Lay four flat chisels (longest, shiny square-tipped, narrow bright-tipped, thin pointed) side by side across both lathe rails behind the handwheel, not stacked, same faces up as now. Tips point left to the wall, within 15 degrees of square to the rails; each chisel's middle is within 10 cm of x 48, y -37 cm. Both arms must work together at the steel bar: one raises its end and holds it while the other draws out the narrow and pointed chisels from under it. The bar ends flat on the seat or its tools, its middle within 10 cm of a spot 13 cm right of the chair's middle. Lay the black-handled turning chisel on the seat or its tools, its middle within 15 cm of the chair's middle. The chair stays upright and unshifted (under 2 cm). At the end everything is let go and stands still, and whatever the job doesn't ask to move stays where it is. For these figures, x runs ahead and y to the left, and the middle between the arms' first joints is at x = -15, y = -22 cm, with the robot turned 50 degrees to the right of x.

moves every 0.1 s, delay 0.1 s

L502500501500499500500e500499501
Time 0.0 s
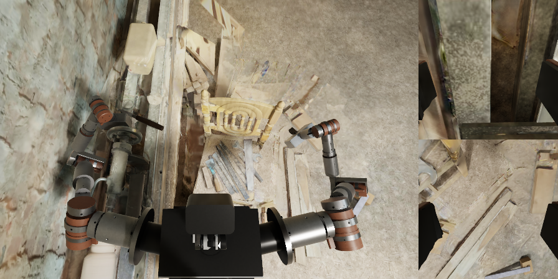C567 R613802380498596530579483559072e650779307 L390773380501600503600499500072e350752336

L508501506500496499500e501496504
L513501511499492498500e502491507
L518502515498488498500e502485511
L521502519498484498500e502481513
L521502521498481498500e502478514
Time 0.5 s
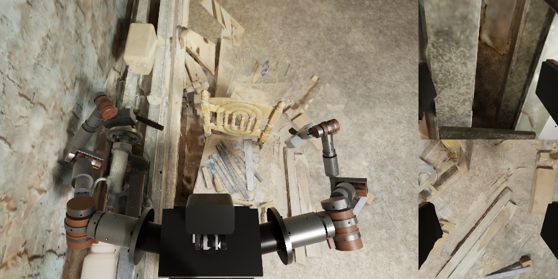C567 R613802380498596530579483559072e650779307 L397774386503600502598496519072e351746340

L521503523498478498500e502475514
L519504524498476498500e502473514
L516504525498475499500e503473513
L512504525499474499500e503472512
L508504525499473499500e502473510
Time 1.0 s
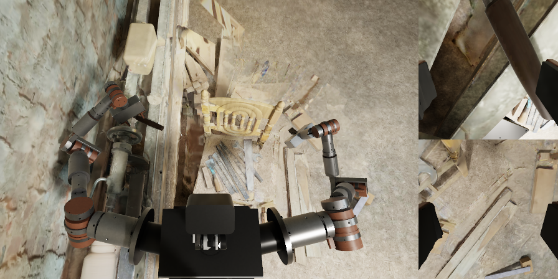C567 R613802380498596530579483559072e650779307 L406776399506600501578495562072e352733347

L504504524500475500500e503475509
L502503522501478500500e502478507
L500502519500481500500e502481505
L498501515500486500500e502486504
L499500509501492500500e501493502
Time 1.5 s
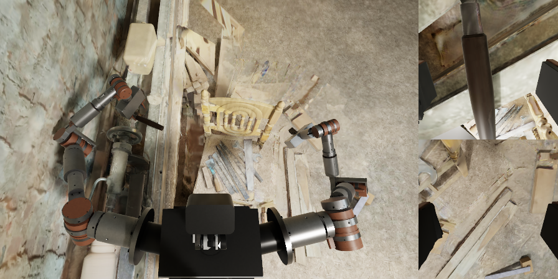C567 R613802380498596530579483559072e650779307 L406778409506600503548495588072e352722350

L501500504e500498500
L502500501
hold
L502501501
L502501501
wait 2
L501503498498500500478
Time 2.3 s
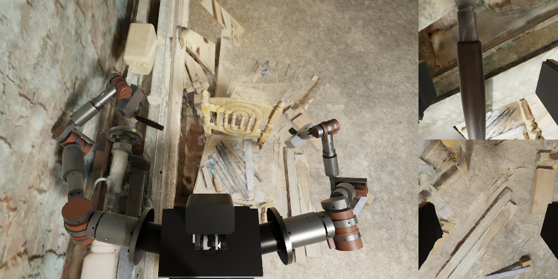C567 R613802380498596530579483559072e650779307 L406778410506600504545494589072e353721351

L501506496497500501478
L501512493495500503493
L501516491492500503500e518517505
L502518492493500503500e517521503
L504519494495499502500
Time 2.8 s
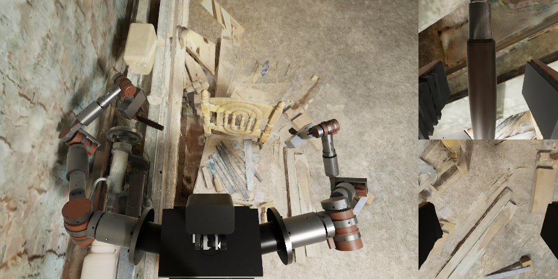C567 R613802380498596530579483559072e650779307 L406784407501600494545505589051e357724352

L502516496
L501513498
L500509499
L500506499
L500503499500500500460e502507499
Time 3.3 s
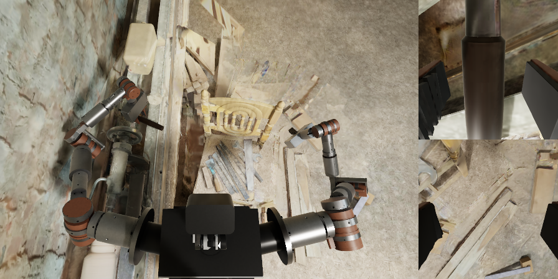C567 R613802380498596530579483559072e650779307 L406790406500600491544508590051e359729352

L500501500500500500460e502506499
L501500500500500499469
L500500500500500500471
L500500500500500500471
L501500500500500500471
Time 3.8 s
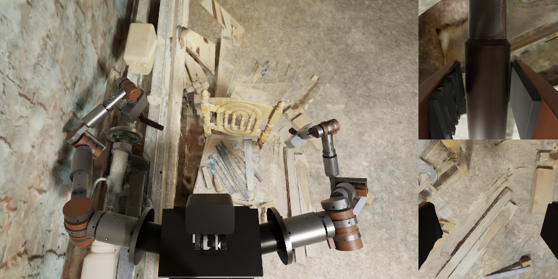C567 R613802380498596530579483559072e650779307 L406790405500600491544508589030e360730352

L500497500
L500494500
L500490500
L500486500
L500487501
L501491501
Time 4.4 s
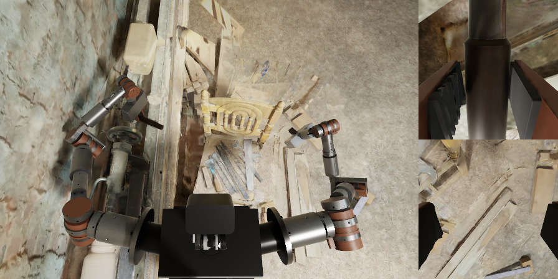C567 R613802380498596530579483559072e650779307 L406786405500600491544508589030e360728352

L500496500
Le502504500
Le503505500
hold
hold
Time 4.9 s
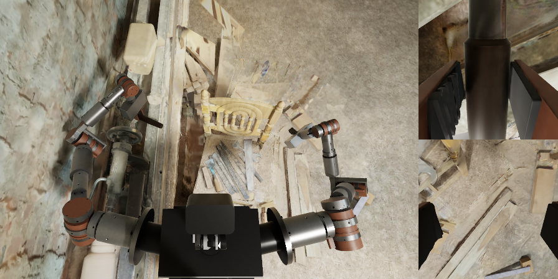C567 R613802380498596530579483559072e650779307 L406785405500600491544508589030e360728352

L507496502502500499490e501498501
L526488507507500497490e502494502
L550477509513500493490e504488505
L570466503516501489490e504484505
L583459491516503485490e505481506
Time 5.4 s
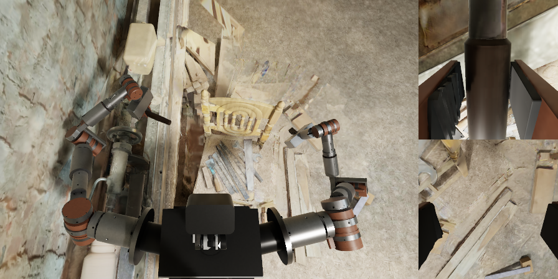C567 R613802380498596530579483559072e650779307 L426776408511599508543488590030e362724354

L587457477514504483490e505479506
L581460463510504483490e505480505
L569465455506505484490e505482504
L551474457502505487490e504486503
L529485472500503493490e502491502
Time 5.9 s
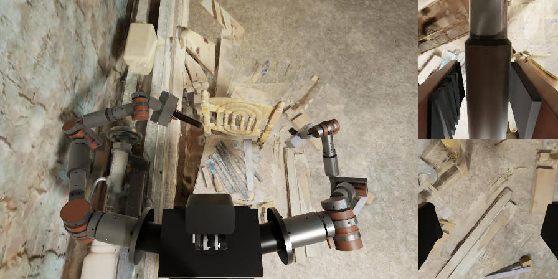C567 R613802380498596530579483559072e650779307 L466757389541589520541462583030e364715356

L510494490e501496501
L502498498
hold
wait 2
R493500498
R485501495498499500500
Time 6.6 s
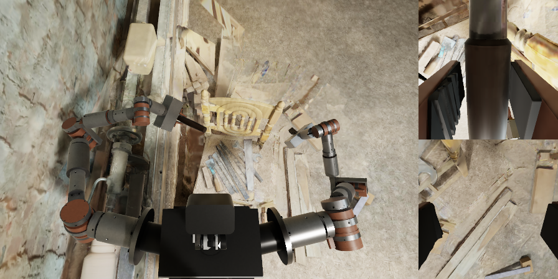C567 R613802379499596530579483559072e647779308 L468756386542589520541462583030e365713357

R471501491496498501500
R460501488496498501500
R446501484495497501500
R436501480494496501500e463500521
R435500481494496501500e463498521
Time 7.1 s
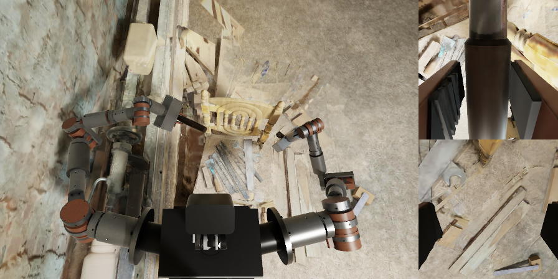C567 R589803371496598520576490564072e633781314 L468756386542589520541462583030e365713357

R439501482494496501500
R436500481494496501500
R433499480494495501500
R438490485497494501488e459490517
R444482489501494501488e465485520
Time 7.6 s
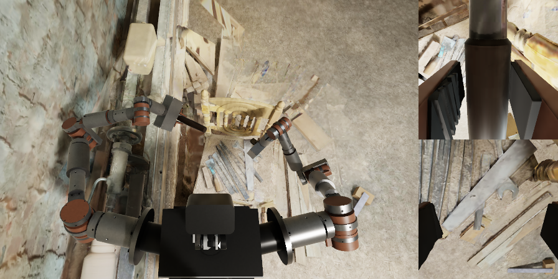C567 R556803362494599510571498570064e610779323 L468756386542589520541462583030e365713357

R449468496506493501495
R449457500509492501500
R452452503512491501500
R455451504513491501500e469464527
R454449504513491500500e469458527
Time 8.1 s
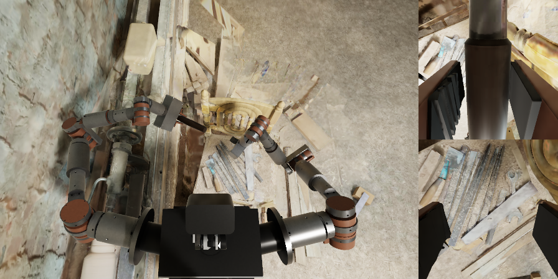C567 R531782361490596525561486578060e590766333 L468756386542589520541462583030e365713357

R454446506513490500500
R454447505513490501500
R456450503513491501500
R455449503513491501500e471453513
R453447504513491501500e472447512
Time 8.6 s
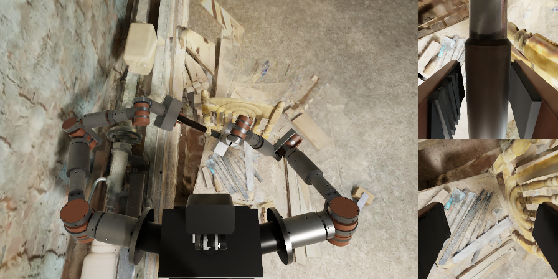C567 R507755364484588544547467582060e573746341 L468756386542589520541462583030e365713357

R461453504512492500500
R467461502510493500500
R477474501506496500500
R485482500504497500500e496476504
R493491500e502484505
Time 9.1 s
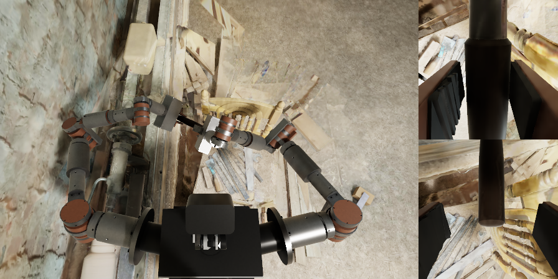C567 R491738364478581555538455581060e564729344 L468756386542589520541462583030e365713357

R499496502
hold
hold
hold
R500502501500500500490
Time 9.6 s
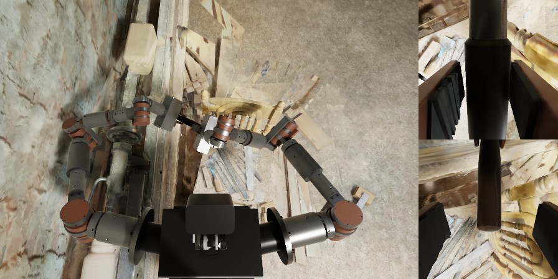C567 R490736365477580555538455581060e565726345 L468756386542589520541462583030e365713357

R500503502500500500490
R498507504
R497511507e508498504
R497514509e510499505
R498514511
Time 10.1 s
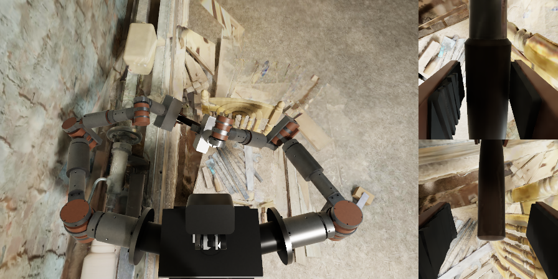C567 R489741368477580556538455581051e566727346 L468756386542589520541462583030e365713357

R497515510
R496516509500501500500
R497514509
R498513508
R498509505e506499503
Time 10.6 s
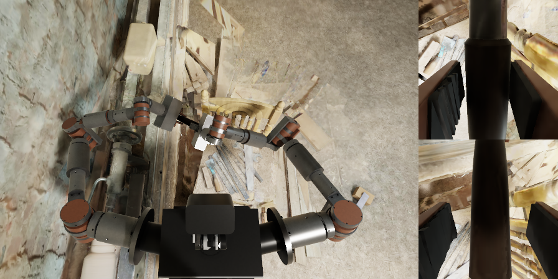C567 R487748373478580556538455580051e568729346 L468756386542589520541462583030e365713357

R499506503e505496503
R500501502501500500460
R500500500501500500460
R500500500500500500470
R500500500500500500470
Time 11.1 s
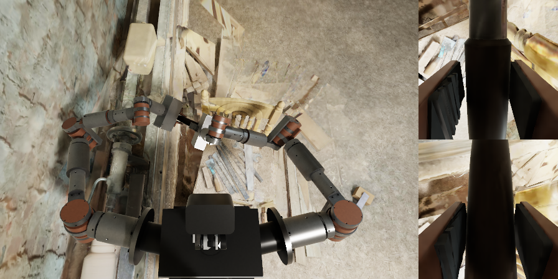C567 R487750373478580556539454580031e570729347 L468756386542589520542462582030e365713357

R500500500500500500470
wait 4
L500500500500500500531
L500500500500500500531
L500500500501501500521
hold
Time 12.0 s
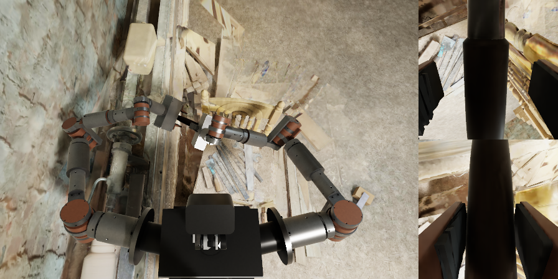C567 R487750373478580556538454580031e570729347 L468755386542588520541461583061e365713357

hold
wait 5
R502504501
R504508502
R508518501500500502490
R512527501499501504490
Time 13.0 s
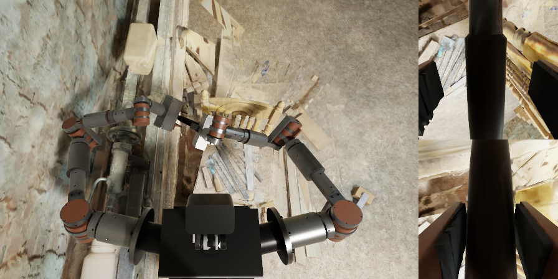C567 R489753374477579556539455580031e575734346 L468755386543588520541461582061e365713357

R517541495498502509490
R519550489498502514490
R522559482497503519490
R523563478496504523490
R524566475495503523490
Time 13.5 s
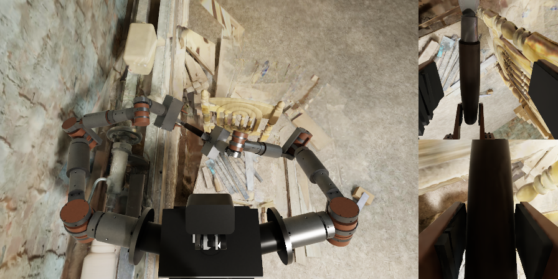C567 R497778368456570555555472579031e598758338 L468755386543588520541461582061e365713357

R525566474495504523490
R526563474496505519490
R525561473496506515490
R525561470495508508490
R526562467494510503490
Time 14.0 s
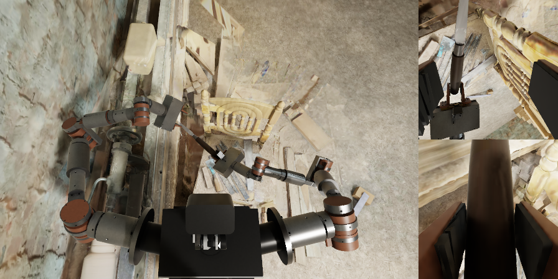C567 R510810355441557557569498573031e627783310 L468755386543588520541461582061e365713357

R524558464494511499490
R524557461493512495490
R521550456492511494490
R520544451491510494490
R516533451491509495490e493510450
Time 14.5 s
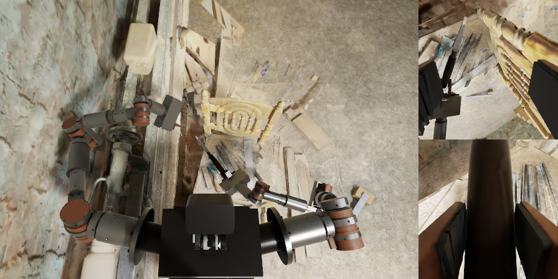C567 R522837334458568561582500557031e630793283 L468755386543588520541461582061e365713357

R512524453491507496490e493507456
R508515465493505497490
R505509478495503498490
R501504490
R500501497
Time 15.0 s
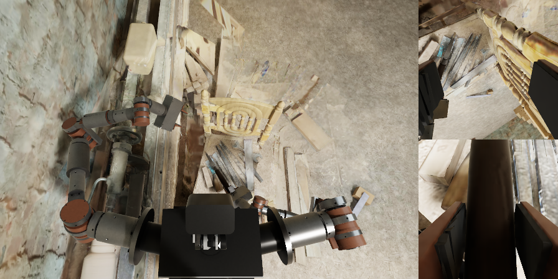C567 R526845319466576556587502550031e628795268 L468755386543588520541461582061e365713357

hold
hold
R500502500
R500505501
R501510501
R501513501
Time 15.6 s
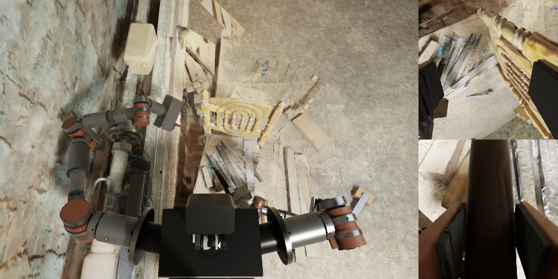C567 R526847319466576556587503550031e628796267 L468755386543588520541461582061e365713357

R501515501
R501516501501501500490
R502512500
R501509499e501500504
R500505500e500500506
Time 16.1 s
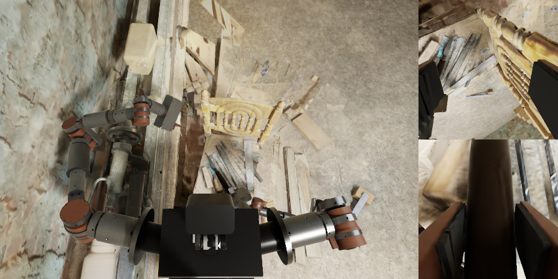C567 R526854319467576556587502548031e628795266 L468755386543588520541461582061e365713357

R500502501
R500501500500500500514
R500501500500500500512
R500500501500500500506
hold
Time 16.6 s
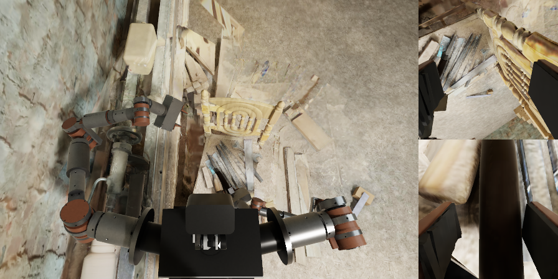C567 R526854319467575557587502549043e628795267 L468755386543588520541461582061e365713357

hold
hold
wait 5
R500496499
R500492499
R501486502498500499500
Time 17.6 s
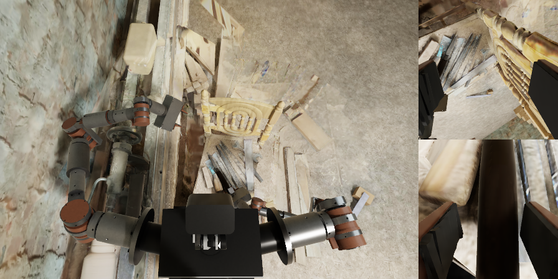C567 R526853319467575557587502548042e627795269 L468755386543588520541461582061e365713357

R502481504496500498500
R504483510492500495491
R506487515488500493491
R508492523482501491500
R512497528478502489500
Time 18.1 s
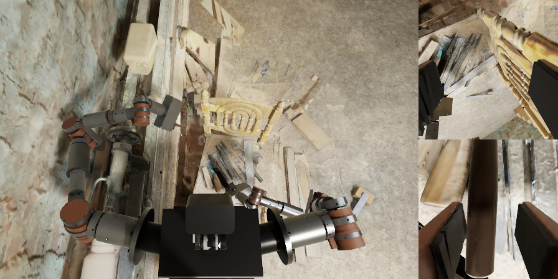C567 R530847324477589539588502548034e622795281 L468755386543588520541461582061e365713357

R512497532477502488500
R512498532477502488500e468487553
R508501528481502490500
R507505523485501492500
R505509514490501495500
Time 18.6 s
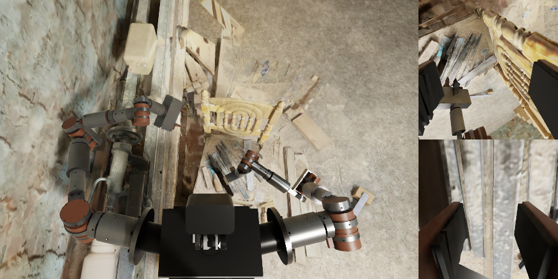C567 R537849337497600501589502545034e609791303 L468755386543588520541461582061e365713357

R503512509494501497500
R501510503497500498500
R500507501
R500504500
hold
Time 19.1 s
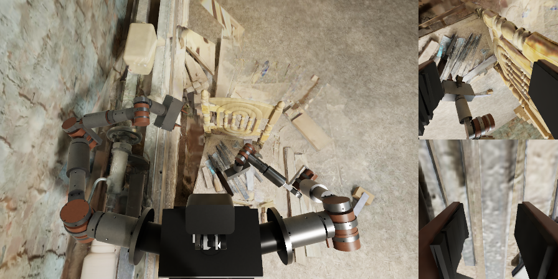C567 R538853339500600496590502544034e605789306 L468755386543588520541461582061e365713357

hold
hold
hold
hold
hold
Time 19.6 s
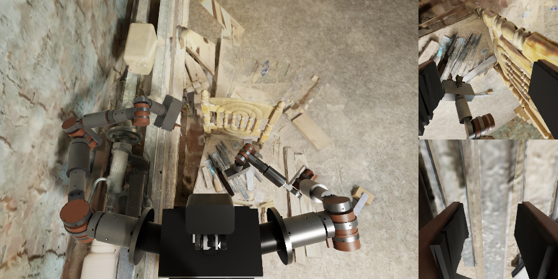C567 R538853339500600496590502544034e605789306 L468755386543588520541461582061e365713357

R500502502
R501504503
R501505503
R501506503500499501500
R501504502
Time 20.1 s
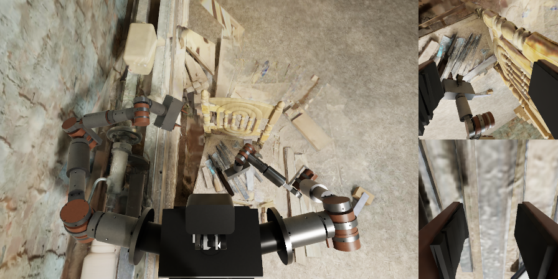C567 R538855341500600496589502546034e606789306 L468755386543588520541461582061e365713357

R501504500
R500505500
R500505500
R500505500
R500504500
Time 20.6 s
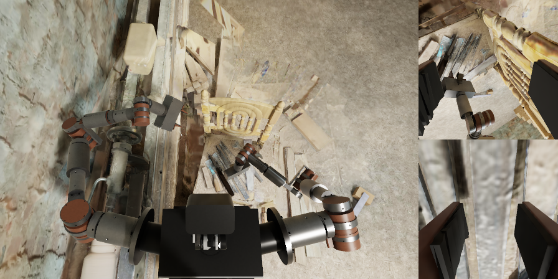C567 R538857341499600496589502545034e606789306 L468755386543588520541461582061e365713357

R500503499
R500504499
R500504500
R500503500
R500503499
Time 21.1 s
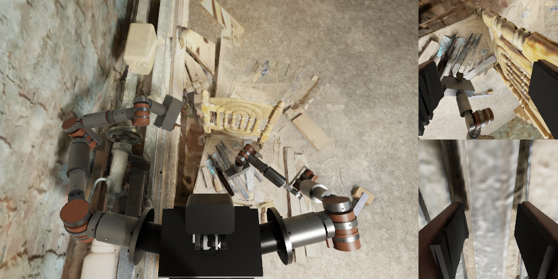C567 R538859341499600496589502545034e606789305 L468755386543588520541461582061e365713357

R500502499
R499501499
R498502499
R498502499
R499501499
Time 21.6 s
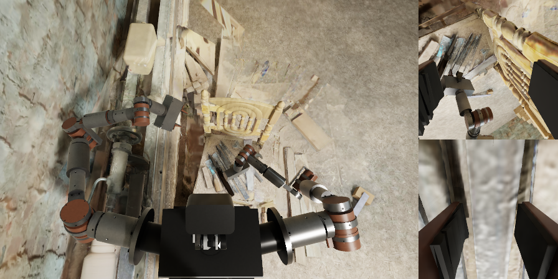C567 R538860341499600496589502545034e605789305 L468755386543588520541461582061e365713357

R498501499
R498502499
hold
R500500500
R501499500
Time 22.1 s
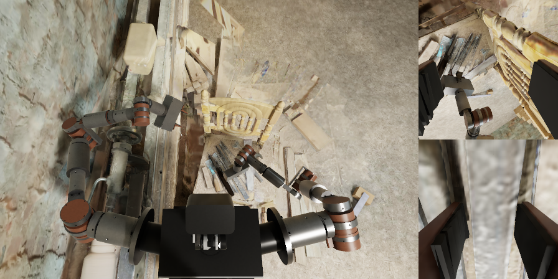C567 R538860341500600496589502546033e605789305 L468755386543588520541461582061e365713357

R501499500
R502500501
R502500501
hold
hold
hold
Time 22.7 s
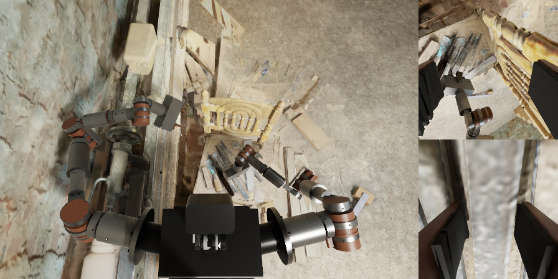C567 R538860341499600496589502545033e605789305 L468755386543588520541461582061e365713357

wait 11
R500501500
hold
R500502500
R500502500
R500501500500500500467
R500501500500500500467
R500501500500500500471
R500501500500500500471
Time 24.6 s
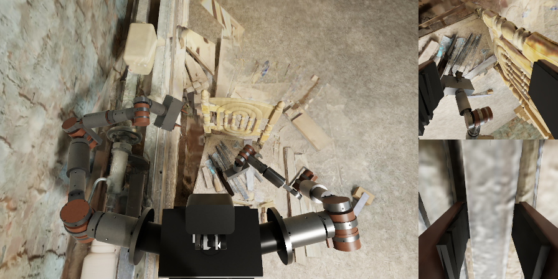C567 R537860341499600496589503545030e606789305 L468755386543588520541461582061e365713357

R500501500500500500471
R500497500
R500493500
R500485501
R499478502
R493467505503496500490
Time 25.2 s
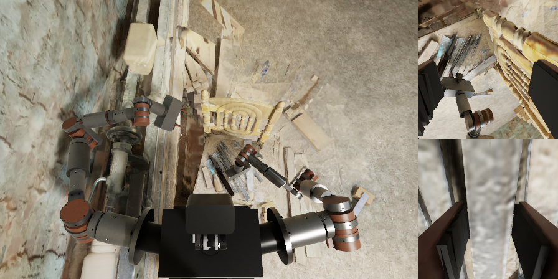C567 R538856340500600495589502546030e605788307 L468755386543588520541461582061e365713357

R489458508504492500490
R482448514507488500490
R478442518509485500490
R474438519509483499490
R473437520510483499490
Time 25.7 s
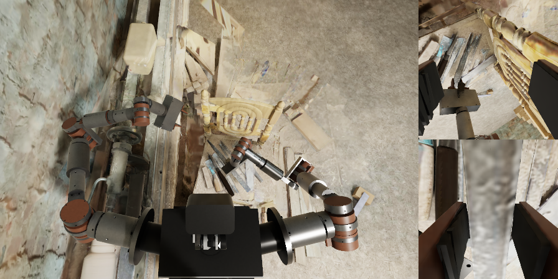C567 R530829346502600507576494565030e598781318 L468755386543588520541461582061e365713357

R471438522511483500490e470473527
R471439523510484500490e470470526
R467443527510487500490
R465447531510488499490
R463453534510491499490
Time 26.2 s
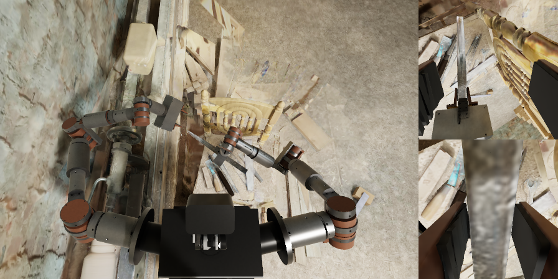C567 R515799359499597524555480581030e583764332 L468755386543588521541461582061e365713357

R462458536509493499490
R461459537509494498490
R460457539510494499490
R462459533509494499490
R467462527507496499490
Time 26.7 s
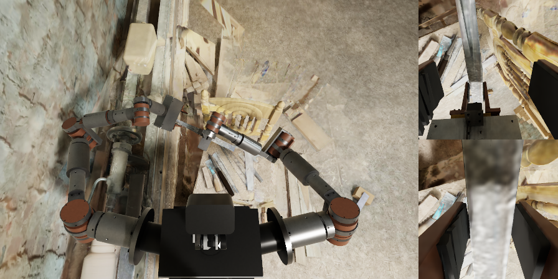C567 R495778379498592540544465583030e567744339 L468755386543588521541461582061e365713357

R473466515505497500490
R478469506503499500490
R482473500e485470501
R484474497e488471501
R487477498
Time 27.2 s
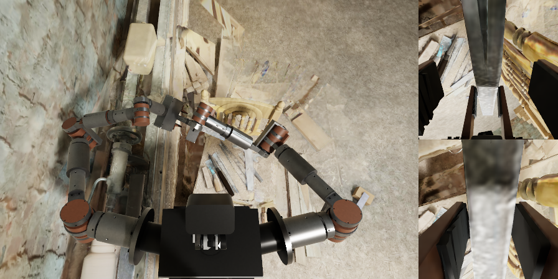C567 R484763382498590544541461582030e556729339 L468755386543588521541461582061e365713357

R488480497
R491486498
R494490499
R497495500e501491502
Re503493503
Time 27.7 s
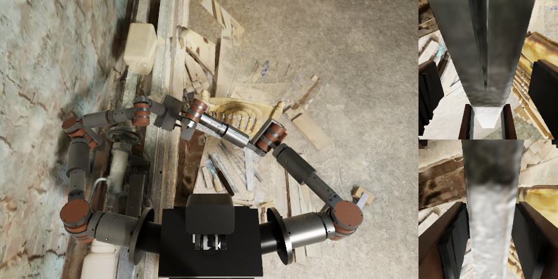C567 R480757381497590544541461582030e552722338 L468755386543588521541461582061e365713357

hold
hold
hold
hold
L500500500500500500460
L500500500500500500460
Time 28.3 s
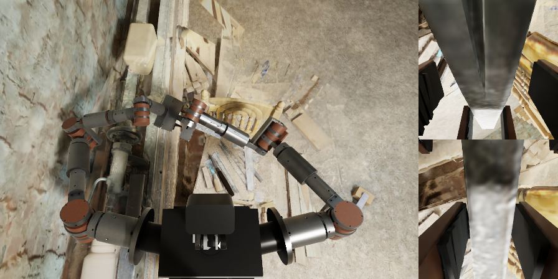C567 R480757381497590544541461582030e553721338 L468755386543588521541461582041e365713357

L500500500500500500460
L500500500500500500471
L500500500500500500471
L500500501500500500471
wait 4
R500500500500500500521
R500500500500500500521
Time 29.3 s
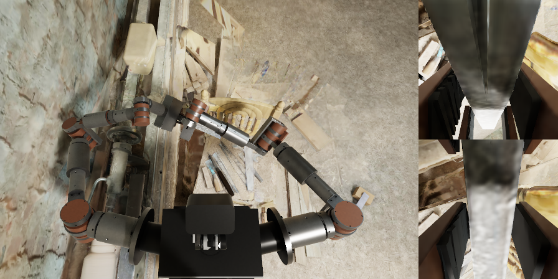C567 R480757381497590544542461582036e553721338 L468756386542588520542461582030e365713357

R500500500500499500513
hold
hold
hold
R506498496
R513496492
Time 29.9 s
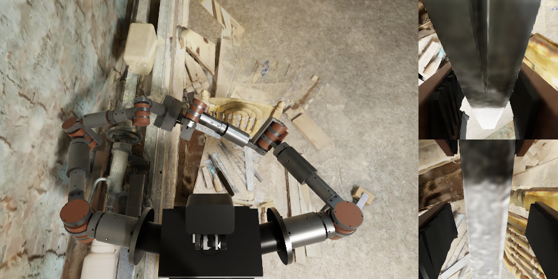C567 R480755381496589545541460582050e555722340 L468756386542588520542461582030e365714357

R527497485
R539498480
R551504477
R559509475e548521519
R559514478e549520516
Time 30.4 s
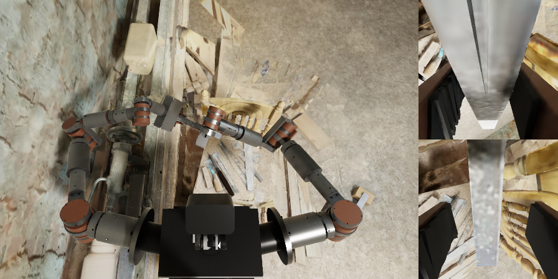C567 R502756369496589544541461582050e569731345 L468756386542588520542461582030e365714357

R556516481500501500500
R547528481497504501477
R538538481495506501477
R524552482492509501492e527531493
R513562484489512501500e522532489
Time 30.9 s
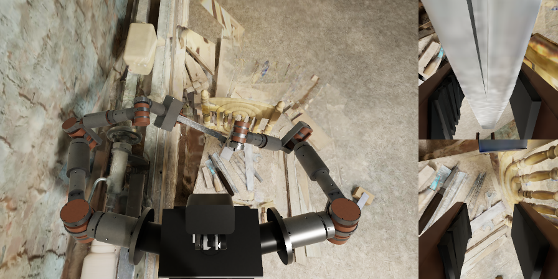C567 R524772359498592539550467580028e588746346 L468756386542588520542461582030e365714357

R508567486488514501500
R504570485488514502500
R504571484487514502500
R504571484487515502500
R503570484487515502500
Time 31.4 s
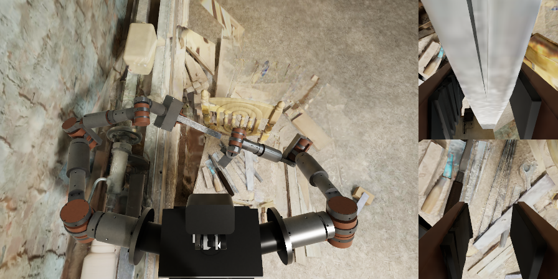C567 R526808352501598517571487569028e596765335 L468756386542588520542461582030e365714357

R503570483487515502500
R503564485489513501500
R503559487490511501500
R502552490492508501500e501521475
R503548492494506501500e499518477
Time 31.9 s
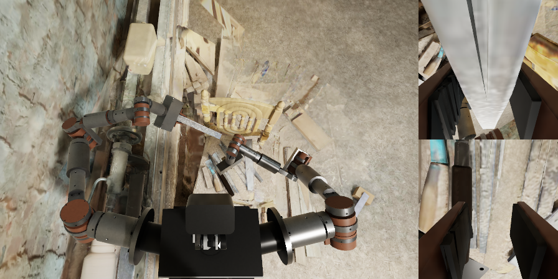C567 R527841346500600499585501552028e599778323 L468756386542588520542461582030e365714357

R501537494497504500500
R502528496
R500517498
R500511499
R500505500
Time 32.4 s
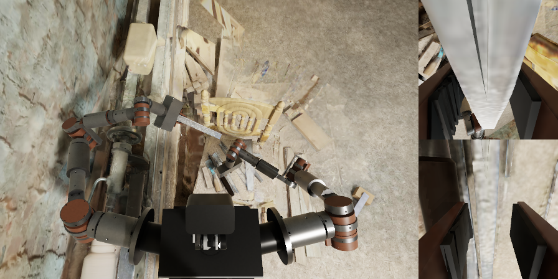C567 R527854345500600496587502549028e598782317 L468756386542588520542461582030e365714356

hold
hold
hold
L497502503499499500490e499501499
L488507513498498501490e496503499
L477514525495496503490e494505498
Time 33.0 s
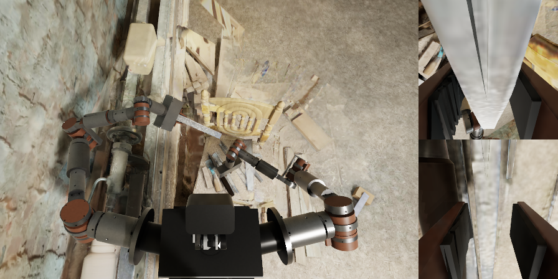C567 R527854345500600496587502549028e598782316 L466757388542589519541463583030e364714356

L465521534492493504490e493507497
L455525538490492504490e490509495
L446529537488492503490e488511494
L440532534487491501490e487512493
L437534527485491499490e486512492
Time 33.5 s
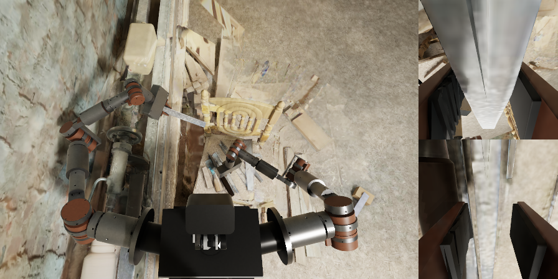C567 R527854345500600496587502549028e598782316 L441771407534594507531482593030e359719354

L436534520484491497490e487511492
L439531513485491495490e487511492
L445528506487492494490e488510492
L453524501489493493490e489508493
L462519498492494493490e491507493
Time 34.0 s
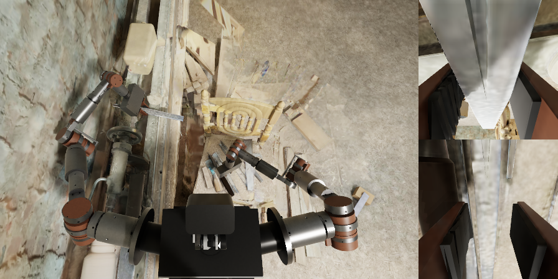C567 R527854345500600496587502549028e598782316 L410787413543590488516505599030e353724350

L472514498494495494490e493505495
L484508498496498496490e497503498
L494503499e499501499
hold
hold
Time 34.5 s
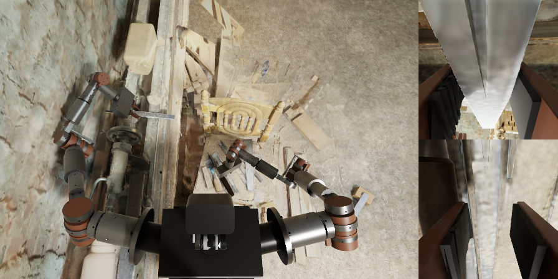C567 R527854345500600496587502549027e598782316 L402790413548586485512510599030e351725348

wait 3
L500502500
L500503500
L500502500
L500502500
L500503500
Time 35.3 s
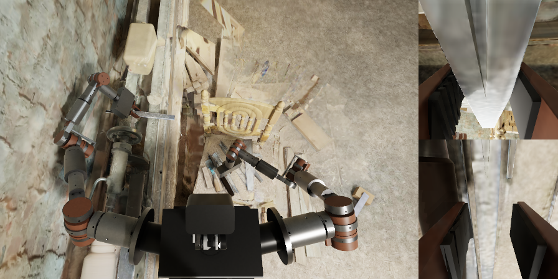C567 R527854345500600496587502549027e598782316 L402791413548586485512510599030e351726348

L500503499
L500502499
L500502500
L500502500
L500503500
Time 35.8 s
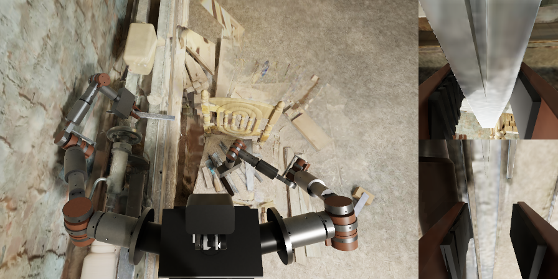C567 R527854345500600496587502549027e598782316 L402793413548586485512510599030e351727348

L500502500e501507499
L500502500e501507499
L500500500
L500500500
hold
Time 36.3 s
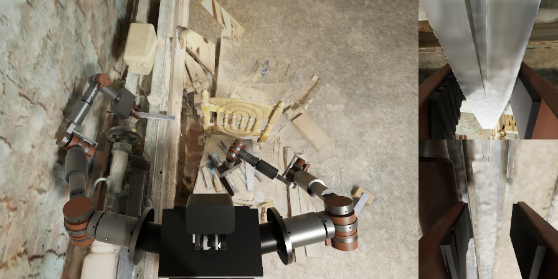C567 R527854345500600496587502549027e598782316 L402793413548586485513509599030e352728348

hold
L500500500500500500514
L500500500500500500513
L500500500500500500508
hold
hold
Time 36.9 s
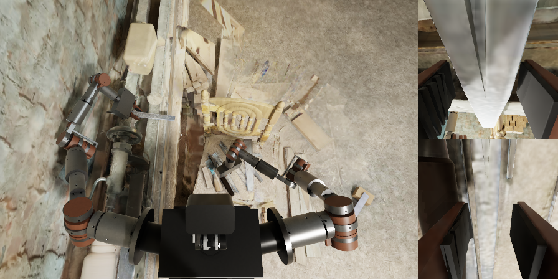C567 R527854345500600496587502549027e598782316 L402793413548586485513509599044e351727348

hold
L500489500
L500478500
L500478501500500500517
L500482501500500500517
L500490500
L500497500
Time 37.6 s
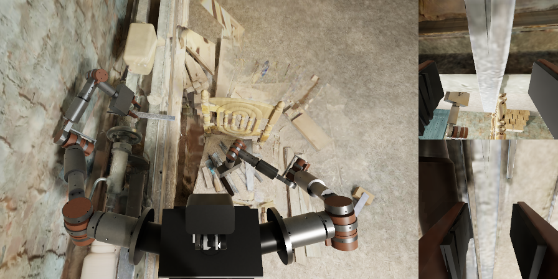C567 R527854345500600496587502549027e598782316 L403784413549586485513509599061e351724349

hold
hold
L503499500501500501500e500500500
L511496502503502503500e502499501
L521492503505504505500e505496504
L533486502508505507500e507495505
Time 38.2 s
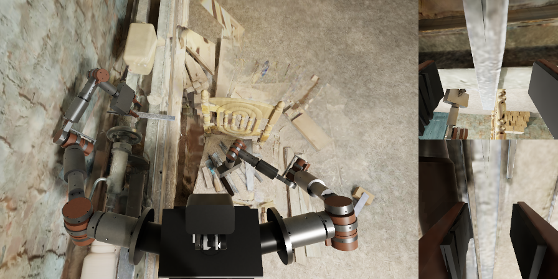C567 R527854345500600496587502549027e598782316 L407782414545588488515506599061e352723350

L544481500511506507500e508494506
L552478496513507507500e510492507
L558475490514507506500e512491508
L563473483515508504500e513490508
L565473475515509501500e513490507
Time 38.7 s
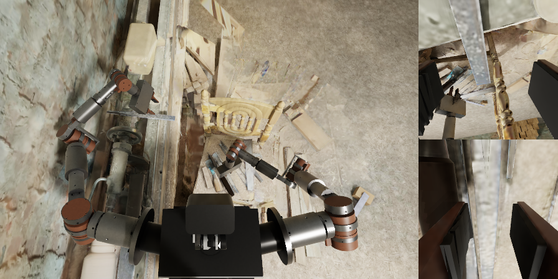C567 R527854345500600496587502549027e598782316 L435770410534594506526485595061e357719353

L563473467514510499500e512490507
L557475462513510498500e512491506
L550477460511509497500e511492505
L540482462508508496500e509493504
L528487469505506497500e506494503
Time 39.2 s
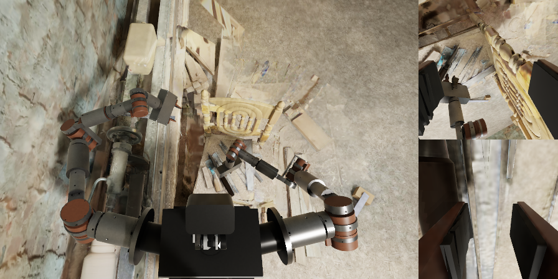C567 R527854345500600496587502549027e598782316 L464757391541589520539463584061e363715356

L515493481503504498500e504496502
L506497493e502499501
hold
hold
hold
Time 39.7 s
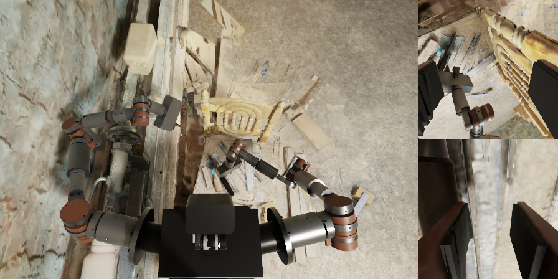C567 R527854345500600496587502549027e598783316 L468755386544588521541460582061e364714356

hold
R499503499
R499506498
R499506498
R500505499
R500506500
R500506499
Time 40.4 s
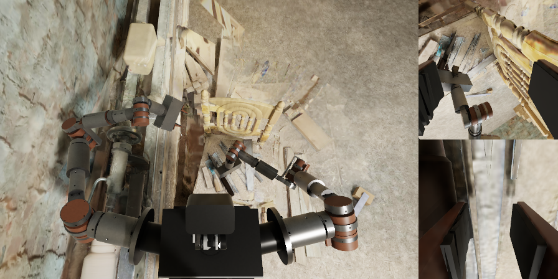C567 R526857344500600496587502549027e597783316 L468755386544588521541460582061e364714356

R500503499
R500503500
R500504500
R500503500
R500502500
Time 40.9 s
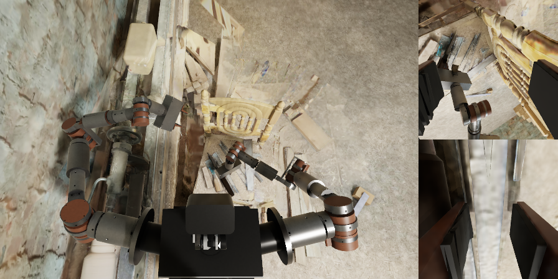C567 R526859344500600496587502549027e597783315 L468755386544588521541460582061e364714356

R501502500
R502502500
R502501501
R502500501
R502500501
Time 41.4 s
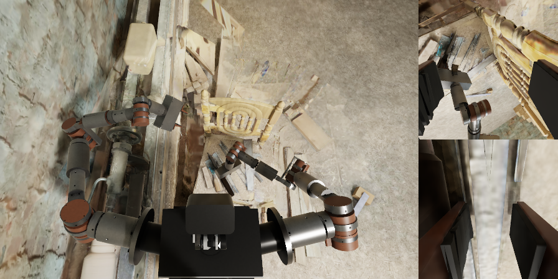C567 R526859344499600496587503550027e598783315 L468755386544588521541460582061e364714356

R502500502
R503500502
R503500501
R502500501
R502500501
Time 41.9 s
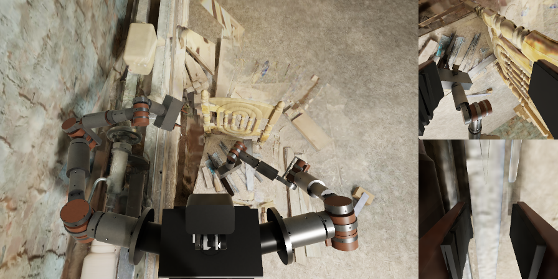C567 R527860345499600496587503550027e598783315 L468755386544588521541460582061e364714356

R502500501
R501501501
R500502500
hold
hold
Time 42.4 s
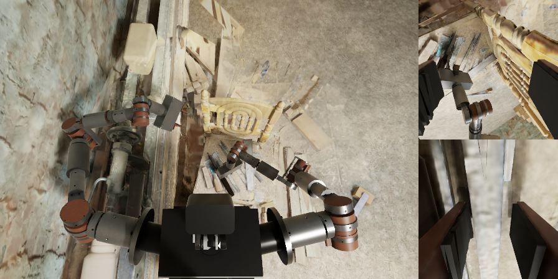C567 R528860345500600496587502549027e599783315 L468755386544588521541460582061e364714356

R499500500
R498500499
R498501499
R498501499
R499501499
hold
R500501500
R500502500
R500502500
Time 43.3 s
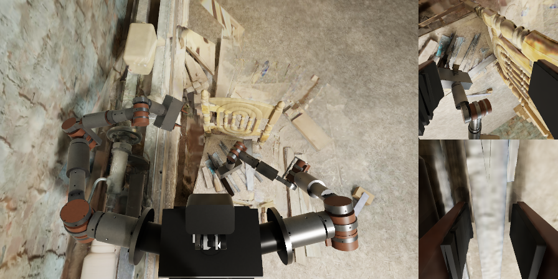C567 R528861345500600496587502549027e598783315 L468755386544588521541460582061e364714356

R500500500
R500500500
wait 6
R500500500500500500473
R500500500500500500473
R500500500500500500479
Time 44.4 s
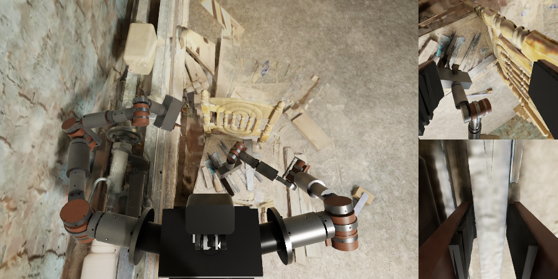C567 R528861345500600496587502550022e598783315 L468755386544588521541460582061e364714356

R500500500500500500479
R500500500500500500479
R500497500
R500493500
R500486500
R499480501
R496467505503496500490
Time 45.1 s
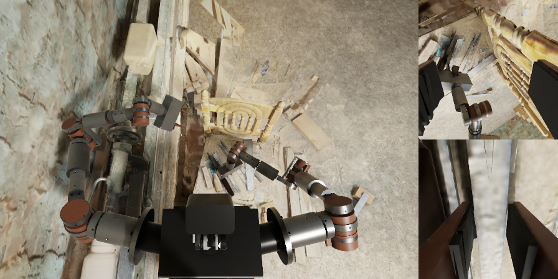C567 R528856344501600495587502549022e598782317 L468755386544588521541460582061e364714356

R495457507505492500490
R491446511507488500490
R488439513508485500490
R486434516510484500490
R486433516511483500490e484477522
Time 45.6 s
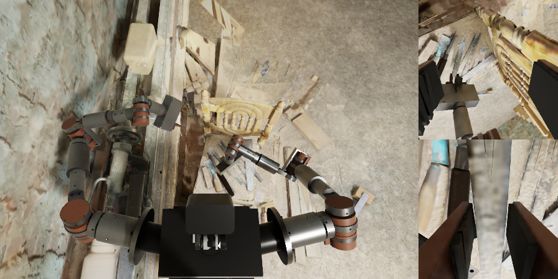C567 R524828349501600508574494566022e595774326 L468755386544588521541460582061e364714356

R484437517510484500490e481476520
R482442518509486500490
R476445524510488499490
R470447530510489499490
R463451536510490499490
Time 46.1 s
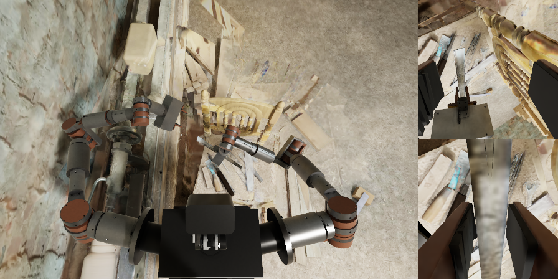C567 R513798360499597525555480581022e584759337 L468755386544588521541460582061e364714356

R460455539511493498490
R461458537510494498490
R462460535509493499490
R466462529508494499490
R469463523507496499490
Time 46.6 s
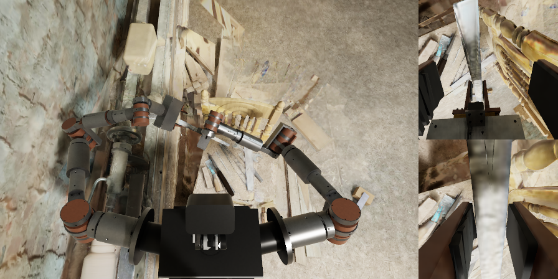C567 R494777379498591541544464582022e568739342 L468755386544588521541460582061e364714356

R474467513504497499490
R479470505
R482473499
R484475496
R487479496
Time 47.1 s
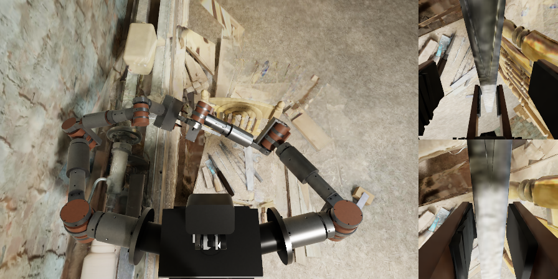C567 R484763382498590543542461582022e557725340 L468755386544588521541460582061e364714356

R489482497
R492487498e496483501
R495491499e500486502
R499494501
hold
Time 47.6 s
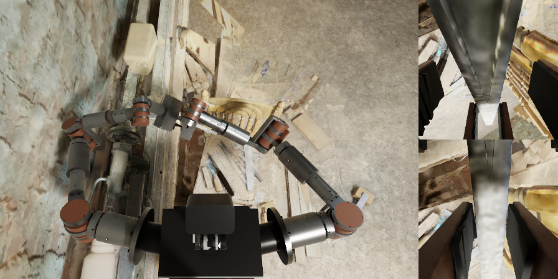C567 R480757382498590544542461582022e554718339 L468755386544588521541460582061e364714356

hold
hold
L500500500500500500460
L500500500500500500460
L500500500500500500460
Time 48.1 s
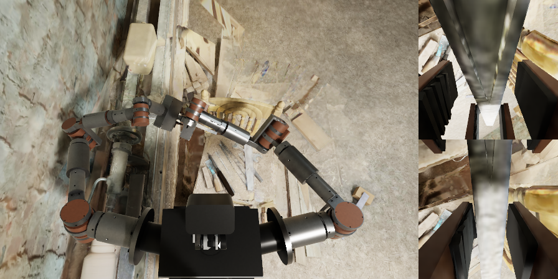C567 R480757382498590544541461582022e554718339 L468755386544588521541460582025e364714356

L500500500500500500475
L500500500499500500477
L500500500500500500477
L500500500500499500477
hold
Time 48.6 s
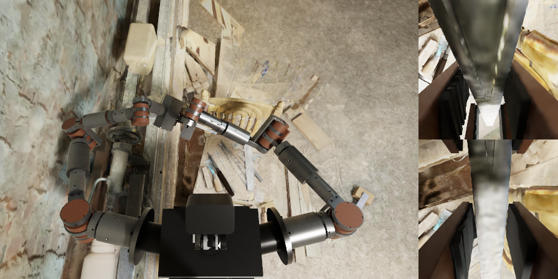C567 R480757382498590544541461582022e554718339 L468755386544588521541460582024e364714356

hold
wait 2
R500500500501500500529
R500500500501500500529
R500500500500499500518
hold
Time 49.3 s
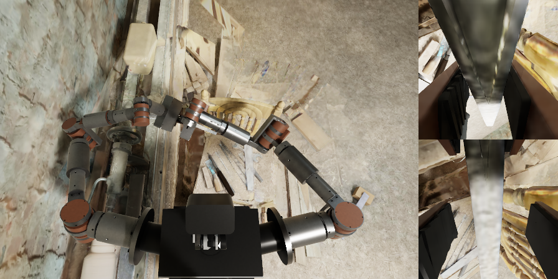C567 R480756381497590544541461582050e554718340 L468756386543588520541461583024e364714356

hold
hold
R506498496
R512496492
R524497487
R534498482
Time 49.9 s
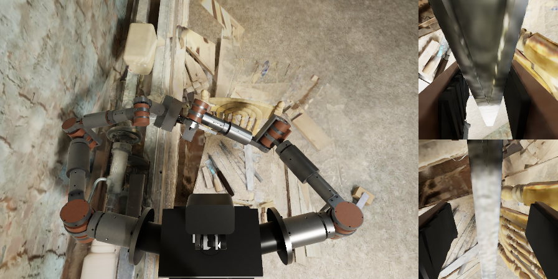C567 R485754378497589545541460582050e559721342 L468756386543588520541461583024e364714356

R545502479
R552506477
R558512478e547520516
R562516478500501500500e551519514
R558525482498506501514
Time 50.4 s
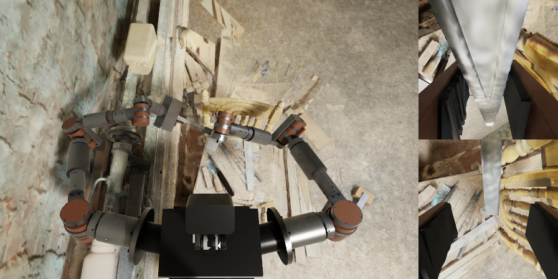C567 R513758365497589545542460582050e579732348 L468756386543588520541461583024e364714356

R552533485496509502514
R542543490494514502500
R534550495493518503500e535530493
R530555497491521504500e535530490
R529557499491523504500
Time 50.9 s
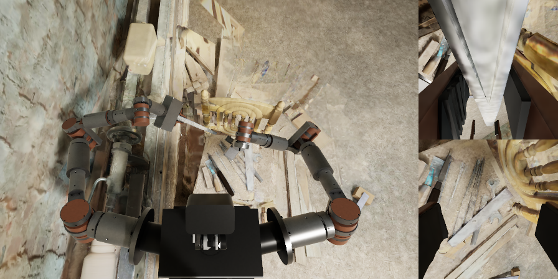C567 R534781361503594535566472570064e599749346 L468756386543588520541461583024e364714356

R529561498490524504500
R530564497489525505500
R531565497489526505500
R531565497489526504500
R530562497489524504500
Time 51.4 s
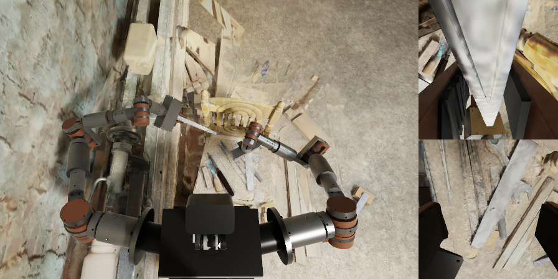C567 R549814360505599514593490534064e615767334 L468756386543588520541461583024e364714356

R529560497490523504500
R526556497492521504500
R522552496492519503500
R517547497494514502500e506518476
R511543498496509502500e501516478
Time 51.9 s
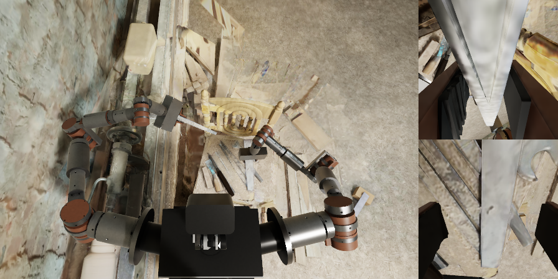C567 R561842360500600499600500499064e625778321 L468756386543588520541461583024e364714356

R506535497497504501500
R502526498
R500516499
R500509499
R500504499
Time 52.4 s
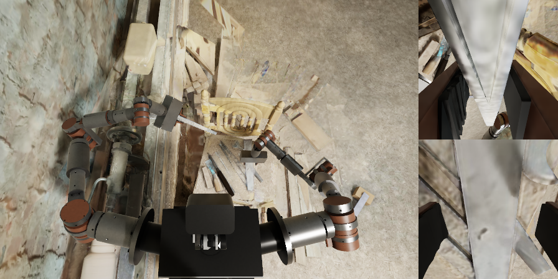C567 R562854360499600497600501496064e624782316 L468756386543588520541461583024e364714356

hold
hold
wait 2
L496502505499499501490e500501500
L484507517497497502490e497506498
L468513531494493503490e493513496
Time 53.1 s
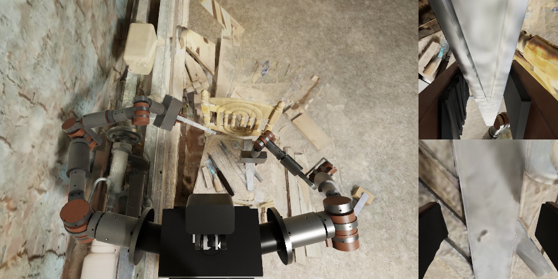C567 R562854360499600496600501496064e624782315 L465757389541589519540463584024e363716356

L453520539491489504490e491518494
L440528539486488504490e489522492
L431534532482488502490e488525490
L426538521480488500490e486526488
L427540507478489498490e486526487
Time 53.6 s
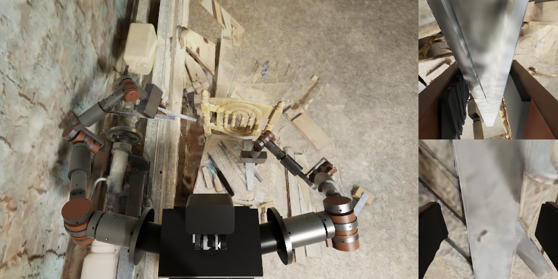C567 R562854360499600496600501496064e624782315 L432772407533594502524490597024e358726352

L433539495478491495490e487524487
L443535487479493492490e488522487
L454528483482494491490e490518488
L468520484487495493490e492515490
L482512490493497496490e495509494
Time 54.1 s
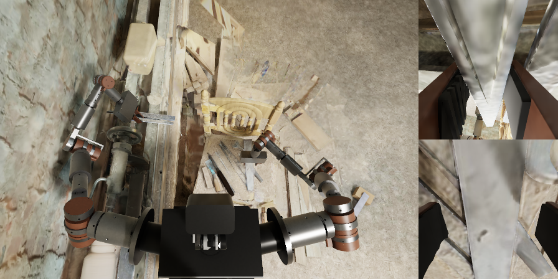C567 R562854360499600496600501496064e624782315 L404789401545586474512523597024e353736346

L494504496497499498490e498503497
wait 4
L500501500
L500502500
L500503500
L500503500
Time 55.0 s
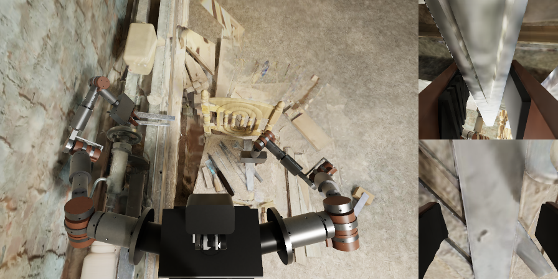C567 R562854360499600496600501496064e624782315 L402790400546584472512525596024e352737345

hold
L500502499
L500502500
L500503500
L500502500
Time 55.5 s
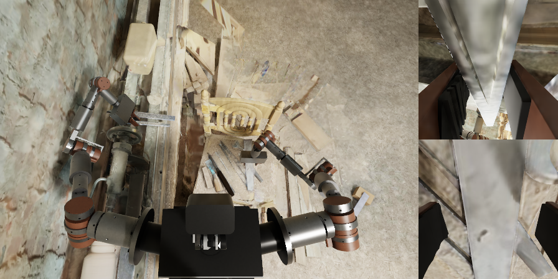C567 R562854360499600496600501496064e624782315 L402791400546584473512525596024e352738345

L500502500
L500503500
L500503500
L500502500
L500502500
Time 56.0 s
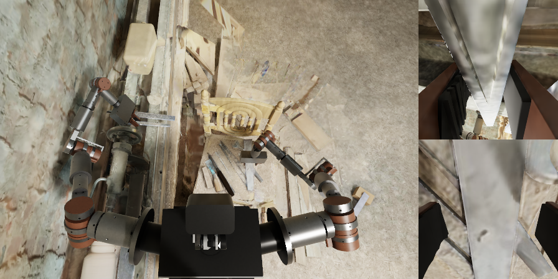C567 R562854360499600496600501496064e624782315 L402792400546584472512525596024e353738345

L500503499
L499503499
L499502500
L500500500
hold
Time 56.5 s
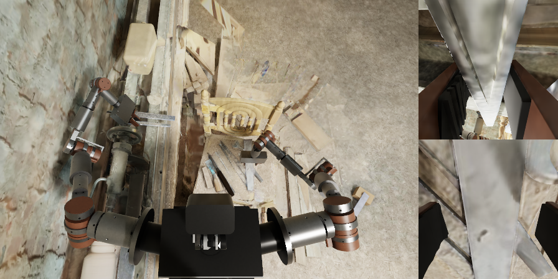C567 R562854360499600496600501496064e624782315 L402793400547584473512524596024e353738345

hold
hold
L500501500500500500514
L500500500500500500513
L500500500500500500507
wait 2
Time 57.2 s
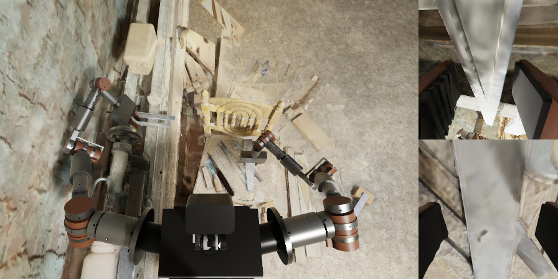C567 R562854360499600496600501496064e624782315 L402793400547584473512524596037e352738345

hold
L500489500
L500478500
L500479501
L500485501
L500491500500500500535
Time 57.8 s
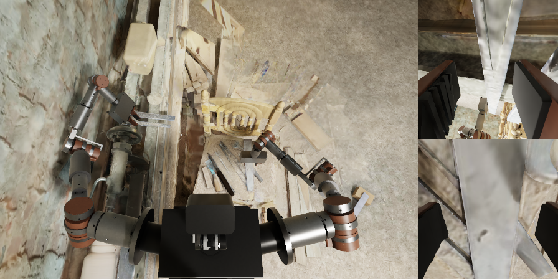C567 R562854360499600496600501496064e624782315 L403786399547584472512525596037e352736346

L500495500500500500535
L500498500500500500516
hold
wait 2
L504498501501500500500e500499501
L516491504504501500500e501496502
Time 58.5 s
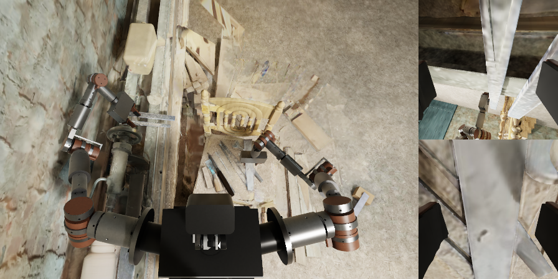C567 R562854360499600496600501496064e624782315 L403784400547584473512524596072e352734346

L532482505507503499500e503492505
L548474502509505498500e505489507
L562468495511506498500e506487508
L572465483511508496500e507485508
L576464467509510494500e507483509
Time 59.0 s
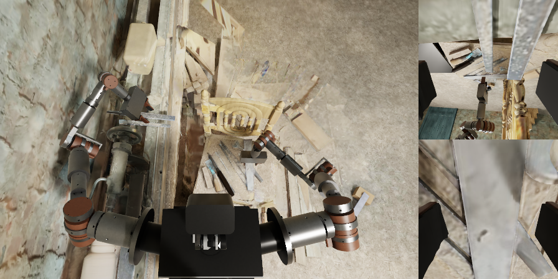C567 R562854360499600496600501496064e624782315 L431769398549586484521506598072e354729349

L575465451507511494500e508482509
L571468437505512494500e508481508
L562473425502513494500e508482508
L548479420499512494500e507484506
L535484421497511495500e506485505
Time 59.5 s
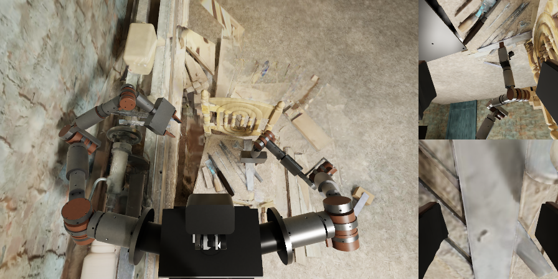C567 R562854360499600496600501496064e624782315 L467753364556580478541497591072e358720353

L522489430496510497500e506487504
L512493446496508499500e505490503
L506496468498504500500e504494502
L502499489e501498501
hold
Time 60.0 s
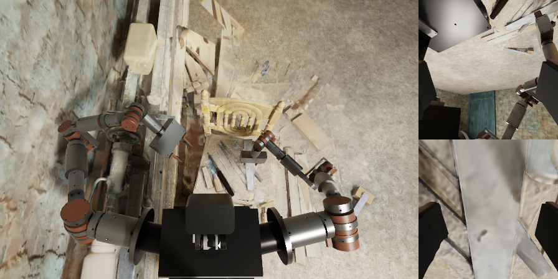C567 R562854360499600496600501496064e624782315 L473750340555577467550500586072e360716354

hold
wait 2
R500502501
R500504502
R500507502
R500510502
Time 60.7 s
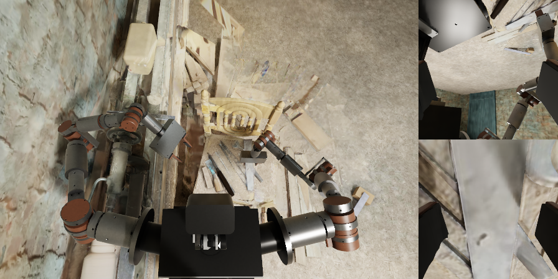C567 R562856361499600497600501496064e624782315 L473750340555577468550500586072e360716355

R500509501
R500508501
R500506501
R500504500
R500501499500500499460
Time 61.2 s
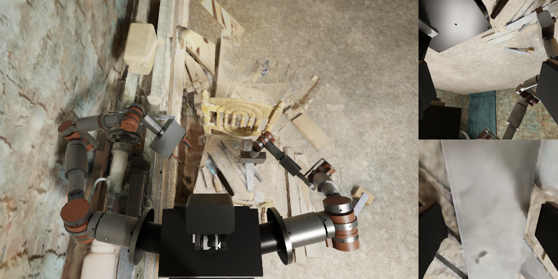C567 R562860361499600497600501496064e623783315 L473750340555577468550500586072e360716355

R500500500500500499460
R500500501500500500460
R500500500500500500460
R500500500500501500460
R500497500
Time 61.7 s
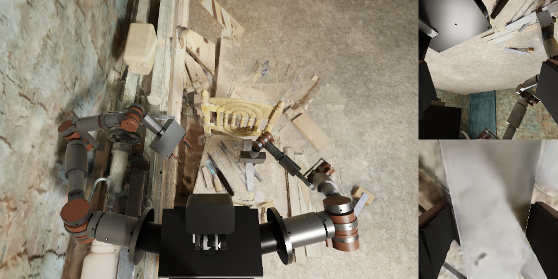C567 R562860361500600497600500496050e623783314 L473750340555577468550500586072e360716355

R500494500
R500491494
R500487489
R498485479502499501490
R496486470504498501490
R490486473506493501490
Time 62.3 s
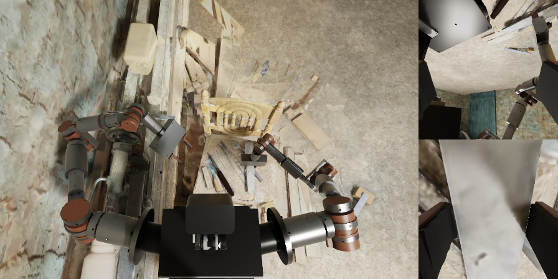C567 R562854352500600499600500496050e626783312 L473750340555577468550500586072e360716355

R483484479508489502490
R472478494512482504490
R464475505515477505490
R461473512516476506490e493498505
R462473512516476506490e494498506
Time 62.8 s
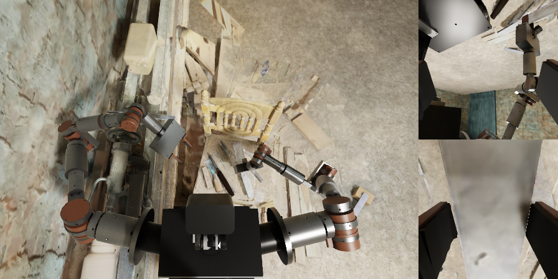C567 R547842349489597520595504531050e628784311 L473750340555577468550500586072e360716355

R462473511516478506490
R463472510516478506490
R464471506517480509490
R464471501517483512490
R466470494517486515490
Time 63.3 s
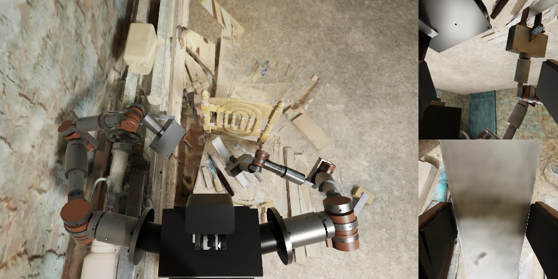C567 R527828354463584540575502566050e629782312 L473750340555577468550500586072e360716355

R467469490517487518490
R468469487517487518490
R469469486517488518490
R469467482515491519490
R470466478514493519490
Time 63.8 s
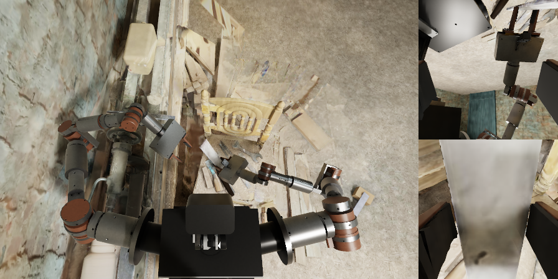C567 R508810347429550550558501581050e636785302 L473750340555577468550500586072e360716355

R471465473514495519490
R472464470513497520490
R471465472511497519490
R471466475510497518490
R472475487507498513490
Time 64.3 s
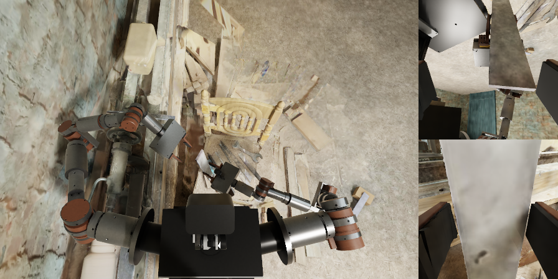C567 R492790334415508552552499586050e630793284 L473750340555577468550500586072e360716355

R473484498504499508490
R473490508502500504490
R473493513
R476494514
R479494512
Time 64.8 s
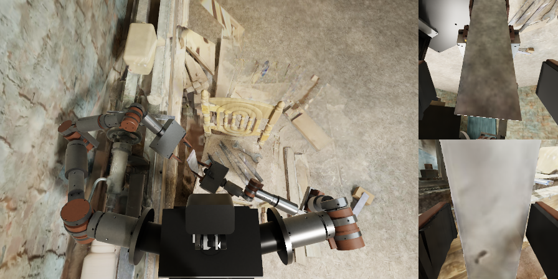C567 R479786338414501551551500586050e618796281 L473750340555577468550500586072e360716355

R485496509
R490496506
R496497502
R499498500
hold
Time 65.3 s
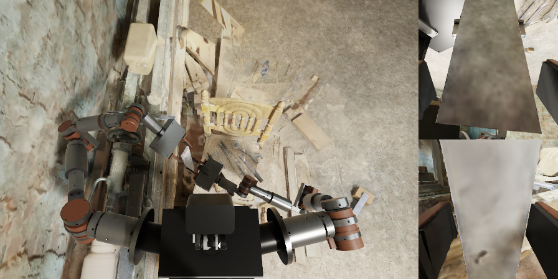C567 R475786340414501551551500586050e613796285 L473750340555577468550500586072e360716355

R499498500
R499498500
hold
L500500500500500500460
L500500500500500500460
L500500500500500500460
L500500500500500500460
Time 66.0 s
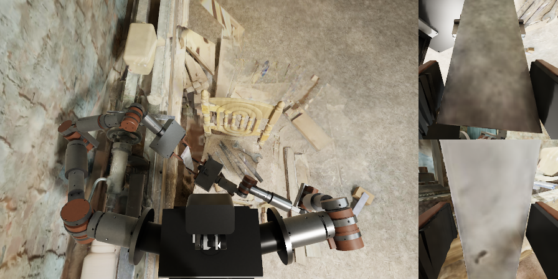C567 R474786340414501551551501586050e612796284 L473750340555577467550500586057e360716355

L500500500500500500460
hold
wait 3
R500500500500500500514
R500500500500500500514
R500498500500500500509
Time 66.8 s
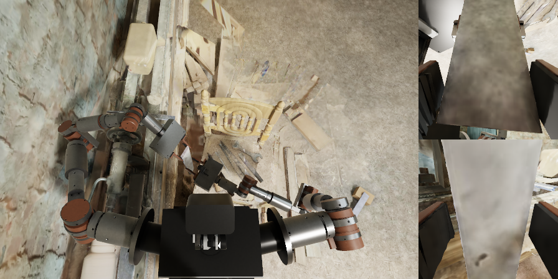C567 R474783340414499551551500586065e612796285 L473751340554578468550501587058e360716355

R501503500
hold
hold
R504500499
R507500497
R515501492
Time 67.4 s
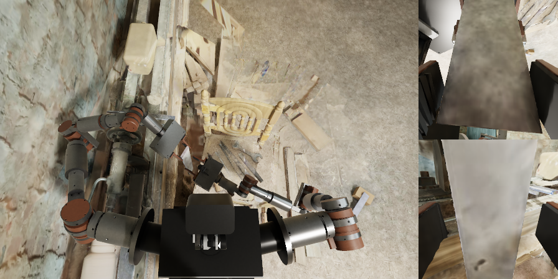C567 R475783340414499551551499586065e615796283 L473751340554577468550501586058e360716355

R522503487
R529511488499502499471
R534518491498503498471
R540532496497505496490
R543543501496507494500
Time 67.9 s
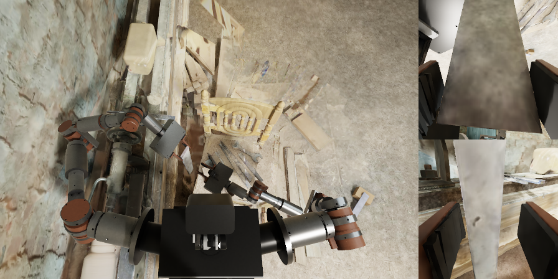C567 R491790335416502555555500584037e626795272 L473751340554577468550501586058e360716355

R544549503495508493500
R543549505495508494500
R543549504495508494500
R544549503495509494500
R548546499495509495500
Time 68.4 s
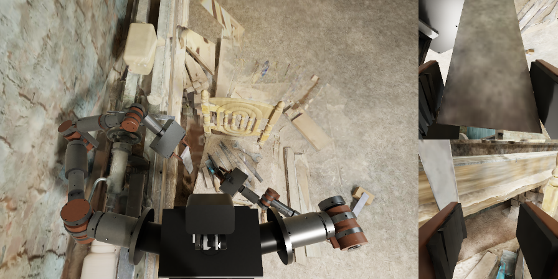C567 R514815338427516566567500574036e635792251 L473751340554577468550501586058e360716355

R552544494495510495500
R554538489496510497500
R553533485496509498500
R556533483496510498500
R558533482497510499500
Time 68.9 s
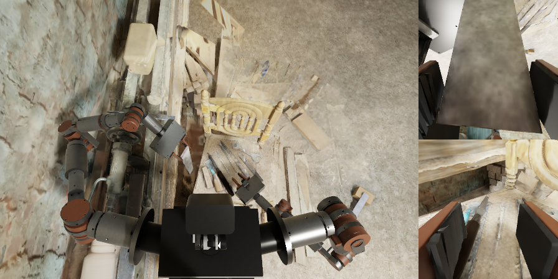C567 R542833333440523576579501562036e635785228 L473751340554577468550501586058e360716355

R548533484497509498500e494485470
R538532487497507498500e496492484
R523527492498504500500
R514524495
R506515498
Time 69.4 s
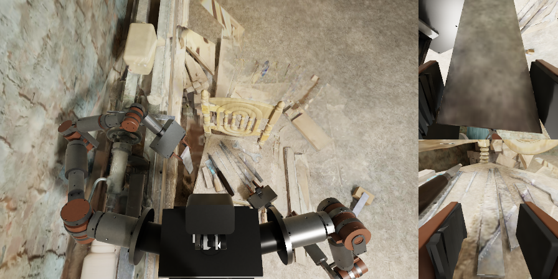C567 R559848327448527581585502553036e631780216 L473751340554577468550501586058e360716355

R502510500
R500504501
hold
hold
hold
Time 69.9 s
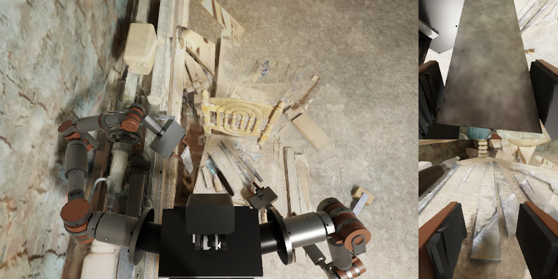C567 R560851327448527581585502553036e629781217 L473751340554577468550501586058e360716355

R499503500
R499505499
R498508499499501500500
R497511500
R496511499
R496510499
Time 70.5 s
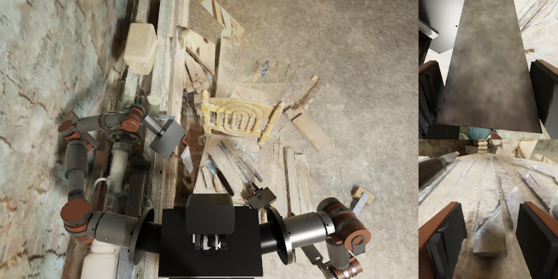C567 R559855326449528581585502552036e626783217 L473751340554577468550501586058e360716355

R493506497
R491503495
R490501493
R489500493
R491499494
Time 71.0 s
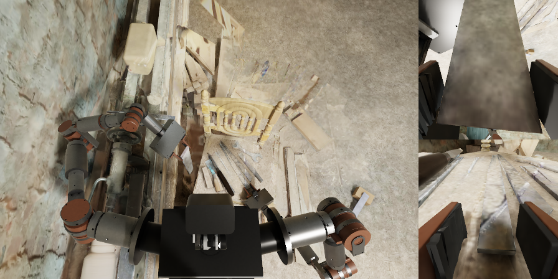C567 R554857325449527582585502552036e622783217 L473751340554577468550501586058e360716355

R493499496
R497497499
R500494502
R498493511
R495492519500502500500
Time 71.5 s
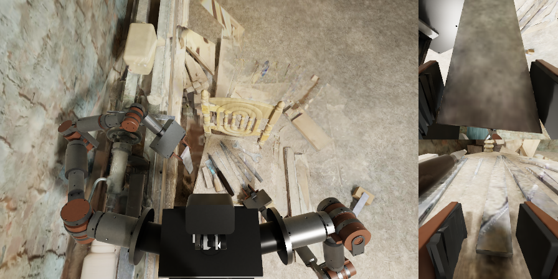C567 R553856325450528582585502552036e619784217 L473751340554577468550501586058e360716355

R490494528500503500500
R486498533500504500500
R484499534501504500500
R484501532500503500500
R488501524e490510518
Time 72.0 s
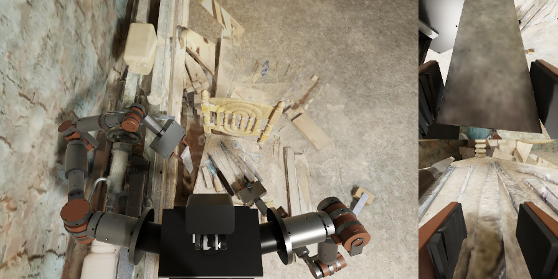C567 R546854341455529585589502546036e614788223 L473751340554577468550501586058e360716355

R492499515501501500500
R497500507
R499500502
hold
hold
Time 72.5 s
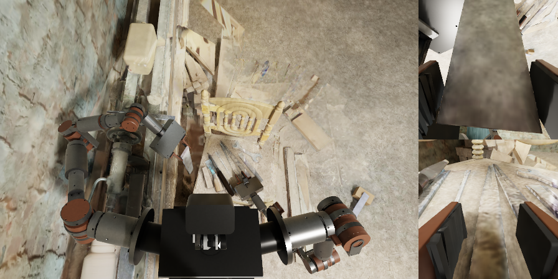C567 R544855344456528585589502546036e610790227 L473751340554577468550501586058e360716355

hold
R500501500
R500502500500501501500
R499502500
R499502500
R500502500
R500503500
R500503500
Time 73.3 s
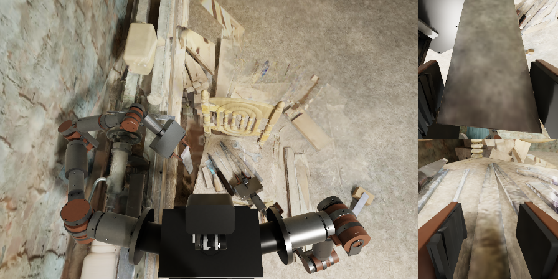C567 R544856344456528585589503545036e609790227 L473751340554577468550501586058e360716355

R500502500
R500502500
R500502500
R500502500
hold
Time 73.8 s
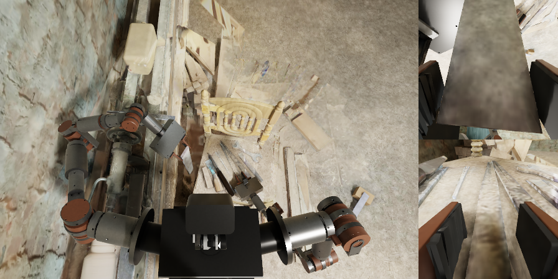C567 R544857344456528585589503545036e609791228 L473751340554577468550501586058e360716355

R499501500
R499502500
R500502500
hold
R500501500
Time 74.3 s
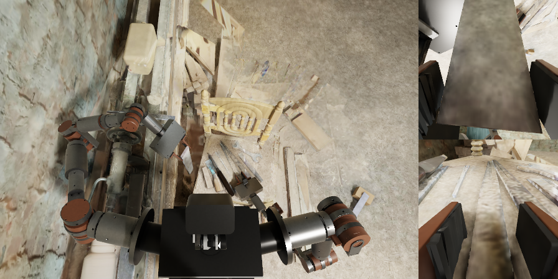C567 R544857344456528585589503545036e608791228 L473751340554577468550501586058e360716355

R500502500
R500500500
R500500500
hold
hold
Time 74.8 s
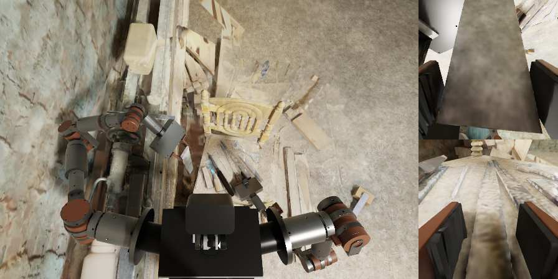C567 R544857344456527586589503545036e608791228 L473751340554577468550501586058e360716355

R500500500500500500464
R500500500500500500464
R500500500500500500474
R500501500500500500474
R500501500500500500474
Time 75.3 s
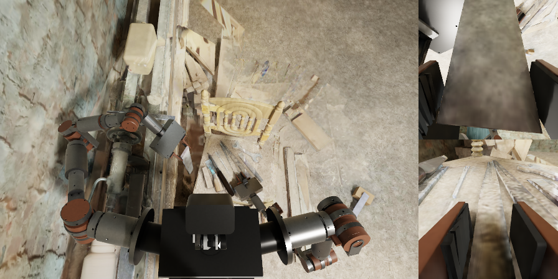C567 R544857344456527586589503545027e608791228 L473751340554577468550501586058e360716355

R500498500
R500496500
R501491498
R502486497
R505479492502500501490
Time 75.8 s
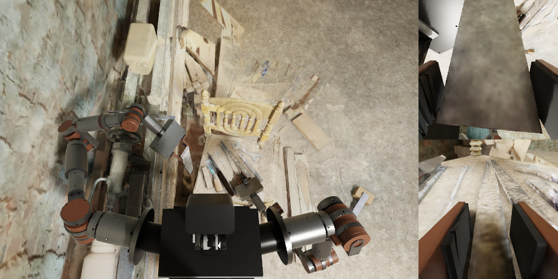C567 R545855344457529585589502545027e610790226 L473751340554577468550501586058e360716355

R507473488504500502490
R505468489504498502490
R502465492504497503490
R492461502504494503490
R484459511503491502490
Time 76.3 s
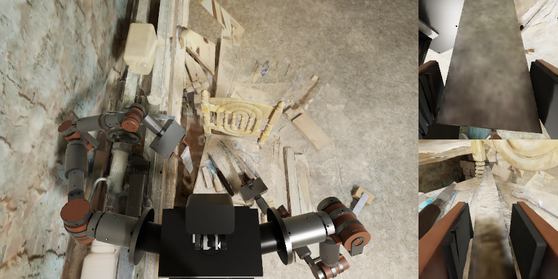C567 R546839340452521585587502549027e621787225 L473751340554577468550501586058e360716355

R476453521504488502490
R471449526505486503490
R471449528506486503490
R472452527505487502490
R471453526504487502490
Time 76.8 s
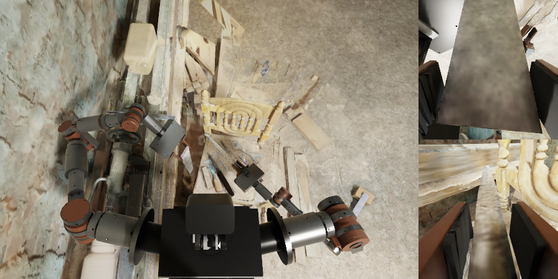C567 R532814353433514573574502568027e641789254 L473751340554577468550501586058e360716355

R471452526505487502490
R468457526504488501490
R464462525503489501490
R458466524502490500490
R454471524501491500490
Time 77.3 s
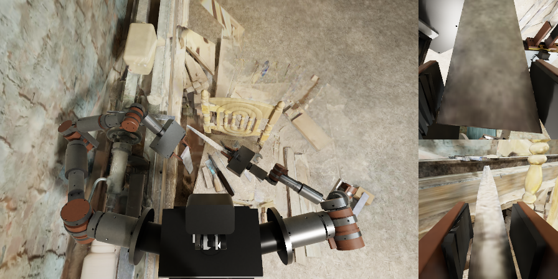C567 R513795365419510557558501582027e645784295 L473751340554577468550501586058e360716355

R451473524501491500490e470481563
R450474523501491500490
R450474522500492500490
R449475522500492499490
R448478518500491499490
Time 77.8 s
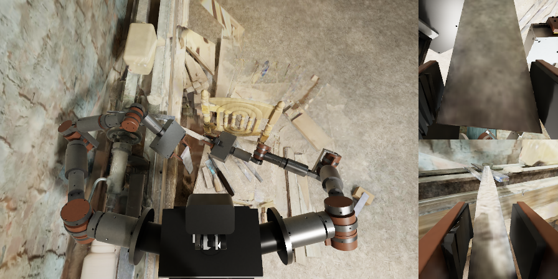C567 R487784377411511544544501590027e628770326 L473751340554577468550501586058e360716355

R448482515501491498490
R446488509501492498490
R443493504500492497490
R441497501499492497490
R440499499500491497490
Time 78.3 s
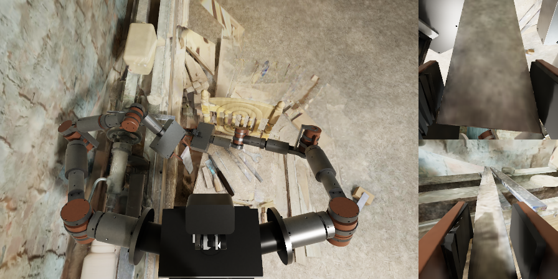C567 R459781381406516530530501595027e602748345 L473751340554577468550501586058e360716355

R445505500500491496490
R451506502500492495490
R461509503501493496490
R467510503501493497490
R477511503500496498490
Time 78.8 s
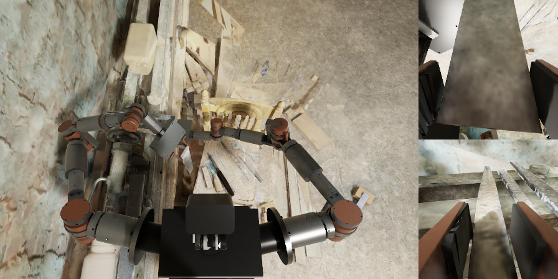C567 R436786383404522516516501599027e571731346 L473751340554577468550501586058e360716355

R484509500501497498490
R491508499
R495507498
R498504499
R499503500
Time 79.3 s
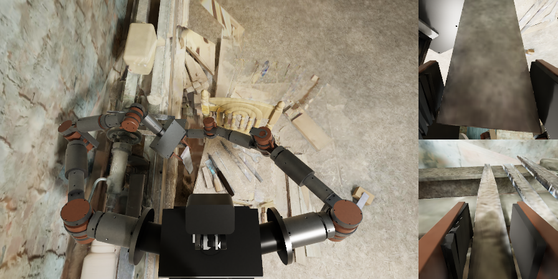C567 R431789384404523514514500599027e560731340 L473751340554577468550501586058e360716355

hold
hold
hold
hold
R500500500500500500514
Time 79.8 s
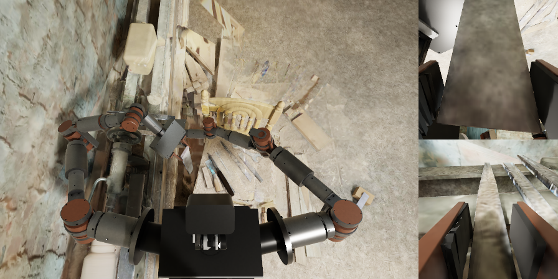C567 R431789384404523514514500599027e559731339 L473751340554577468550501586058e360716355

R500500500500500500508
hold
hold
hold
hold
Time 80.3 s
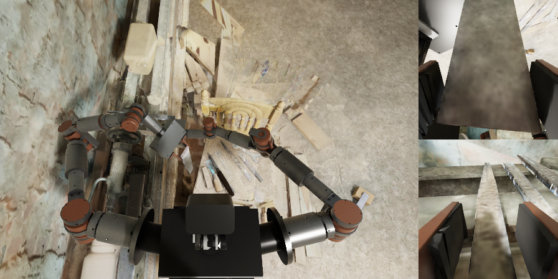C567 R431789384404523514514500599035e560731340 L473751340554577468550501586058e360716355

hold
R501497500
R501494499
R506490499
R510486499500501500500
R524484498500505501500
R535484495500507502500e562511524
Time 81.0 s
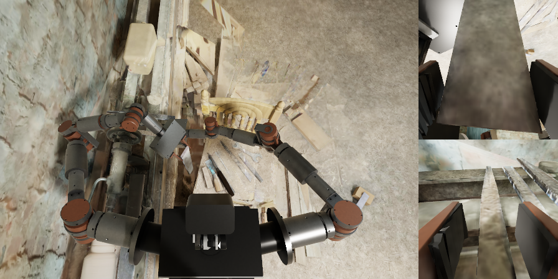C567 R436783382404523517517499599035e572732345 L473751340554577468550501586058e360716355

R551490497500509502500
R560496497500510502500
R563504499498510502500
R562508500499510501500
R562518496499510500500
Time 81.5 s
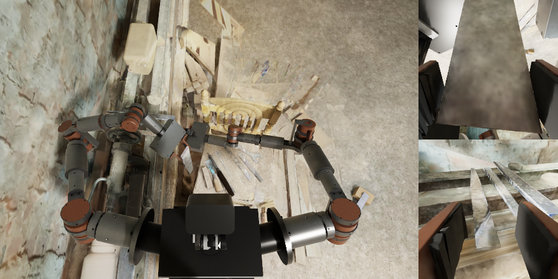C567 R465781380408520533534500594035e607750345 L473751340554577468550501586058e360716355

R562525491499510500500
R559534485499511499500
R556540481499511499500
R552542479499511500500e536551431
R551542479498511499500e530544427
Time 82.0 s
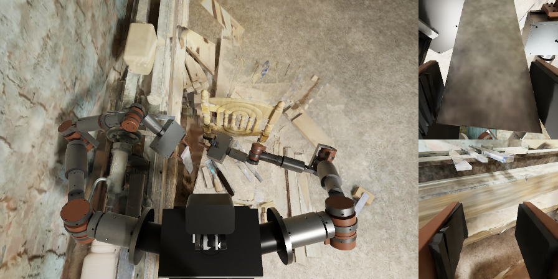C567 R495797373416521551552499586035e631774319 L473751340554577468550501586058e360716355

R552544477498511499500
R553545477498511500500
R553547477497511499500
R554548479497511499500
R551546480497510499500
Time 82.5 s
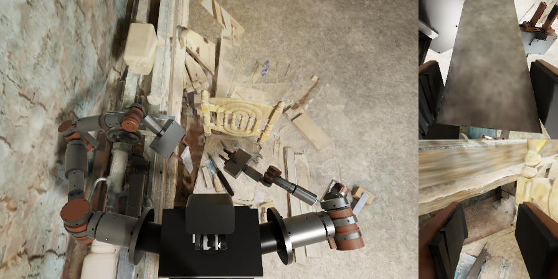C567 R522819363428523566568501574035e642789280 L473751340554577468550501586058e360716355

R548546482497510499500
R548545483497510499500
R550548482497511499500
R541546485497509499500
R532543487497507499500
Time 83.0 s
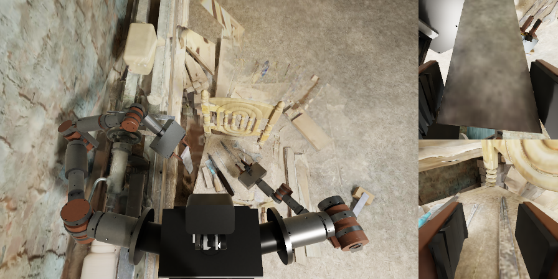C567 R547843354441527576580503560035e639791250 L473751340554577468550501586058e360716355

R519532494499504500500
R508525496
R503516499
R501510500
R500504500
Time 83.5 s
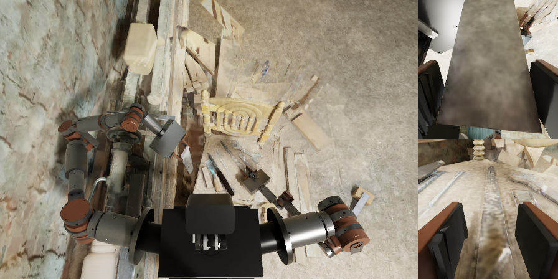C567 R552854352444527578582503558035e632792242 L473751340554577468550501586058e360716355

R500501500
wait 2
R500501501
R501502501
R501502501
R501502501500501499500
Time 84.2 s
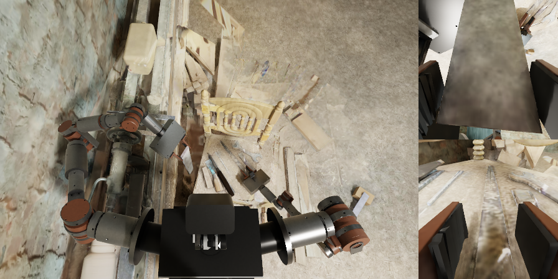C567 R552855352444527578582503558035e632792242 L473751340554577468550501586058e360716355

R501502501
R501502501
R501501502
R501502501
R500502500
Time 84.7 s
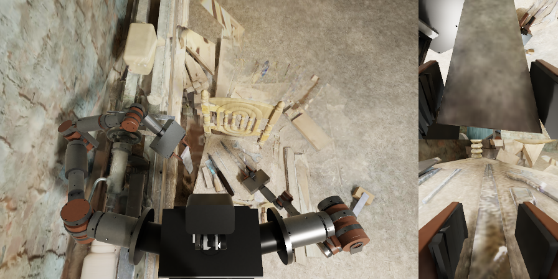C567 R552856353445528579582502557035e631793242 L473751340554577468550501586058e360716355

R500503500
R500502500
R500502500
R500502500
R500502500
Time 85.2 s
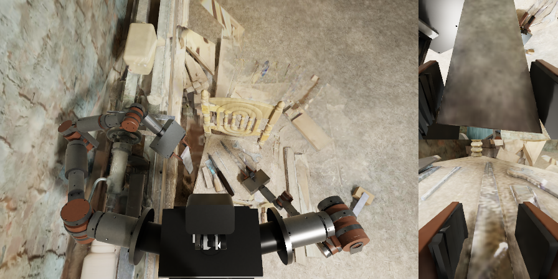C567 R552857353445528579582502557035e630793242 L473751340554577468550501586058e360716355

R500502501
R500502501
R500502500
hold
hold
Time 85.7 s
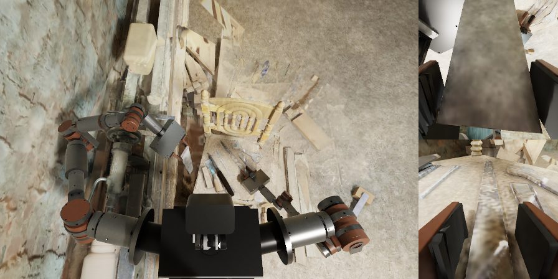C567 R552858353445527579582503557035e629793243 L473751340554577468550501586058e360716355

hold
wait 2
R500500500500500500465
R500500500500500500465
R500500500500500500473
R500500500500500500473
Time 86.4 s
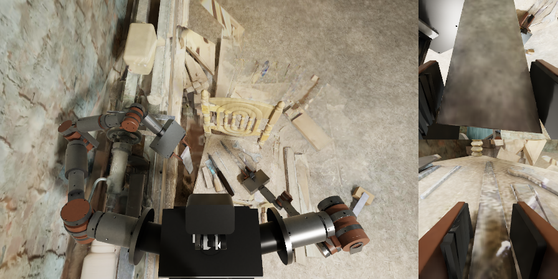C567 R552858353444527579582503557027e630793242 L473751340554577468550501586058e360716355

R500500500500500500473
R500498500
R500496500
R501491498
R502486497
R505479492502500502490
R508473488503500502490
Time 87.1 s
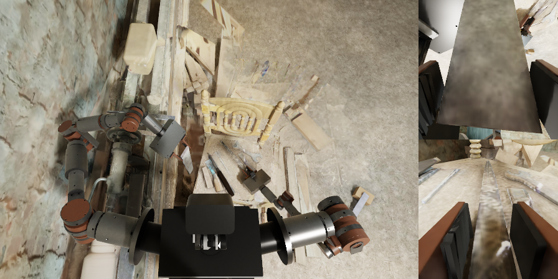C567 R554852351445526579582502557027e633791241 L473751340554577468550501586058e360716355

R505469488503499502490
R500465490504498503490
R488462497504495503490
R478460505504494503490
R472457511504493503490
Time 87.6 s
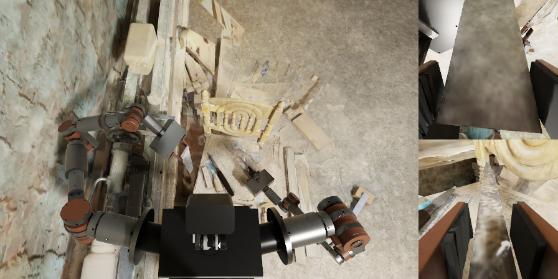C567 R551834349439519577579502561027e642788241 L473751340554577468550501586058e360716355

R469458514503492502490e521501543
R466456516504491502490
R464454517504491503490
R464453517504491503490
R464452517504491502490
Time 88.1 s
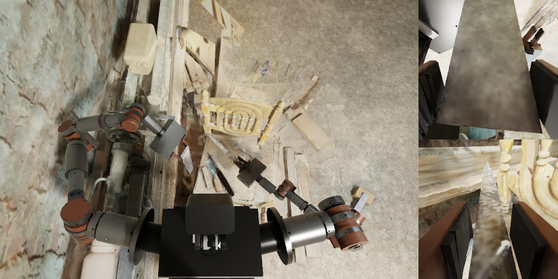C567 R533812356428512568569502573027e649787265 L473751340554577468550501586058e360716355

R463456518504491502490
R461458519503491502490
R457464521502492501490
R454468522502492500490
R452472522501491500490
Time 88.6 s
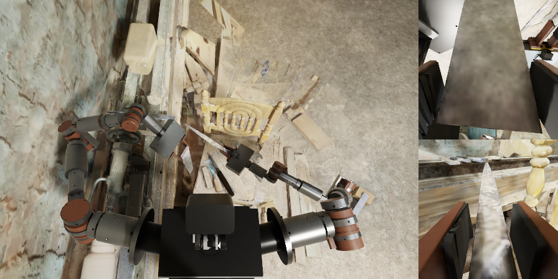C567 R511794366418510556557500582027e644782299 L473751340554577468550501586058e360716355

R450473523501491500490
R450474523501492499490
R450474522500492499490
R449476520500491499490
R448478518501491499490
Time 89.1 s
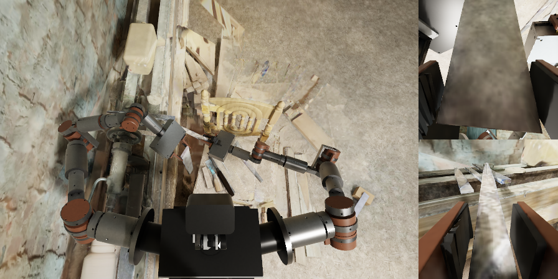C567 R485783377410512542543501590027e627767330 L473751340554577468550501586058e360716355

R446485512501492498490e452464537
R445490508500492498490e448464531
R444496502499492498490
R443498498500492497490
R448502495500493496490
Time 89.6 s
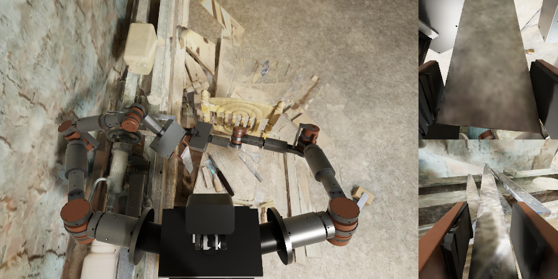C567 R457781381406516529529501596027e601748346 L473751340554577468550501586058e360716355

R453502492500493497490
R457506487500492497490
R459508484500492496490
R464509485500493497490
R469508485501494497490
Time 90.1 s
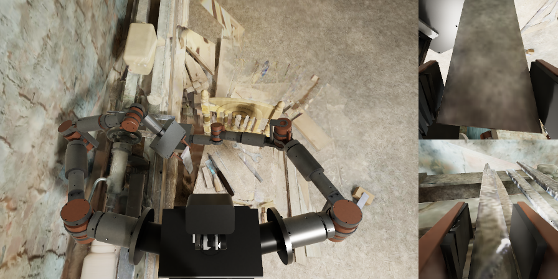C567 R435784375404522516516501599027e575734347 L473751340554577468550501586058e360716355

R478509489501496498490
R484508492
R491508496
R496507499
R498505499
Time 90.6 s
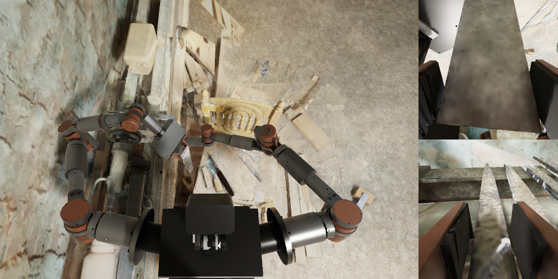C567 R428788372404523513513500599027e563732342 L473751340554577468550501586058e360716355

R499503499
hold
hold
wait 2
R500500500499499500514
R500500500499499499508
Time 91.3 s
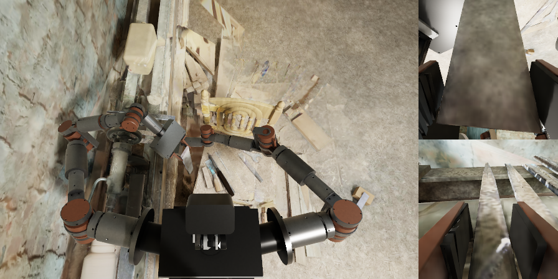C567 R428789372403523512513501599032e562733341 L473751340554577468550501586058e360716355

hold
hold
hold
hold
hold
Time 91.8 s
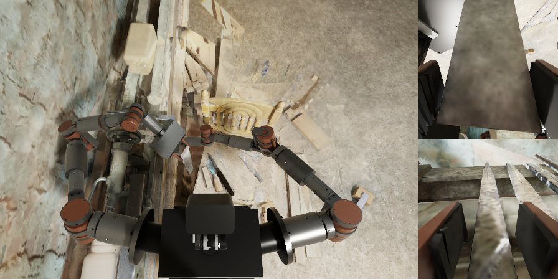C567 R428789372404524512513501599035e562732341 L473751340554577468550501586058e360716355

R501497500
R501495500
R505490501500501501500
R510486503
R520486509500503501500
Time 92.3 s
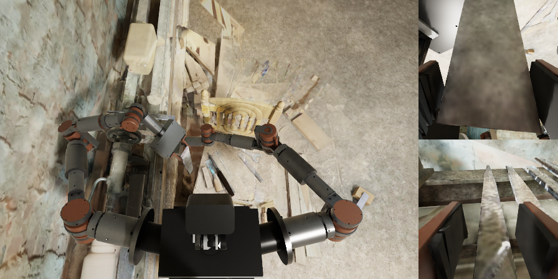C567 R430785372404523512513501599035e568732344 L473751340554577468550501586058e360716355

R528486513501505501500
R543490518500508501500
R553494519499509501500
R559500515498510501500
R560503510499509501500
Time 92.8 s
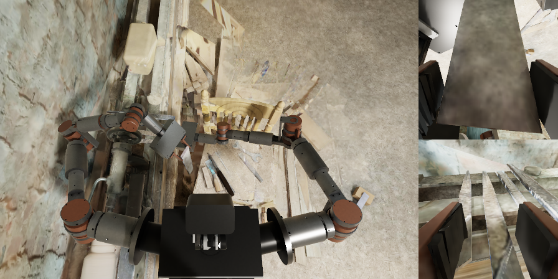C567 R452780379406521526527500596035e594740348 L473751340554577468550501586058e360716355

R563507502500509501531
R565509494500509502531
R562511484500508504511
R558512478501507505500
R552512468501507506500
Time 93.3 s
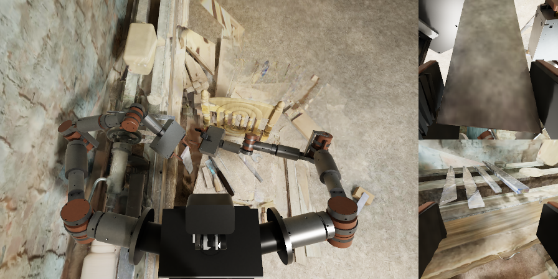C567 R483782374409515540540500592066e625763333 L473751340554577468550501586058e360716355

R548512461502507506500
R533510455502505506500
R520509453501504505500
R505504448500503504500
R495502444500502503500
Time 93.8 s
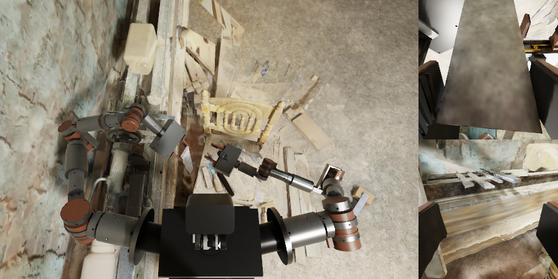C567 R498785351413504548548499587066e637785300 L473751340554577468550501586058e360716355

R487500453500502503500
R482500463500502503500
R478499476
R476500485
R482499493
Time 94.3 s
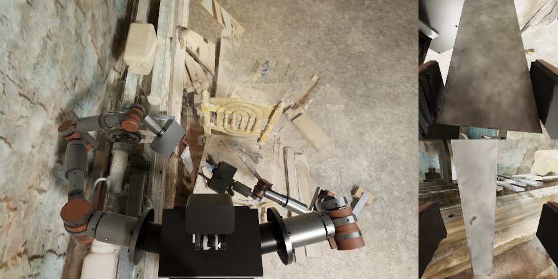C567 R489784335414500551551500586066e628795279 L473751340554577468550501586058e360716355

R488499498e486504493
R494500500e493502495
hold
hold
hold
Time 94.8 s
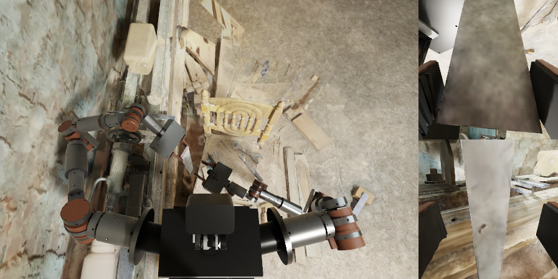C567 R485784334414500551551500586066e623796277 L473751340554577468550501586058e360716355

R497500501
R495500502
R490500505
R485500507501500501500
R481499509
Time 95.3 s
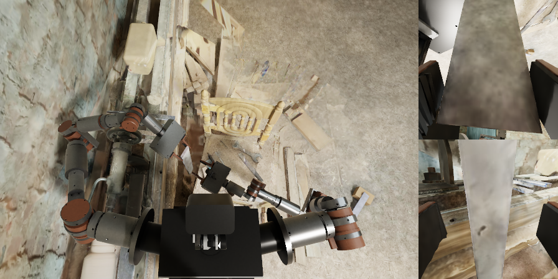C567 R482785336414500551551501586066e619796279 L473751340554577468550501586058e360716355

R479500511
R483499510
R488499507e486501501
R492499504e491501498
R496499503
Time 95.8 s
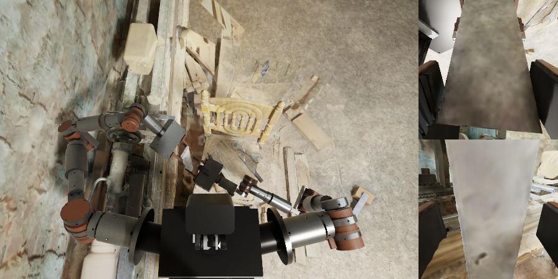C567 R474785340414500551551500586066e612797281 L473751340554577468550501586058e360716355

R498500500500501501460
R499500500500501501460
R500501499499500500460e501499504
R500500500500500500460e503499507
R500499500500500500460
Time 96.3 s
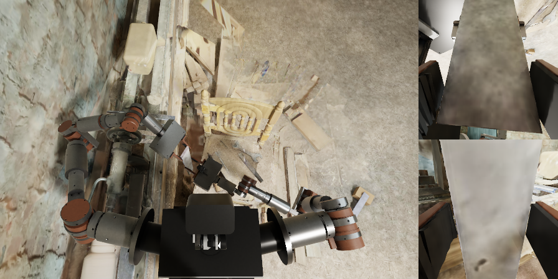C567 R473785340414499551551500586051e610797280 L473751340554577467551501586058e360716355

hold
hold
hold
hold
L500499500500500500515
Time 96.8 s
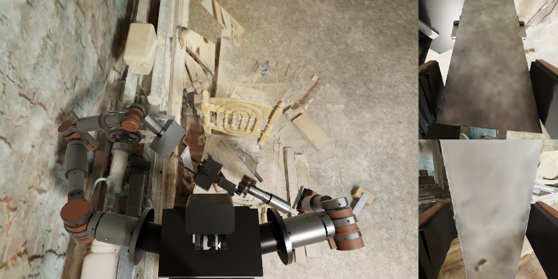C567 R473785340414499551551500586051e611797281 L473751340554577467551501586058e360716355

L500500500500500500515
L501499500500500499510
R499498500
hold
hold
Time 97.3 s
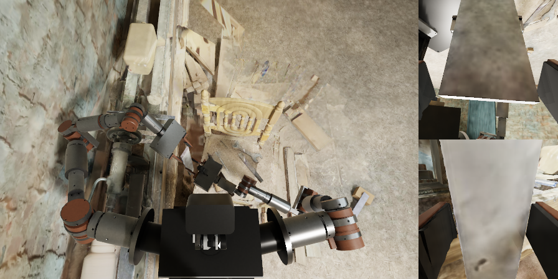C567 R474787340414501552552501586051e612797280 L473750340555577468550500586073e360716355

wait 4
R504500497
R508501495
R517502490
R525504486
R531509487498500498490
R535513489497500496490
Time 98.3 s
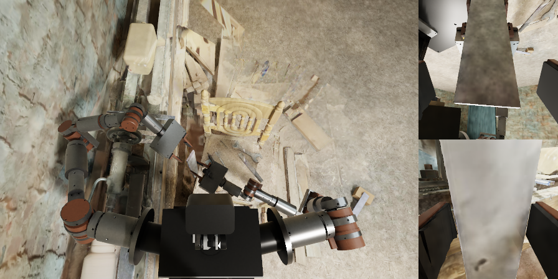C567 R484788335414502552552500586051e621796279 L473750340555577468550500586073e360716355

R536521501494501490490
R535528511491502485490
R534532522489502481490
R534536529487502479490
R534535530487504479490e508484542
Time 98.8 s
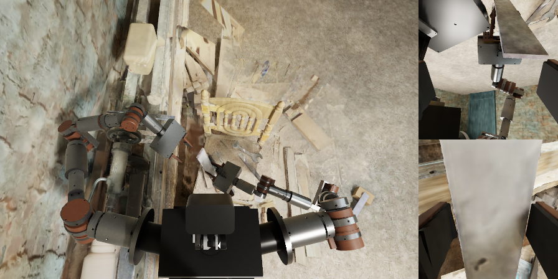C567 R503805342422536550555502584051e634790290 L473750340555577468550500586073e360716355

R534533527486506479490e499488531
R533532521484509480490
R533530518485511481490
R532528515484512482490
R532528513483512482490
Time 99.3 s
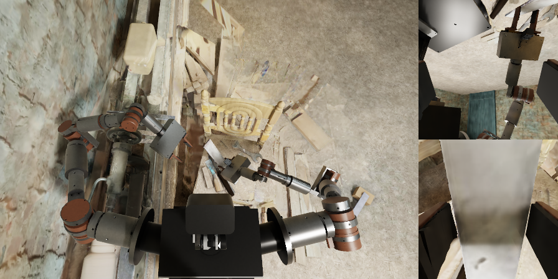C567 R521823351452576543569503572051e632786305 L473750340555577468550500586073e360716355

R533527509484514485490
R533527505484517487490
R534527497484519490490
R534526492484521493490
R536527488484523494490
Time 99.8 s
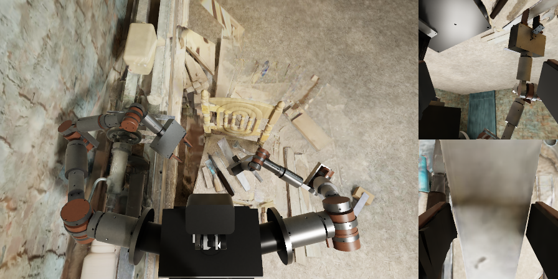C567 R540838352482595527589504545051e625786308 L473750340555577468550500586073e360716355

R536526487484523494490
R536526488484523495490
R535526489485523495490
R529523499487518495490
R523519508489514497490
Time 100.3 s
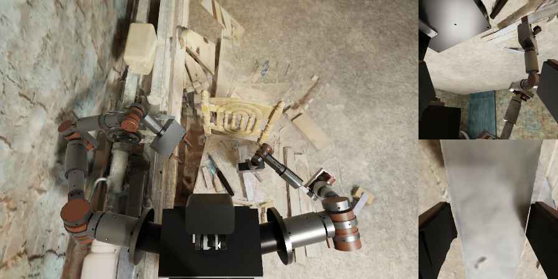C567 R558851347499600503600501504051e624788305 L473750340555577468550500586073e360716355

R514514521493509498490
R508511530496504499490
R503508528
R501508520498501500490
R500506510
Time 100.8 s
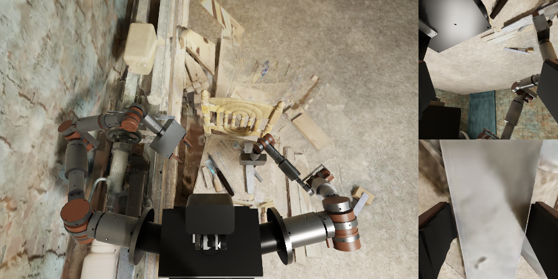C567 R562857359500600496600500496051e620787309 L473750340555577468550500586073e360716355

R501504504
R501502501
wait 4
R500501500
R500502500
R500503499
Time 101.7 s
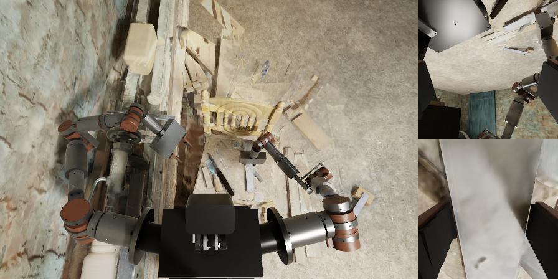C567 R562858360500600495600500496051e619786311 L473750340555577468550500586073e360716355

R500503499
hold
R500501500
R500502500
R500503500
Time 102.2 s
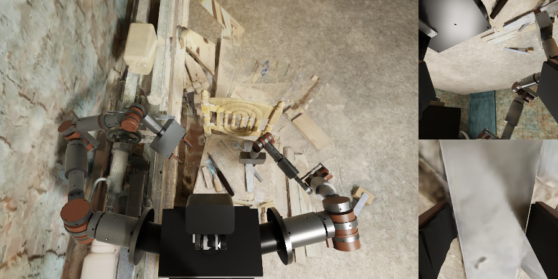C567 R562859360500600495600500496051e619786310 L473750340555577468550500586073e360716355

R500503500
R500502500
R500500500
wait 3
R500501500500500500514
R500500500500500500513
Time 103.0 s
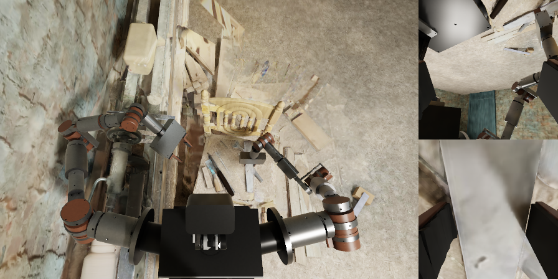C567 R562860360500600496600500496055e619786310 L473750340555577468550500586073e360716355

R500500500500500500508
hold
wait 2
R500485500
R500470500
R499459492
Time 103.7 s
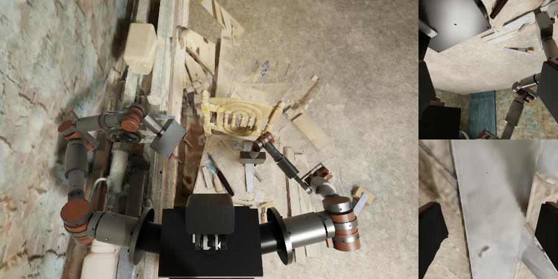C567 R561853360499600495600500496064e620786311 L473750340555577468550500586073e360716355

R499454482
R499458478
R499464478
R499481488
R500495498
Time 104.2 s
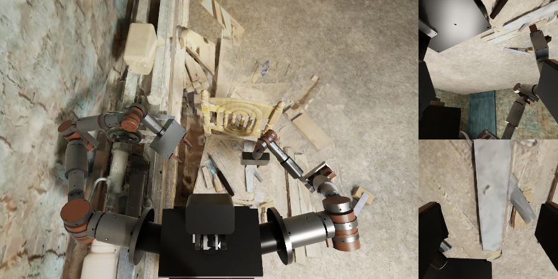C567 R560834350499600496600501496064e622785312 L473750340555577468550500586073e360716355

R500500500
Re497502497
hold
hold
hold
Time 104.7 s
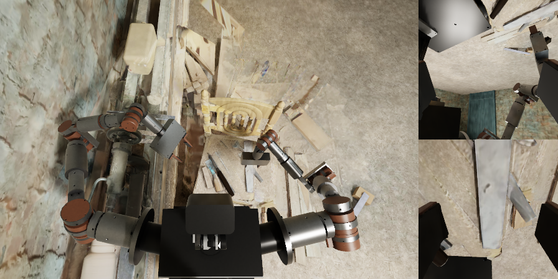C567 R561834351499600496600501496064e622785312 L473750340555577468550500586073e360716355

hold
hold
hold
hold
hold
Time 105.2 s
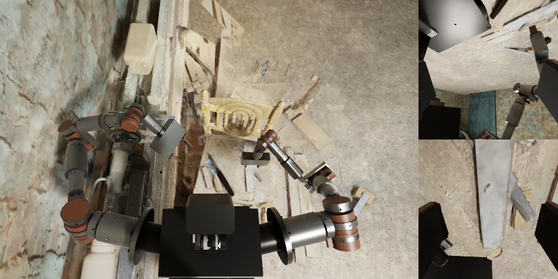C567 R560834351499600496600501496064e622785312 L473750340555577468550500586073e360716355

hold
hold
hold
hold
hold
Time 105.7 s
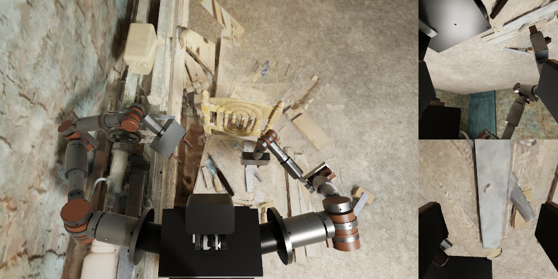C567 R560834351499600496600501496064e622785312 L473750340555577468550500586073e360716355

done
